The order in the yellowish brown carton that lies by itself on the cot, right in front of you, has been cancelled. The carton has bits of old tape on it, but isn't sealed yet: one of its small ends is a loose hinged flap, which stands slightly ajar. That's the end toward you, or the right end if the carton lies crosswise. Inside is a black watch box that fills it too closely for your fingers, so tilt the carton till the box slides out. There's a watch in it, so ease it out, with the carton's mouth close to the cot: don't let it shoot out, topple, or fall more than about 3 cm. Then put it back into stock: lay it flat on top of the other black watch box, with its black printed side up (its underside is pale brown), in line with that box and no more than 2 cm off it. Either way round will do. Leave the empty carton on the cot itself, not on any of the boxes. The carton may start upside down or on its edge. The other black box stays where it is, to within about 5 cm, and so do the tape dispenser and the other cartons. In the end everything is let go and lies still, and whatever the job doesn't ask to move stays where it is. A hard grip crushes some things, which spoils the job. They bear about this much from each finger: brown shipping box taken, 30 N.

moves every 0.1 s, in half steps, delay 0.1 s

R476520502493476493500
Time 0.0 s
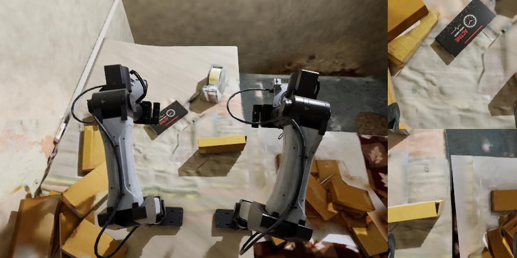C561 R560643338505587550600499493098 L454645343501588547600502494098

R451542504485452487500
R433556506482432480495
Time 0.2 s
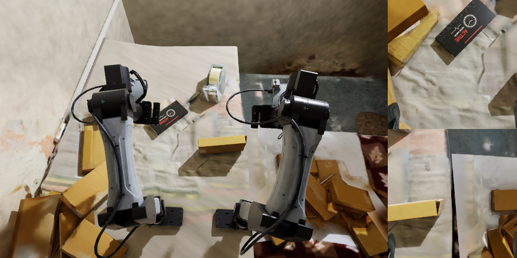C561 R558645338503588548600498498098 L454645343501588547600502494098

R429558507480424478495
R429556509482420476494
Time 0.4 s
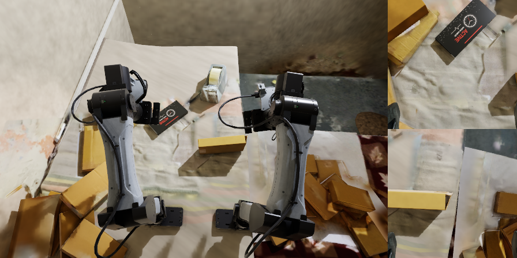C561 R552650338498591542599495516095 L454645343501588547600502494098

R431558512482420476500
R433558510482420476495
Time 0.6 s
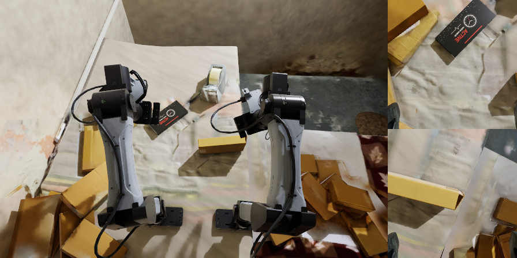C561 R544656338493594534591492541091 L454645343501588547600502494098

R435558510482420476500
R435558510482418476500
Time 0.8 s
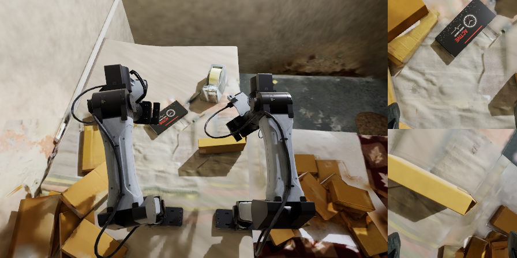C561 R539660339492596528583491555089 L454645343501588547600502494098

R433558510482418476500
R433560510482418476495
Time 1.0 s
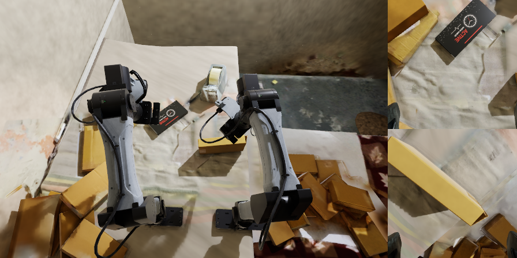C561 R533665339492598521569491572088 L454645343501588547600502494098

R435560510482418476495
R435560510482418478494
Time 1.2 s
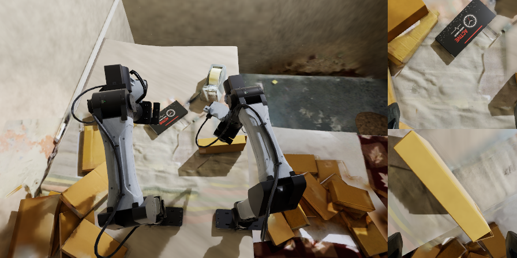C561 R527670340494599513551492586085 L454645343501588547600502494098

R435558510484418478500
R443554511486426481500
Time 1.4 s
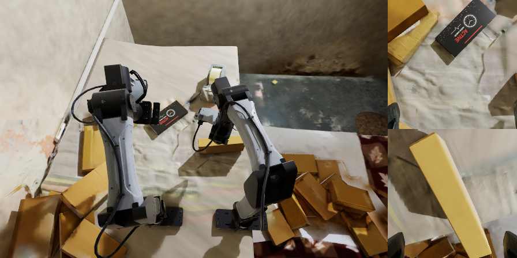C561 R521676340497600505532496595082 L454645343501588547600502494098

R451550513491436485500
R468538515497456492500
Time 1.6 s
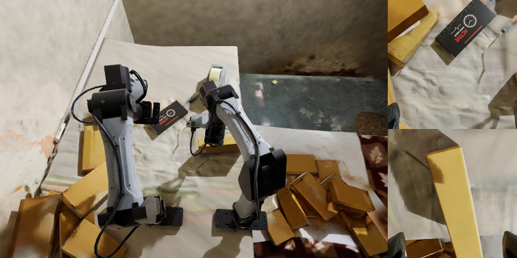C561 R516683340503600498509502600081 L454645343501588547600502494098

R483528512501470494500
R493516505500482496500
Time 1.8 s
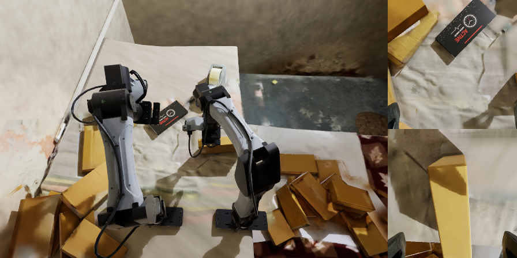C561 R514685341504600499501501600081 L454645343501588547600502494098

R496510502500490496500
R496506502500492498500
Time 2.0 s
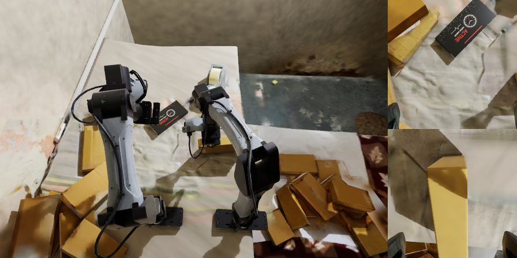C561 R514685341504600499499501600081 L454645343501588547600502494098

R496506502
R496506502
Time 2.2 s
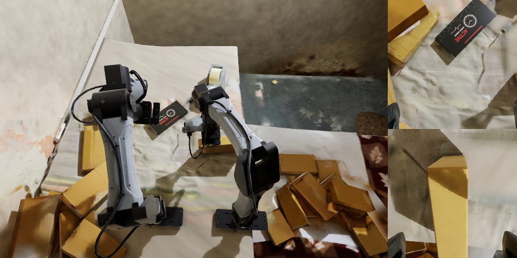C561 R514685341504600499498501600081 L454645343501588547600502494098

R496506502
R498504502
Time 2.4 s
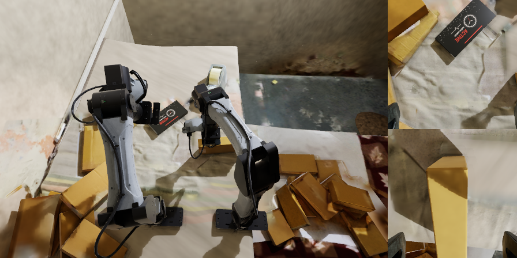C561 R514685341505600499498501600081 L454645343501588547600502494098

hold
hold
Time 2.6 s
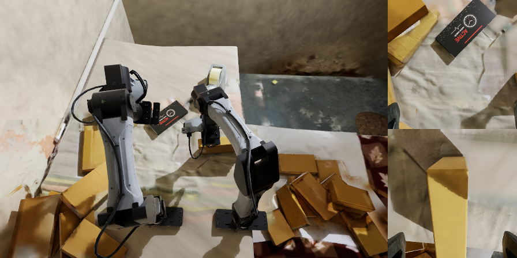C561 R513686341505600499497501600081 L454645343501588547600502494098

hold
hold
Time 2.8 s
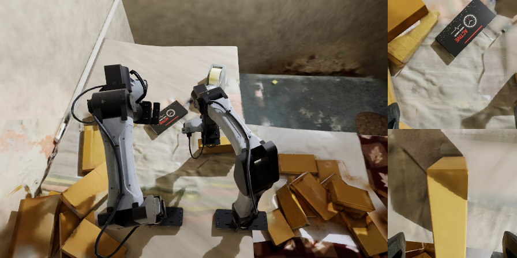C561 R514686341505600499496501600081 L454645343501588547600502494098

R495520493508500499500
R489540487516500496500
R496550482513500495500
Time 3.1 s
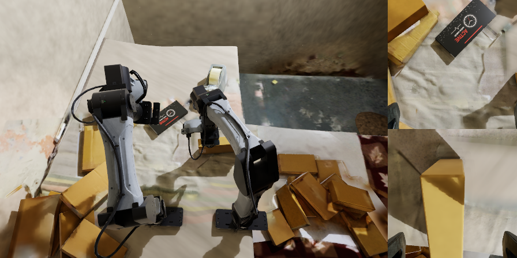C561 R512690342505600501495500600081 L454645343501588547600502494098

R505540490512504499500
R512534501510506501495
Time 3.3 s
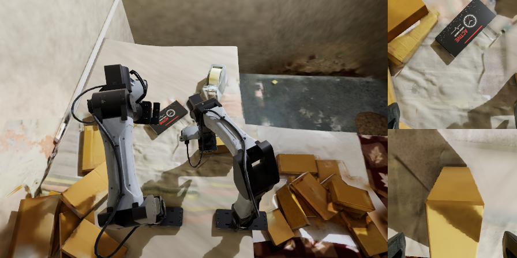C561 R511697340507600504493497600081 L454645343501588547600502494098

R512532501506506501495
R510520501504506500492
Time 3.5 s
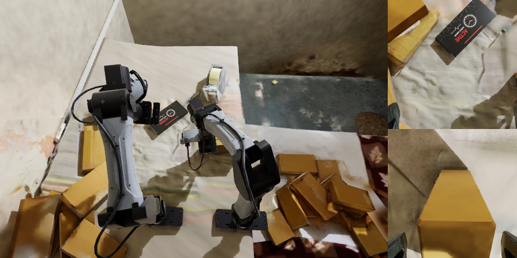C561 R512701340507600505493496600078 L454645343501588547600502494098

R508514503504506500492
R508504503504506502492
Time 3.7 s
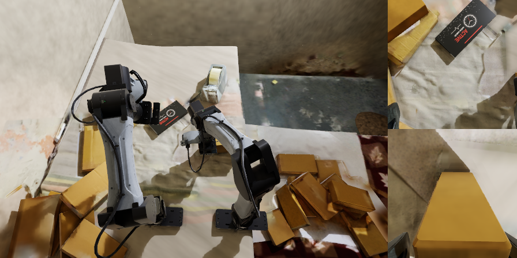C561 R512704340507600505493495600071 L454645343501588547600502494098

R508498503502506502492
R506494503502506502492
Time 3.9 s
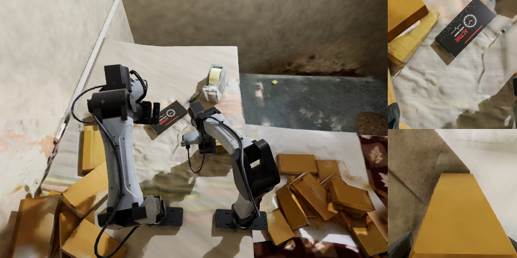C561 R512704340507600505493495600067 L454645343501588547600502494098

R504492504504506502492
R504492504504506502492
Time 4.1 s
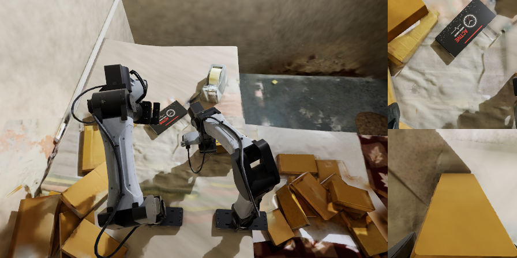C561 R512705340507600505493495600061 L454645343501588547600502494098

R506492503502506502492
R506492503502504500492
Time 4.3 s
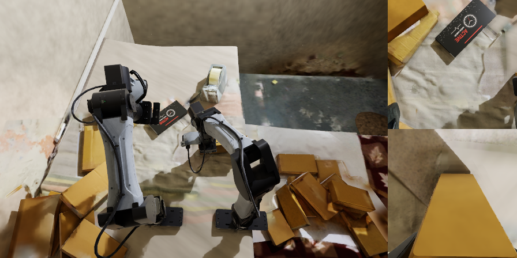C561 R512705340507600505493495600055 L454645343501588547600502494098

R504492502502504500492
R500492500502502500492
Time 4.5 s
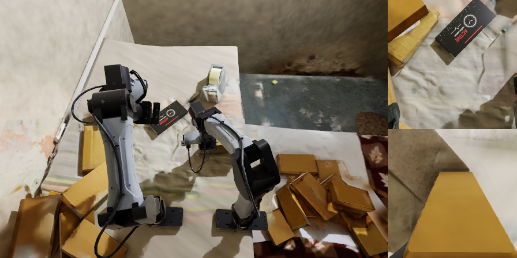C561 R513705340507600505494495600049 L454645343501588547600502494098

R500492500502502502492
R500492500502500500492
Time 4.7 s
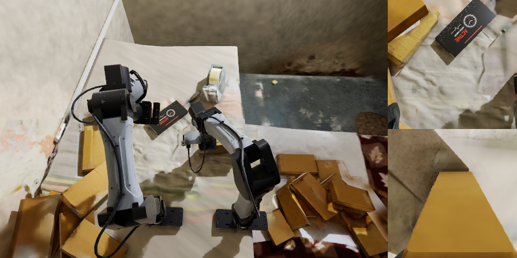C561 R513704340507600506495495600043 L454645343501588547600502494098

R500494500502500500492
R500496500502500500492
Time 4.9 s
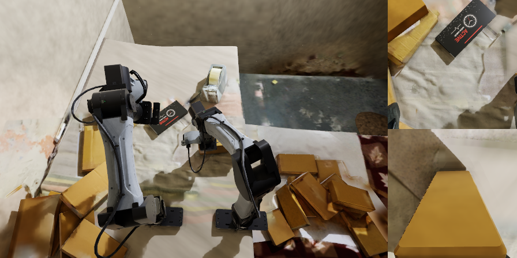C561 R513704340507600506495494600038 L454645343501588547600502494098

R500496500500500500495
R500498500500500500495
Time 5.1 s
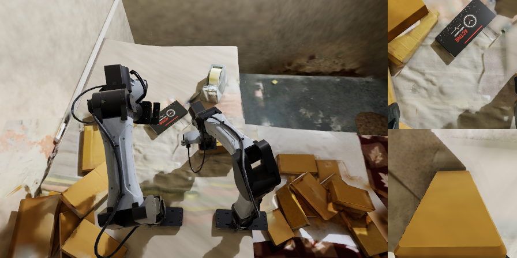C561 R513704340507600506495494600038 L454645343501588547600502494098

R491474507496508502506
R483450510492518503500
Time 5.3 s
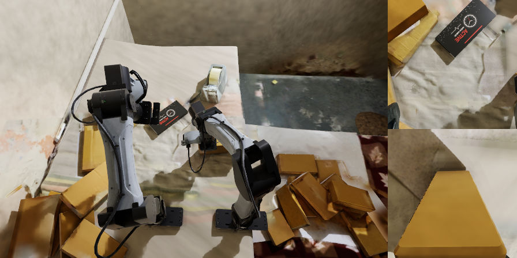C561 R513704339508600505495495600038 L454645343501588547600502494098

R463452531485538507500
R445474547479554508500
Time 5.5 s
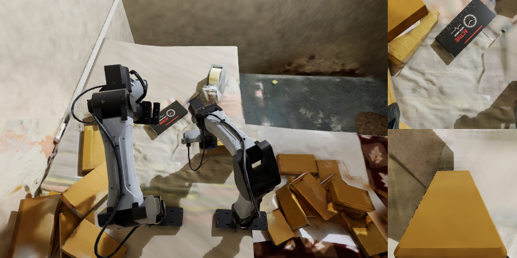C561 R513698339509600502500498600038 L454645343501588547600502494098

R440504543467566511500
R440514539464574515500
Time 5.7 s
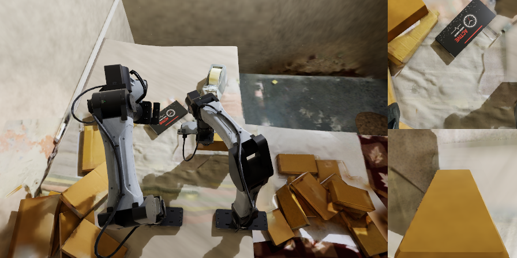C561 R509695343508600495513504599038 L454645343501588547600502494098

R440512537466578523500
R441510535467580527500
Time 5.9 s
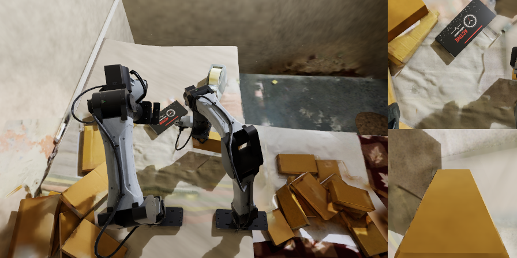C561 R506696346504599485531514594038 L454645343501588547600502494098

R441510529467580531500
R441510525467580535500
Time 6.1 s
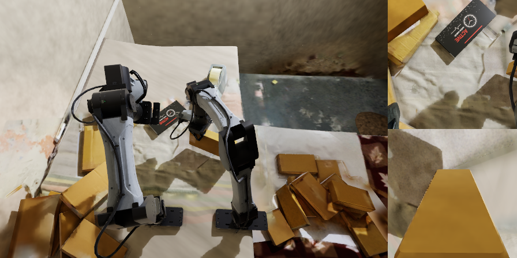C561 R502696350492597477551524582038 L454645343501588547600502494098

R442508519468580541500
R442504519472578544500
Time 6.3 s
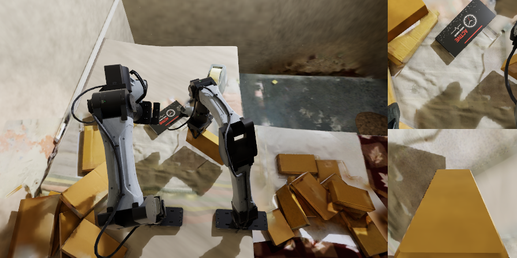C561 R501697351482595475562531573038 L454645343501588547600502494098

R445502513473578548500
R448498497473576550500
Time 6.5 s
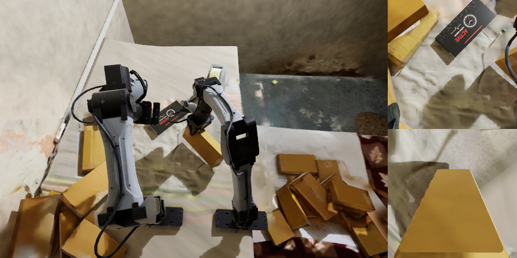C561 R498698354468592477571539558038 L454645343501588547600502494098

R451480491479576554500
R451462489487576557500
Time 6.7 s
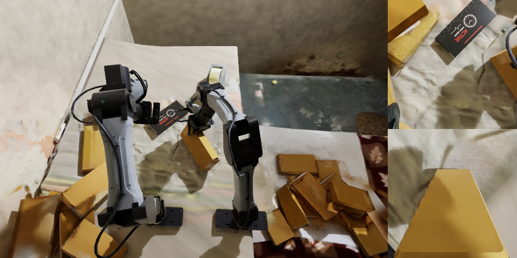C561 R495701355452586484577550539038 L454645343501588547600502494098

R449458483488574561500
R452464473488572561500
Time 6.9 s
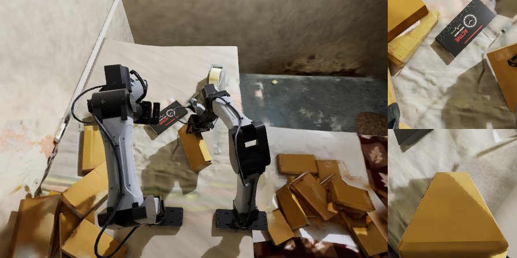C561 R493699356441581496576557531038 L454645343501588547600502494098

R455474464488568559500
R458482458487566557500
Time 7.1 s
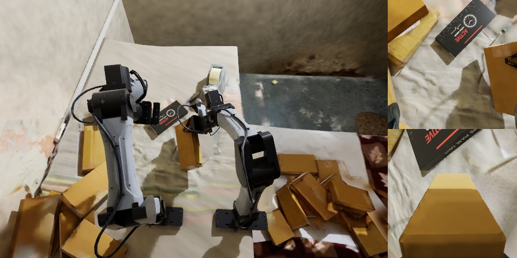C561 R491697357430570514572566521038 L454645343501588547600502494098

R458488452489564553500
R458498450491562549500
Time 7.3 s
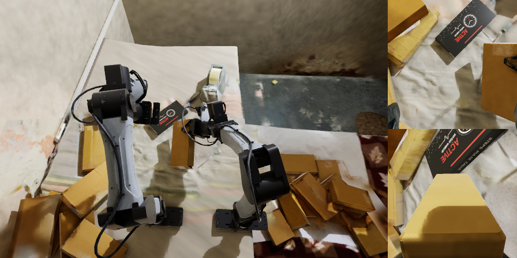C561 R487694354423553535561578515038 L454645343501588547600502494098

R470504457498552542500
R483508468507542537500
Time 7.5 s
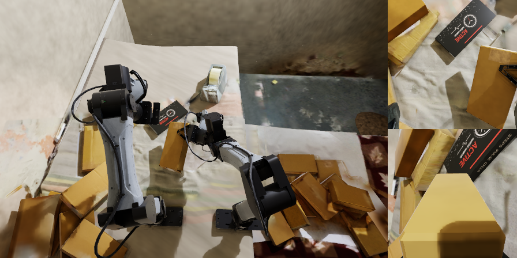C561 R483693350422541547551585512038 L454645343501588547600502494098

R494506477517524528500
R498502480526508521500
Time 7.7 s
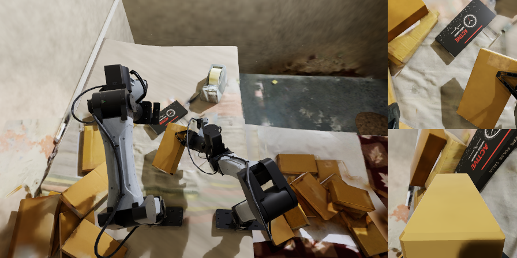C561 R482691347422528556543589516038 L454645343501588547600502494098

R496504478531496511500
R491510471532490505500
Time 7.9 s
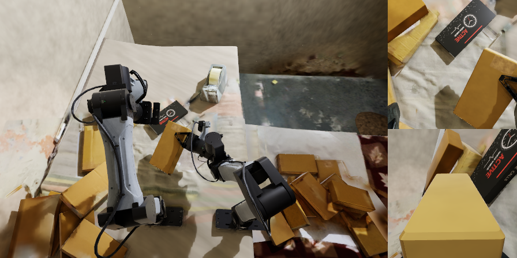C561 R482689346421519558539589524038 L454645343501588547600502494098

R485506468530486497500
R483504468531486493500
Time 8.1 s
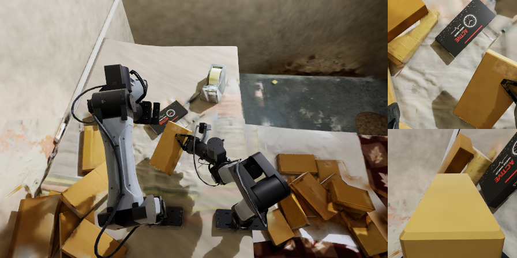C561 R482688345420511559536588533038 L454645343501588547600502494098

R481498470529488489500
R479496472527488488500
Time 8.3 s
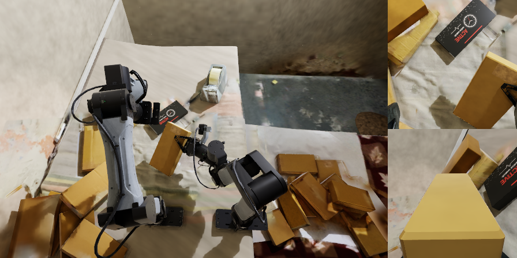C561 R482687343419507558536584540038 L454645343501588547600502494098

R480494474525490488500
R484488476525492488500
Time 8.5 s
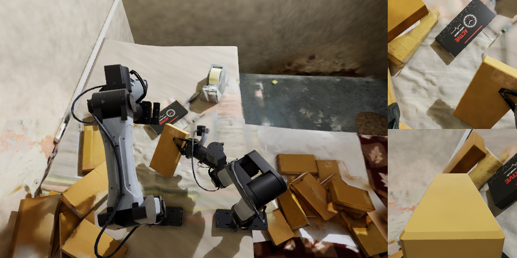C561 R481687341418506556537581545038 L454645343501588547600502494098

R486486481521494490500
R488484483519494494500
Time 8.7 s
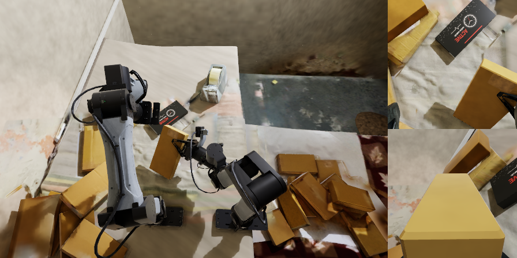C561 R480686339417506555538578550038 L454645343501588547600502494098

R491490489514496495500
R495498493508498497500
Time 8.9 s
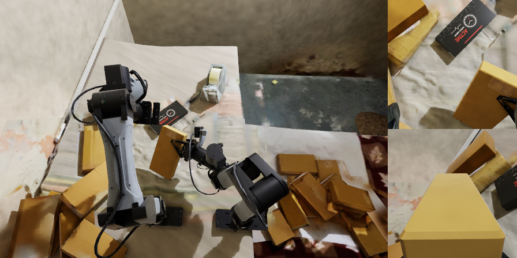C561 R479685338416505554539575554038 L454645343501588547600502494098

R494496495508498499500
R494496495506498499500
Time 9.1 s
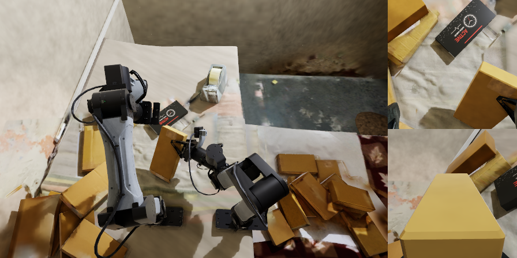C561 R479685338416505554539575554038 L454645343501588547600502494098

R494496495
R496500496
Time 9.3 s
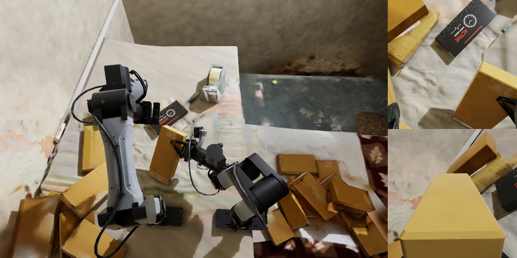C561 R479685338416504554539574555038 L454645343501588547600502494098

R496500498
hold
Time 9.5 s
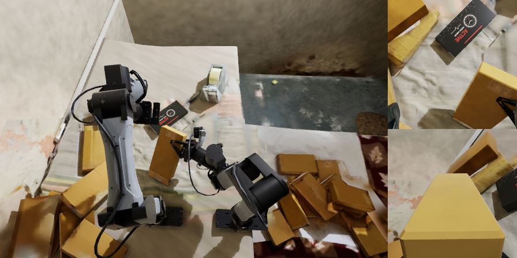C561 R479685338416504554539573556038 L454645343501588547600502494098

hold
hold
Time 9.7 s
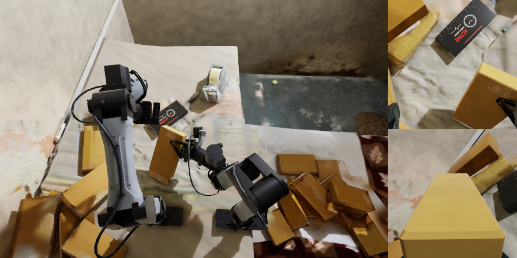C561 R478684338416504554539573556038 L454645343501588547600502494098

R507488513500498502500
R514472525
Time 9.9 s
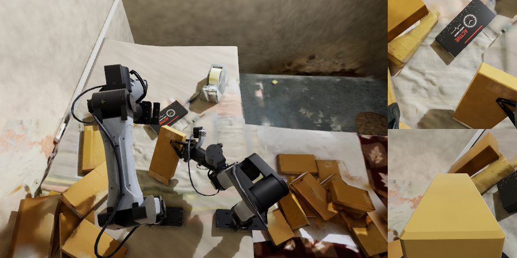C561 R478684338416504554539573557038 L454645343501588547600502494098

R522464546495496508500
R524450561497494512500
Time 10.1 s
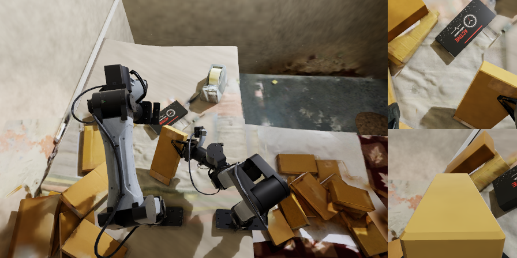C561 R480685340416506554540574555038 L454645343501588547600502494098

R528456571493492515500
R528472569485490515500
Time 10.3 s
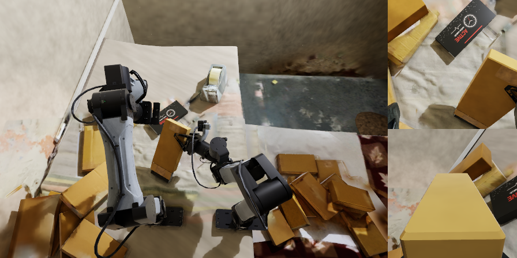C561 R483681345417503555539574555038 L454645343501588547600502494098

R528494571479490512500
R528506571475490512500
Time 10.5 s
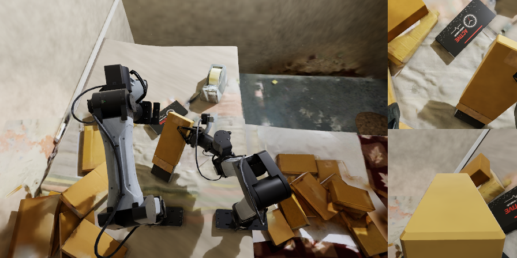C561 R486679352417501555536577553038 L454645343501588547600502494098

R528516571475492514500
R530520571475492514500
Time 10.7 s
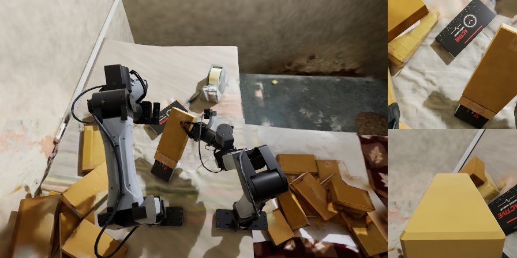C561 R489680357416502555534580549038 L454645343501588547600502494098

R530526569477494512500
R530524569481494510500
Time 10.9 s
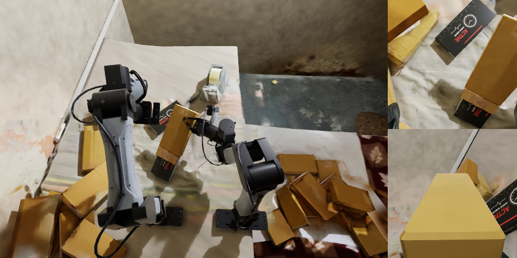C561 R491682363416503554532584544038 L454645343501588547600502494098

R528528565483494508500
R528532563485494509500
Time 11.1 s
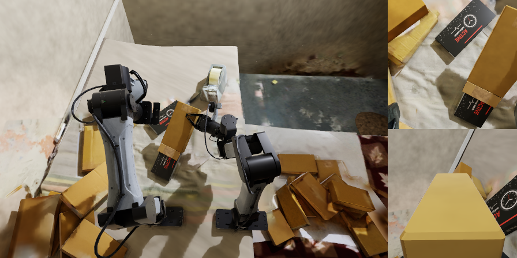C561 R494685369416504554530586541038 L454645343501588547600502494098

R527536555487496507500
R525540551491496505500
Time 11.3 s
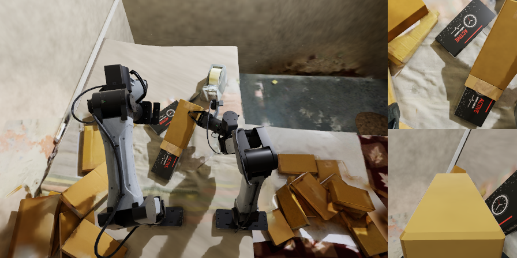C561 R496688374416505554529588538038 L454645343501588547600502494098

R524534546494496503500
R524530548
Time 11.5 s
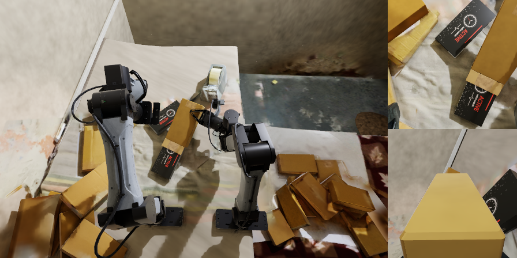C561 R497691377416505554529588537038 L454645343501588547600502494098

R527518553
R531512557498498502500
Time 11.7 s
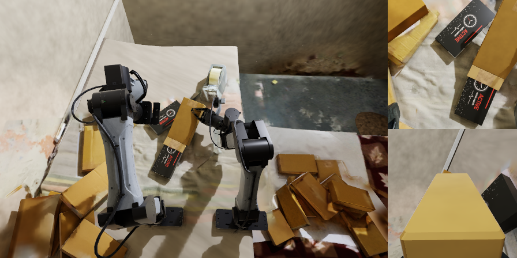C561 R499693381416505553528588537038 L454645343501588547600502494098

R529506551
R524502542
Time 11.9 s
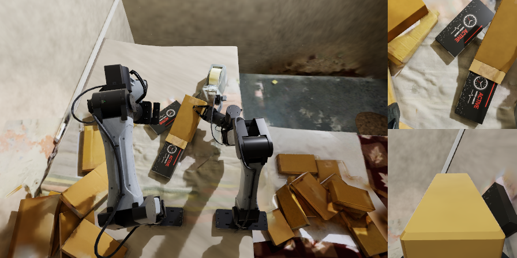C561 R501694385416504554528588537038 L454645343501588547600502494098

R516504526
R511510515496496502500
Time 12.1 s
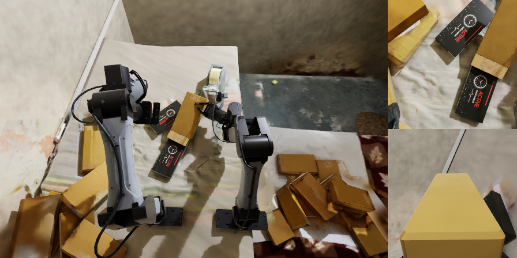C561 R502692388416504554528588538038 L454645343501588547600502494098

R509514509494496501500
R509514509494498501500
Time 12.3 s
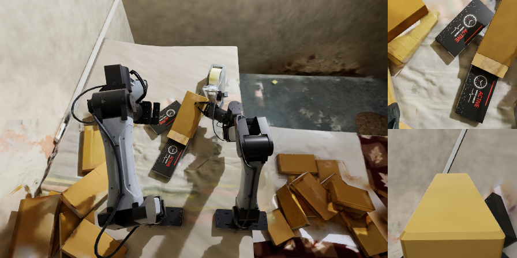C561 R502693388415504553528588538038 L454645343501588547600502494098

R511512509
R511512509
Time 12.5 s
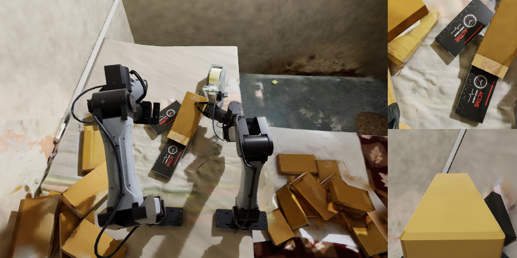C561 R502693388415504553528588538038 L454645343501588547600502494098

R509510507
R504506502
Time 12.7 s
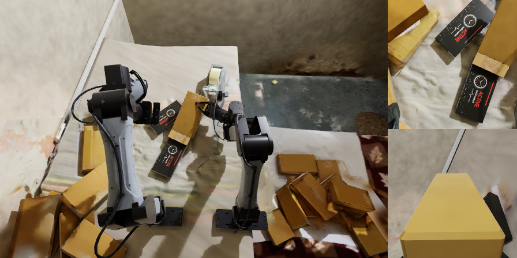C561 R503694389415504553528589537038 L454645343501588547600502494098

hold
hold
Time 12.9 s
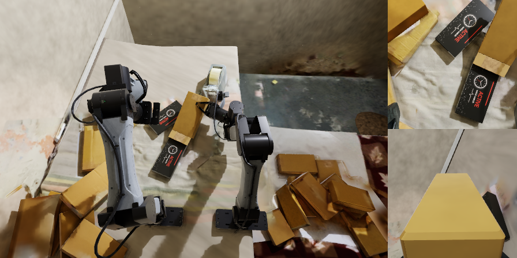C561 R503694389415505553528589537038 L454645343501588547600502494098

hold
hold
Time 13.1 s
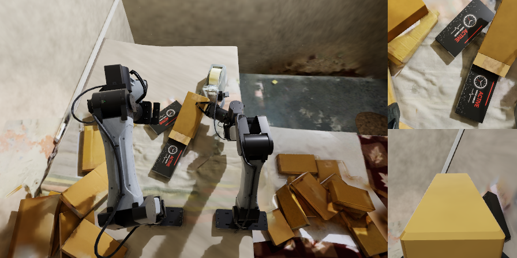C561 R503694389415504553527589537038 L454645343501588547600502494098

hold
R506468497495502493500
R511436491491506489500
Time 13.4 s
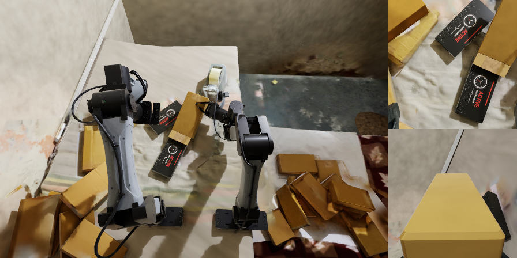C561 R503695389415507552527590533038 L454645343501588547600502494098

R526408474492514475500
R539388466500520462500
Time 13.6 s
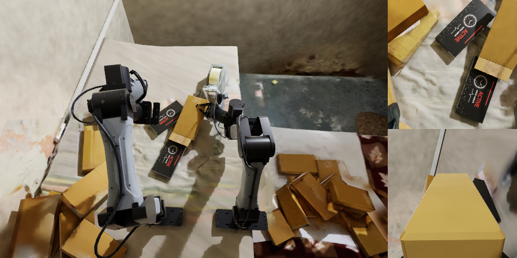C561 R504696387416517551530594519038 L454645343501588547600502494098

R552414457495526447500
R562448456490528439500
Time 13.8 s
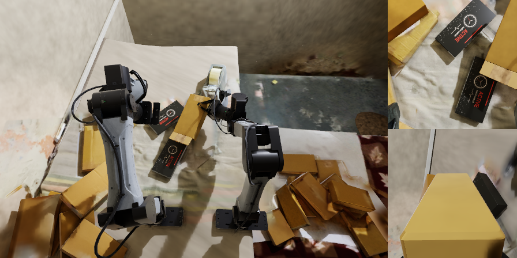C561 R507689383420529552538592508038 L454645343501588547600502494098

R566462464488526433500
R569462470489524429500
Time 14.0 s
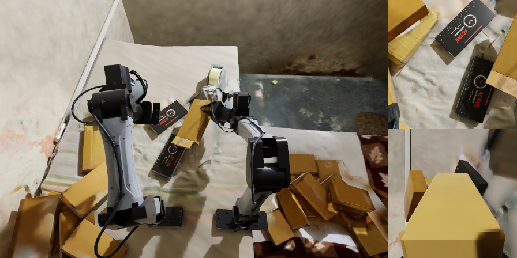C561 R511689376428548550551586493038 L454645343501588547600502494098

R571464472485520426500
R571470470481518426500
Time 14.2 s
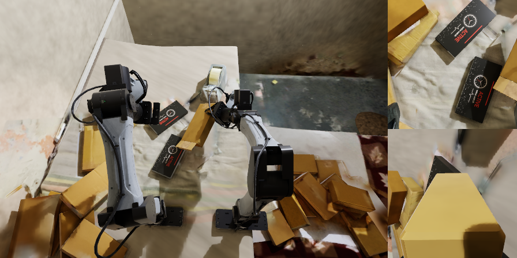C561 R516688372440565547564574479038 L454645343501588547600502494098

R567484470477514426500
R567498466475512425500
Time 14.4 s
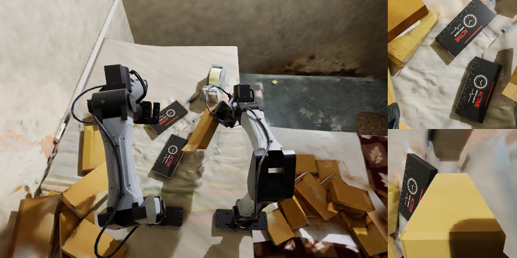C561 R521687367454579540574559469038 L454645343501588547600502494098

R569522466471510425500
R570548464465508426500
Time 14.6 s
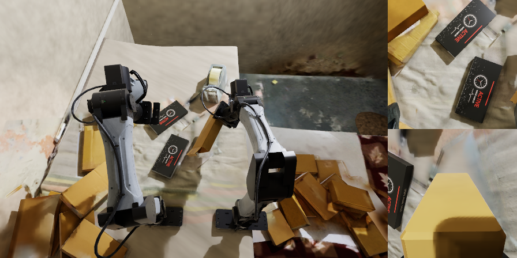C561 R525686363469589532582542462038 L454645343501588547600502494098

R563564470466506435500 L516554496488514495500
R556562477473504443500 L535610489477528488500
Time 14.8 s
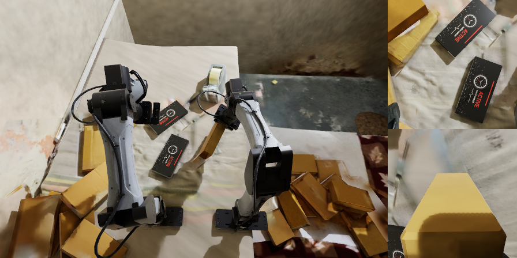C561 R530693358489598517588518456038 L454647343501589546600502494098

R539546490488504461500 L550646485469542483500
R526534496496502474500 L560648483472550479500
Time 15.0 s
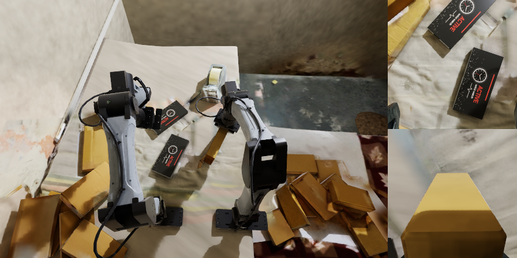C561 R532697357497599512589508454038 L456658342506592538599498489098

R516522498501500484500 L564642484474554475500
R511522493499500488500 L568644482474554475500
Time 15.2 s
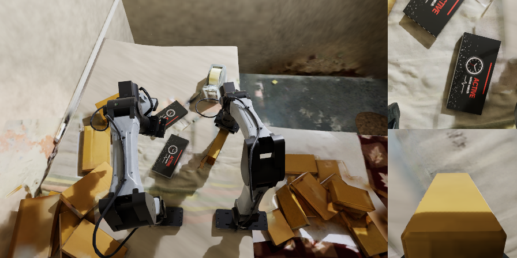C561 R533698358501599512589504454038 L459671340514595528597492479098

R507522487497498490539 L562636486476550476500
R505518486497498492539 L555624487478544478500
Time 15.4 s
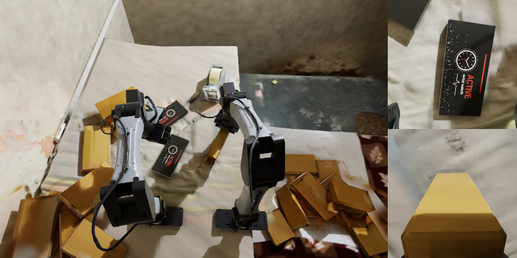C561 R534699358502599513588504453047 L463684339522596517594484469098

R504488482497498492520 L539584492488532483500
R500456480497498492500 L529554495495522487500
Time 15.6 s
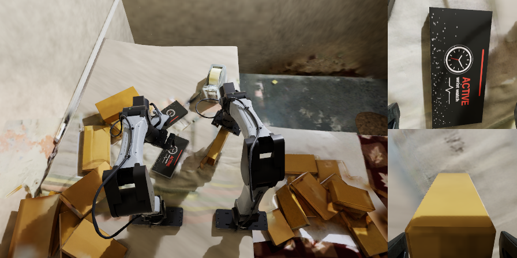C561 R534699358503599512588503453075 L467694338527596508590477462098

R498426482499498492500 L520522500503514490500
R496400498509498495500 L518508502503510492500
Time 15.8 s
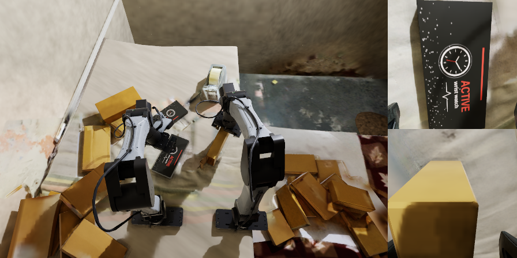C561 R534697355504600507589500454075 L468699337529595505588475458098

R521386490519492494500 L516502501503508492500
R544378478525486490500 L514500501501506494500
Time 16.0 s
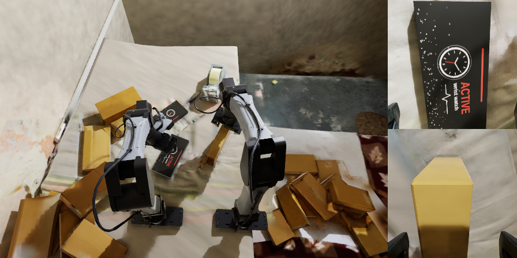C561 R533690355504600507589500454075 L468699337530595505587475457098

R582370461533474487509 L512500501501506494500
R613368454540466484509 L512500501501506494500
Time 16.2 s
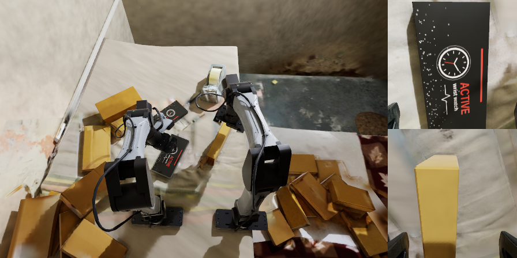C561 R536681353503599512590502456078 L468699337530595505587475457098

R628376444538460481510 L510500503503504494500
R625388435534454479506 L508500503
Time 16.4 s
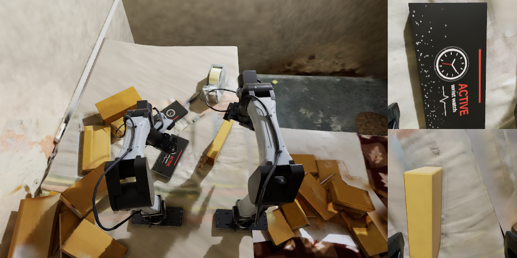C561 R547670349505597524591505460085 L469699337531595504586474456098

R617398435530448479509 L504500500
R608396438532444481507
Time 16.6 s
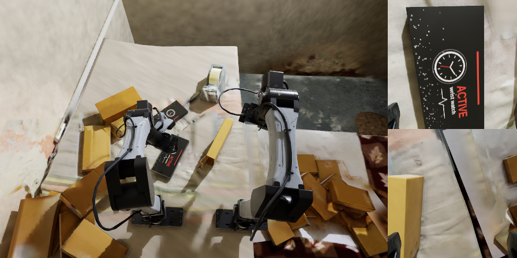C561 R559661344508594532594504465090 L469699337533594505585473455098

R581406451530446483506
R555420465528448484500
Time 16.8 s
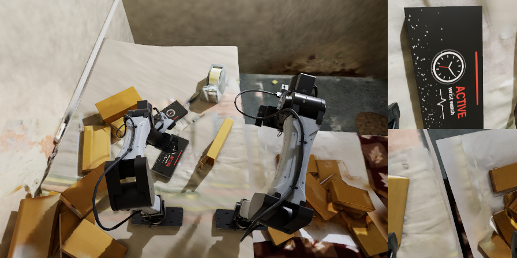C561 R570653338509591539596503472096 L470699337533594505585473455098

R516452481517458490500
R495472493511468493500
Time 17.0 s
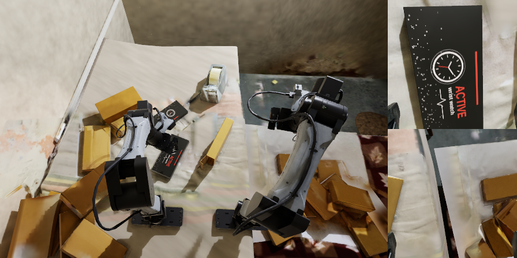C561 R577647335508588547599501483097 L470699337533594505585472455098

R486486499507478495500
R488490501504486496500
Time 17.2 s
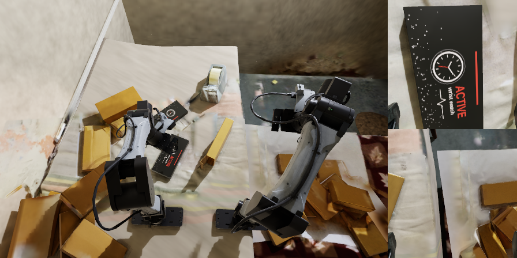C561 R576646335505588548599500489097 L470699337533594505585472455098

R490492499504492498500
R492492497504494498500
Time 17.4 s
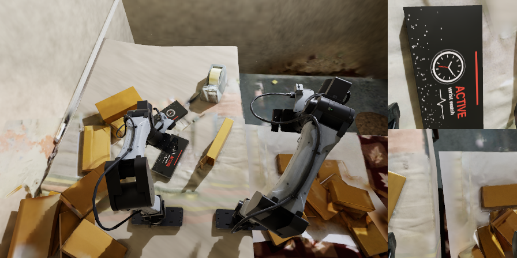C561 R576646335505588548600500490097 L470699337533594505585472455098

R492494497502496498500
R494494497
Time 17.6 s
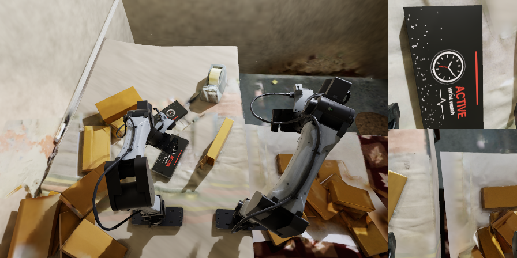C561 R575646336504587549600500492097 L470699337533594505585472455098

R496494496
R498494496
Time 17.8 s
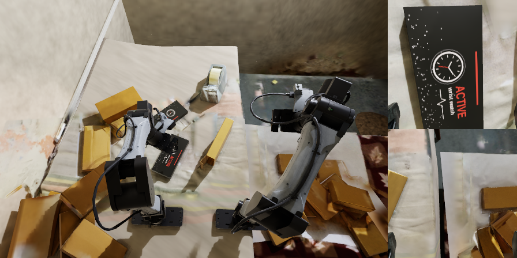C561 R575646335504587549600500492097 L470699337533594505585472455098

R498496496
R500498498
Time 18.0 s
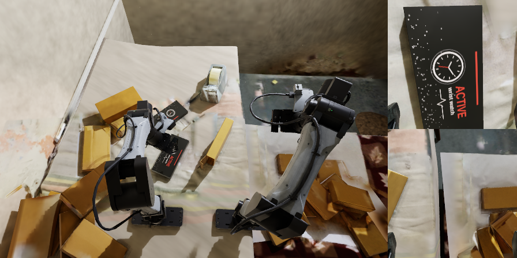C561 R575645335504587549600499492097 L470699337533594505585472455098

hold
hold
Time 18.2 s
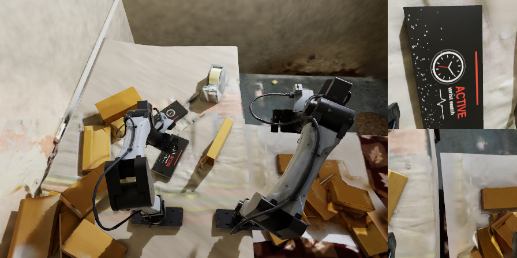C561 R575645335504587549600499492097 L470699337533594505585472455098

hold
L498522500
L496544502502498498500
L496564496
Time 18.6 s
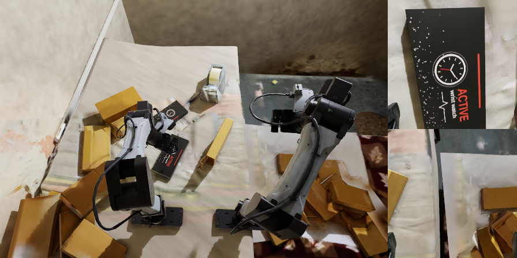C561 R575645335504587549600499492097 L470701338533594507585473454098

L499572494
L501566492492500497500
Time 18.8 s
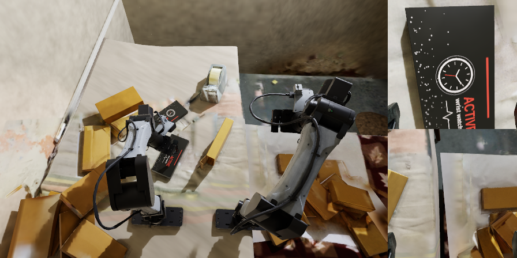C561 R575645335504587549600499492097 L470706338533594509585475454098

L501558490492500497500
L505536490494500497500
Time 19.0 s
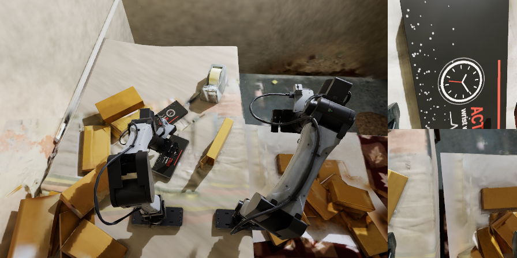C561 R575645335504587549600499492097 L470712338533594508585474454098

L509522491
L517512490
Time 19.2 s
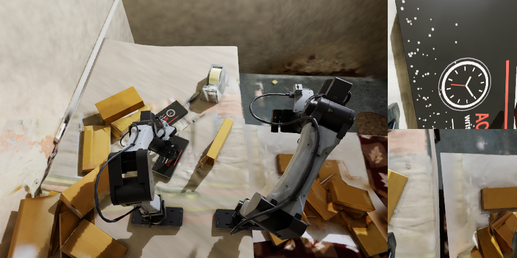C561 R575645335504587549600499492097 L470714337533594507585474454098

L523506488
L527502486
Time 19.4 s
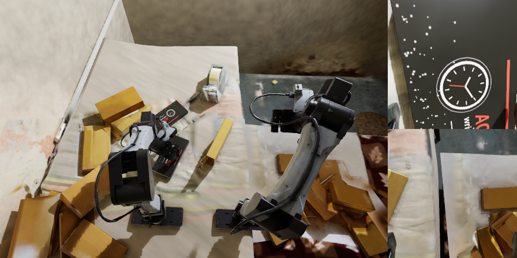C561 R575645335504587549600499492097 L471715336533594507585474453098

L527498490498496500500
L523496494504494504500
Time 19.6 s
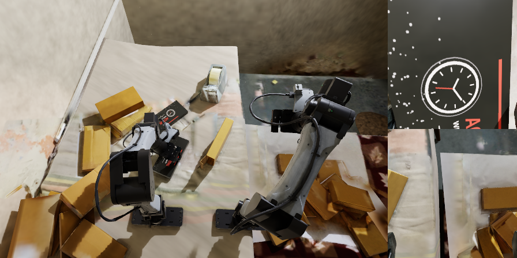C561 R575645335504587549600499492097 L473716335533594505584473453098

L519498494505492509500
L513502495505490514500
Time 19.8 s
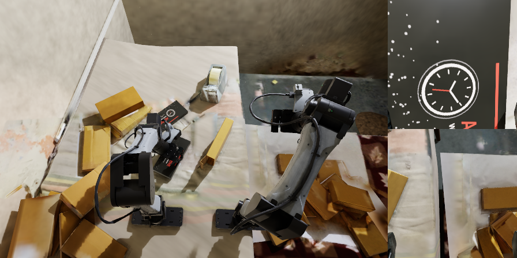C561 R575645335504587549600499492097 L475716335532594507584475453098

L507506495504488518500
L502508496506488523500
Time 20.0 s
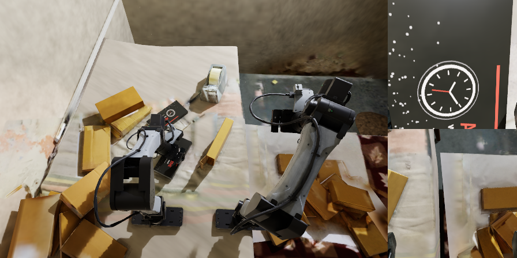C561 R575645335504587549600499492097 L476716335529595509585479452098

L500510496508486525500
L496514498507486529500
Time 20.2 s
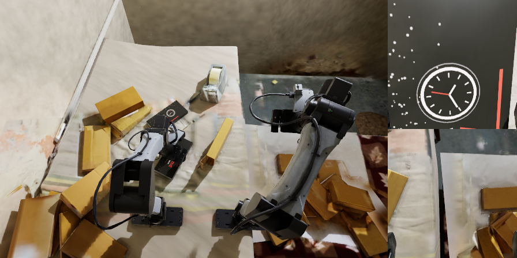C561 R575645335504587549600499492097 L477716334524596512587484453098

L494516499509484531500
L490512499506486523500
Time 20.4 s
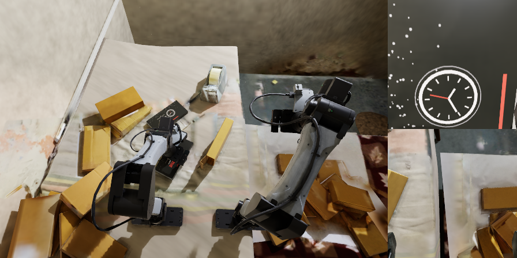C561 R575645335504587549600499492097 L478718334517597516588492453098

L488506499503488514500
L488500501501490508495
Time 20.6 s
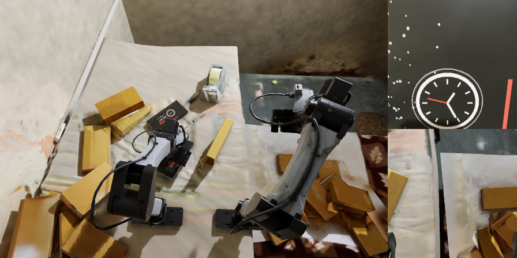C561 R575645335504587549600499492097 L478719334512598517589497455098

L492498503501492506495
L494498503502494504492
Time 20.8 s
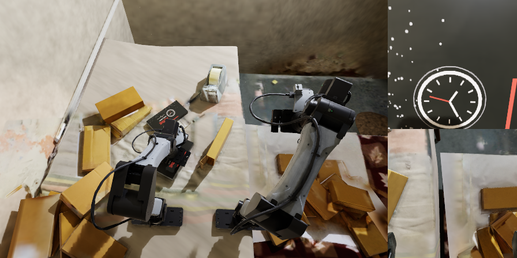C561 R575645335504587549600499492097 L478719334511598517590497456095

L496498502502494504492
L496498502502496502492
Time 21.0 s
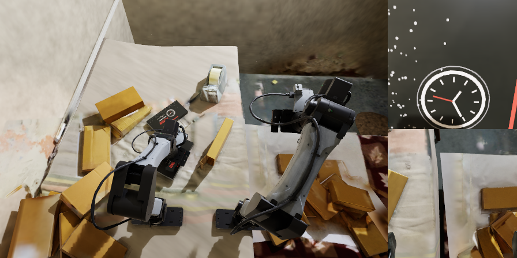C561 R575645335504587549600499492097 L477719334510598517590498457092

L496498502500498502495
L498498502500498500495
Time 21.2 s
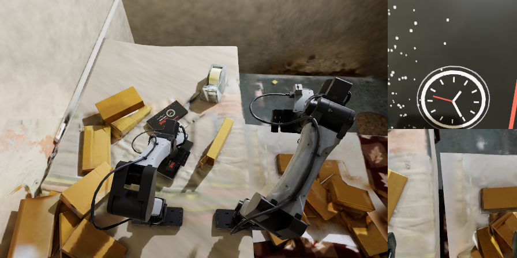C561 R575645335505587549600499492097 L477719334509598518591499458092

L498468504500500500506
L499438506
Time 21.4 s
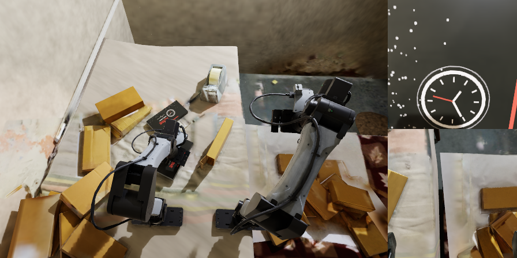C561 R575645335505587549600499492097 L477719334509598517591499458092

L496422540506506499500
L496416584514512497500
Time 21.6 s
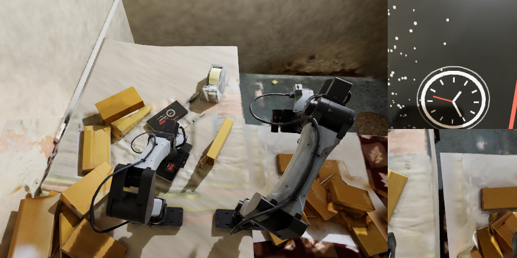C561 R575645335505587549600499492097 L477714332508599513591498458092

L487438619512522497500
L477466636506532499500
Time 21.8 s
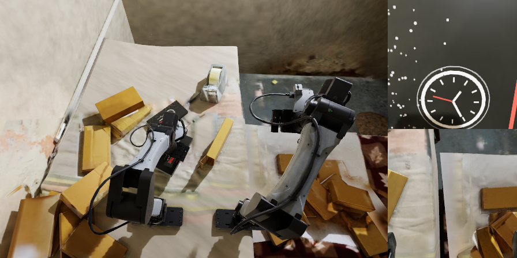C561 R575645335505587549600499492097 L476709338509598517590499457092

L472486644502540498500
L477490642502544496500
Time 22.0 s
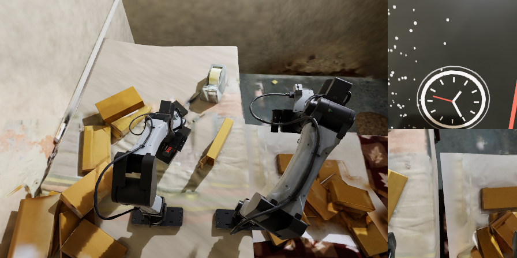C561 R575645335505587549600499492097 L473707349508598516588500453092

L481492641505544494500
L481496639505544494500
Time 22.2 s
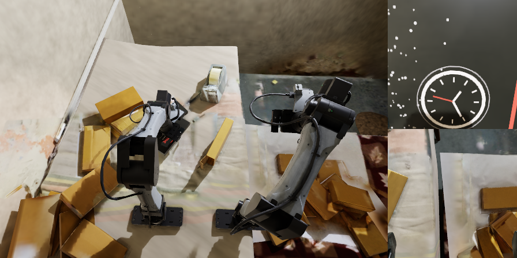C561 R575645335505587549600499492097 L471707360509598515584500445092

L482502631505542494500
L480504625505540494500
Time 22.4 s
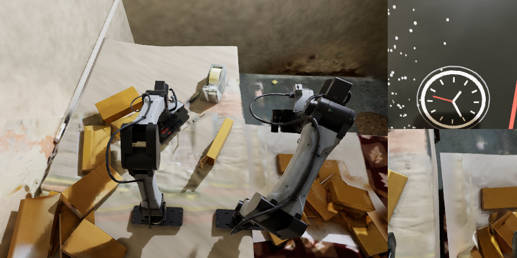C561 R575645335505587549600499492097 L469707371511598514578500438092

L485504597505534494500
L489502577507528493500
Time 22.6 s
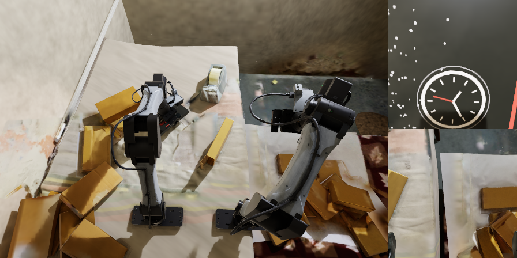C561 R575645335505587549600499492097 L468708380512598513573500432092

L496500546505520492500
L499498528505514492500
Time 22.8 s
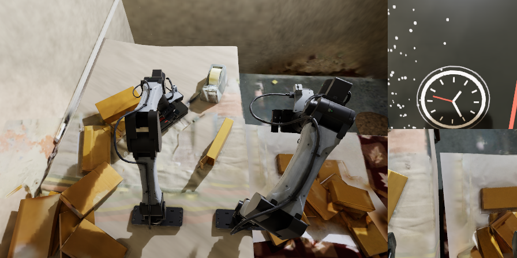C561 R575645335505587549600499492097 L467709386513598513569501427092

L499500516503508492500
L499500514501506494500
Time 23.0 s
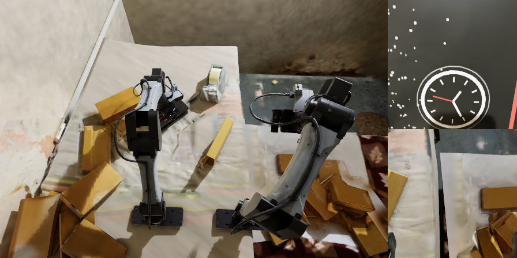C561 R575645335505587549600499492097 L467708386513598513568501426092

L499500512501506494500
L499502514503506494500
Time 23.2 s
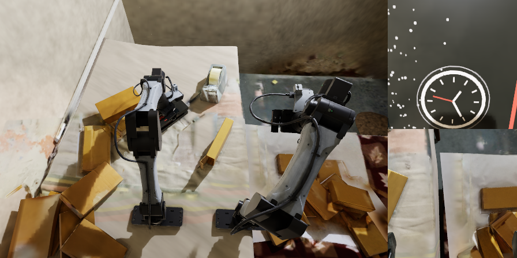C561 R575645335505587549600499492097 L467708386514598513567500426092

L497504510501504494500
L499502506
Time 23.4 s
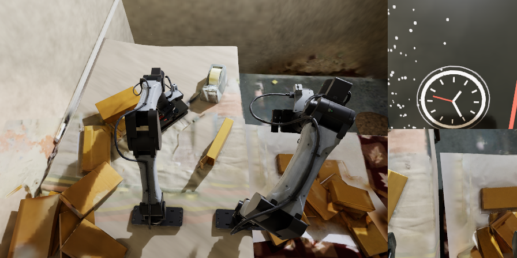C561 R575645335505587549600499492097 L466709387515598513566499425092

L502500504
hold
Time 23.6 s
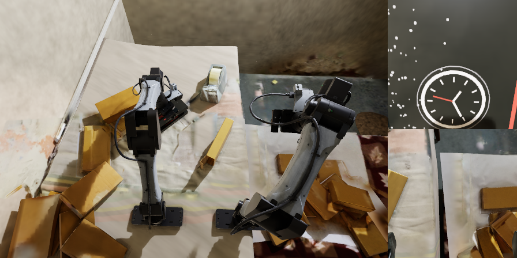C561 R575645335505587549600499492097 L466709387516598513566499425092

hold
hold
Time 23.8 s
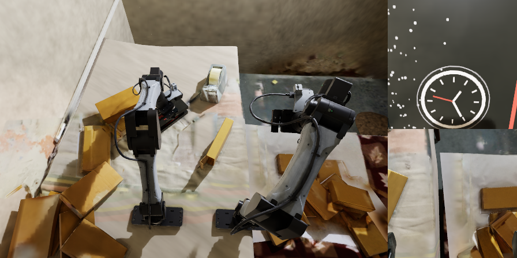C561 R575645335505587549600499492097 L467708388517598513566499424092

hold
L496514496
L493526491
L491532487
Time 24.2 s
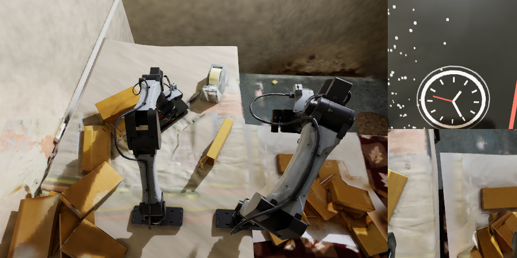C561 R575645335505587549600499492097 L467709389517597515565500424092

L492534479
L496524482
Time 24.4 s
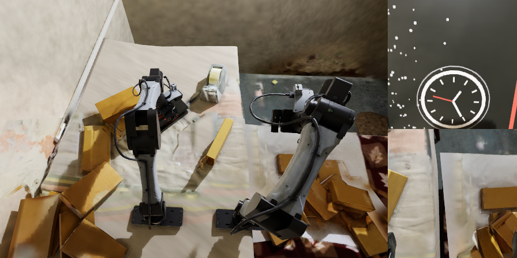C561 R575645335505587549600499492097 L466710388517598514566500424092

L498516484
L498514484496500500514
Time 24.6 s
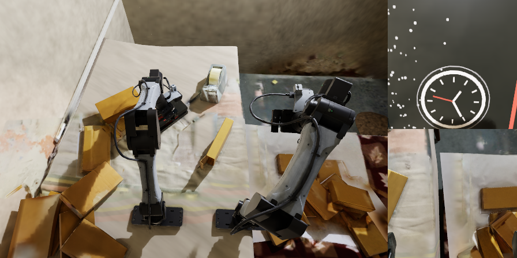C561 R575645335505587549600499492097 L466711388517598514566500424092

L498514484496500500507
L497514486
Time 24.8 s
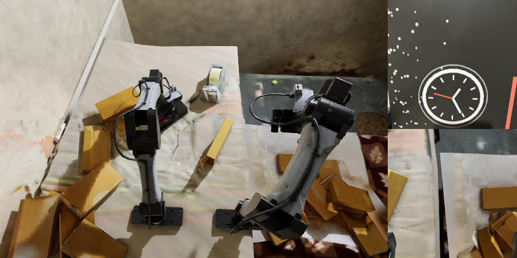C561 R575645335505587549600499492097 L466711388517598514565500424095

L498514484
L497510486
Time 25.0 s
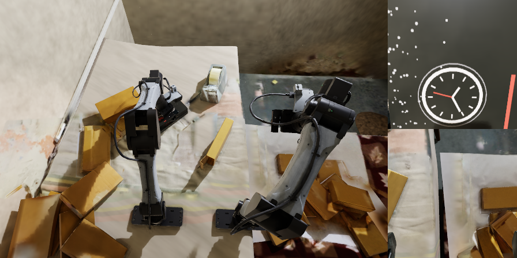C561 R575645335505587549600499492097 L466712387517598513565499424097

L499502492
L499466492500498500500
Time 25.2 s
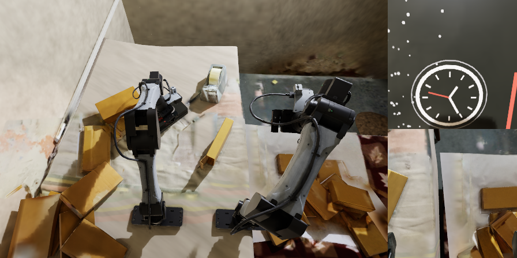C561 R575645335505587549600499492097 L466714386517598512566498424098

L499432492502496500500
L494392477508486499500
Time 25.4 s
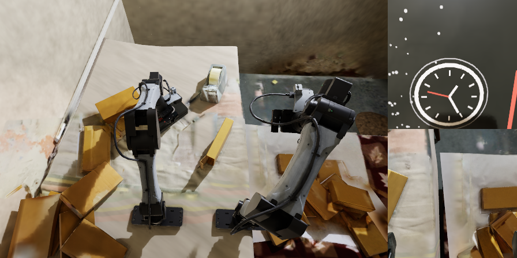C561 R575645335505587549600499492097 L466714385517598510566496425098

L488356473520474498500
L481328448528458497500
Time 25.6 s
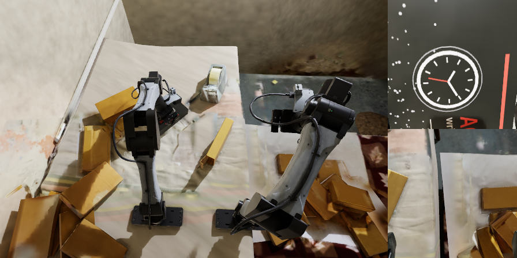C561 R575645335505587549600499492097 L465708382517598510567496426098

L476332417525446494500
L473346401521438492500
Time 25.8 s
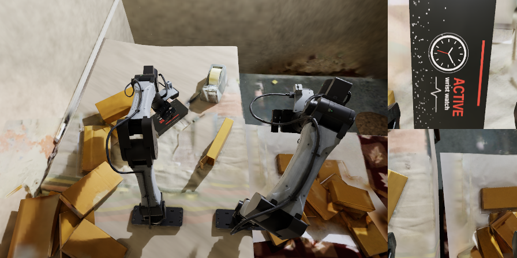C561 R575645335505587549600499492097 L464693378516597520573502432098

L473360397517436490500
L471364397517434490500
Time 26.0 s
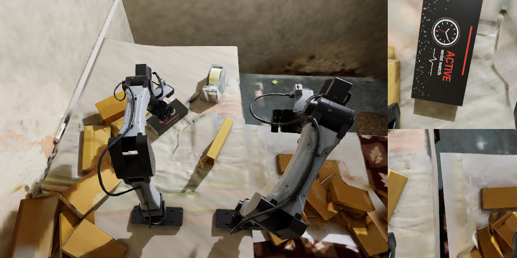C561 R575645335505587549600499492097 L461677367515594530584504446098

L467366399517432490500
L467370403517432492500
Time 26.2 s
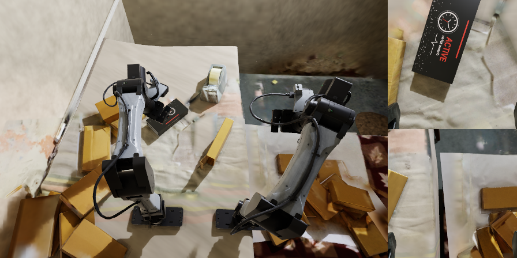C561 R575645335505587549600499492097 L460668360513593535590503456098

L466372408517434494500
L470390439518444496500
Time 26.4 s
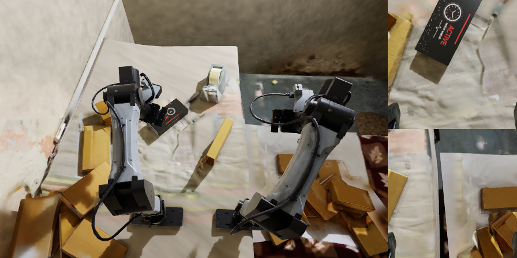C561 R575645335505587549600499492097 L458659350510592538596501471098

L472408459518454498500
L478446480510470499500
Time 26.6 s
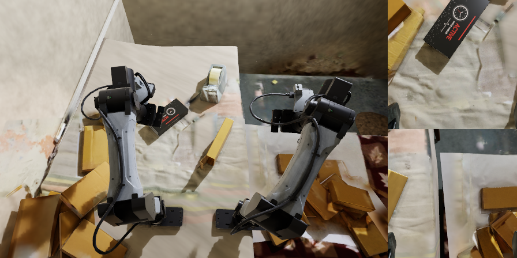C561 R575645335505587549600499492097 L457650344507590544598501483098

L482470494506480501500
L488482501504486502500
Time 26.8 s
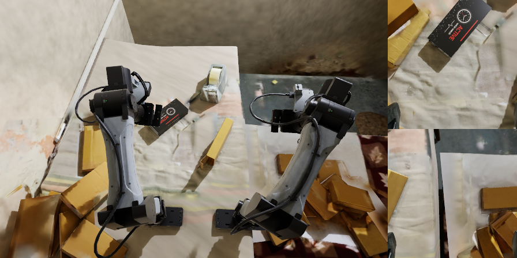C561 R575645335505587549600499492097 L456647343505589546599500489098

L490484501504490504500
L490484501504492504500
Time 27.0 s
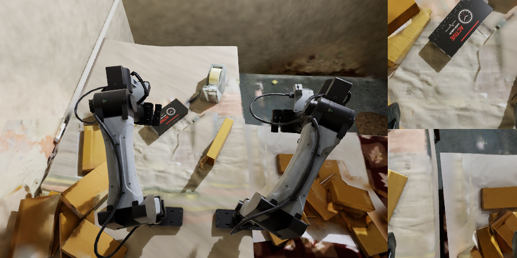C561 R575645335505587549600499492097 L456647343505589546600499490098

L490484501504492504500
L492486501504494502500
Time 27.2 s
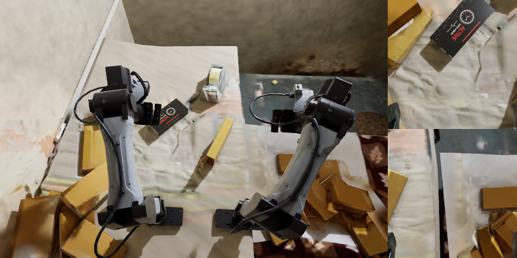C561 R575645335505587549600499492097 L456646343504589546600500491098

L496492502
L498496500
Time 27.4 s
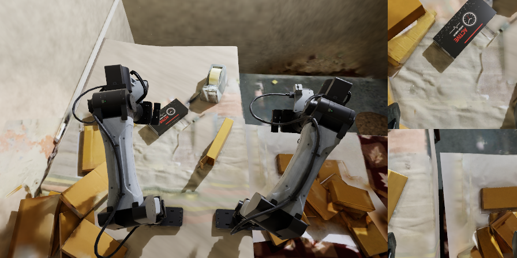C561 R575645335505587549600499492097 L455645343502588547600501493098

hold
hold
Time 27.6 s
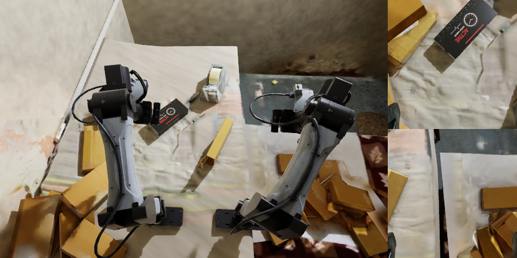C561 R575645335505587549600499492097 L455645343502588547600501494098

hold
hold
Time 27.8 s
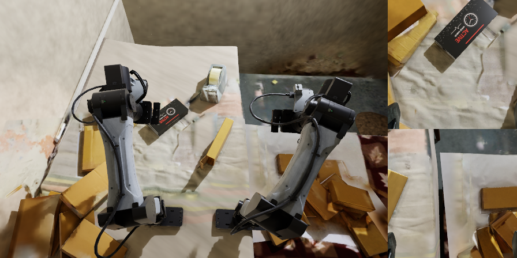C561 R575645335505587549600499492097 L455645343502588548600501494098

hold
hold
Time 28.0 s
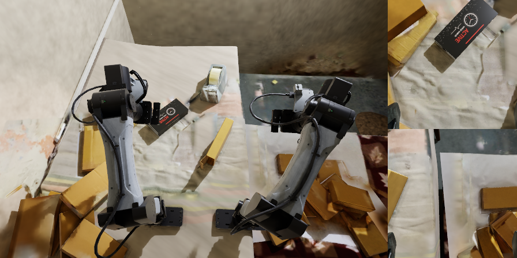C561 R575645335505587549600499492097 L455645343502588548600501494098

hold
hold
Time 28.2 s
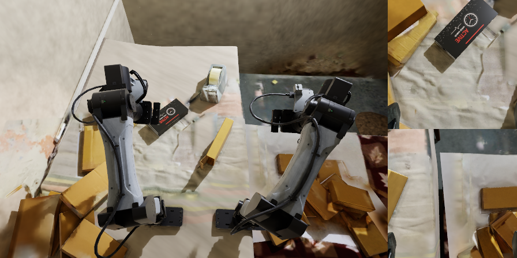C561 R575645335505587549600499492097 L455645343502588548600501494098

hold
hold
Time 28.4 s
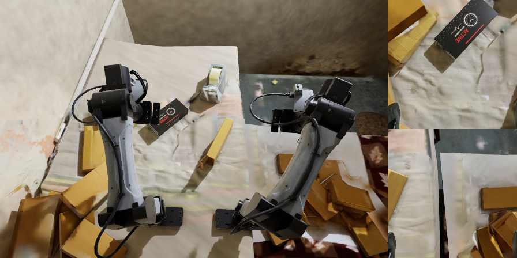C561 R575645335505587549600499492097 L455645343502588548600501494098

hold
hold
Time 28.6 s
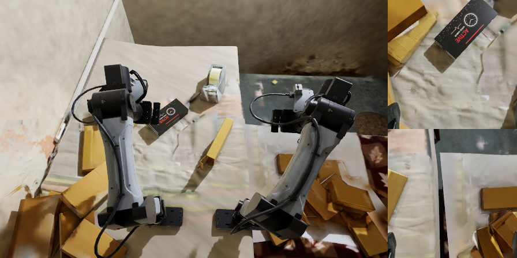C561 R575645335505587549600499492097 L455645343502588548600501494098

hold
hold
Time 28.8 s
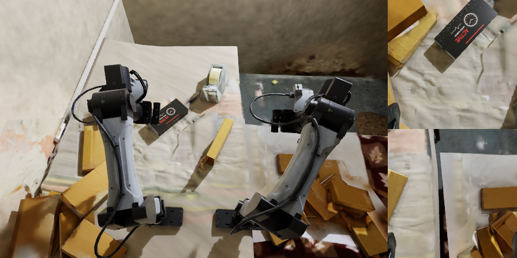C561 R575645335505587549600499492097 L455645343502588548600501494098

done
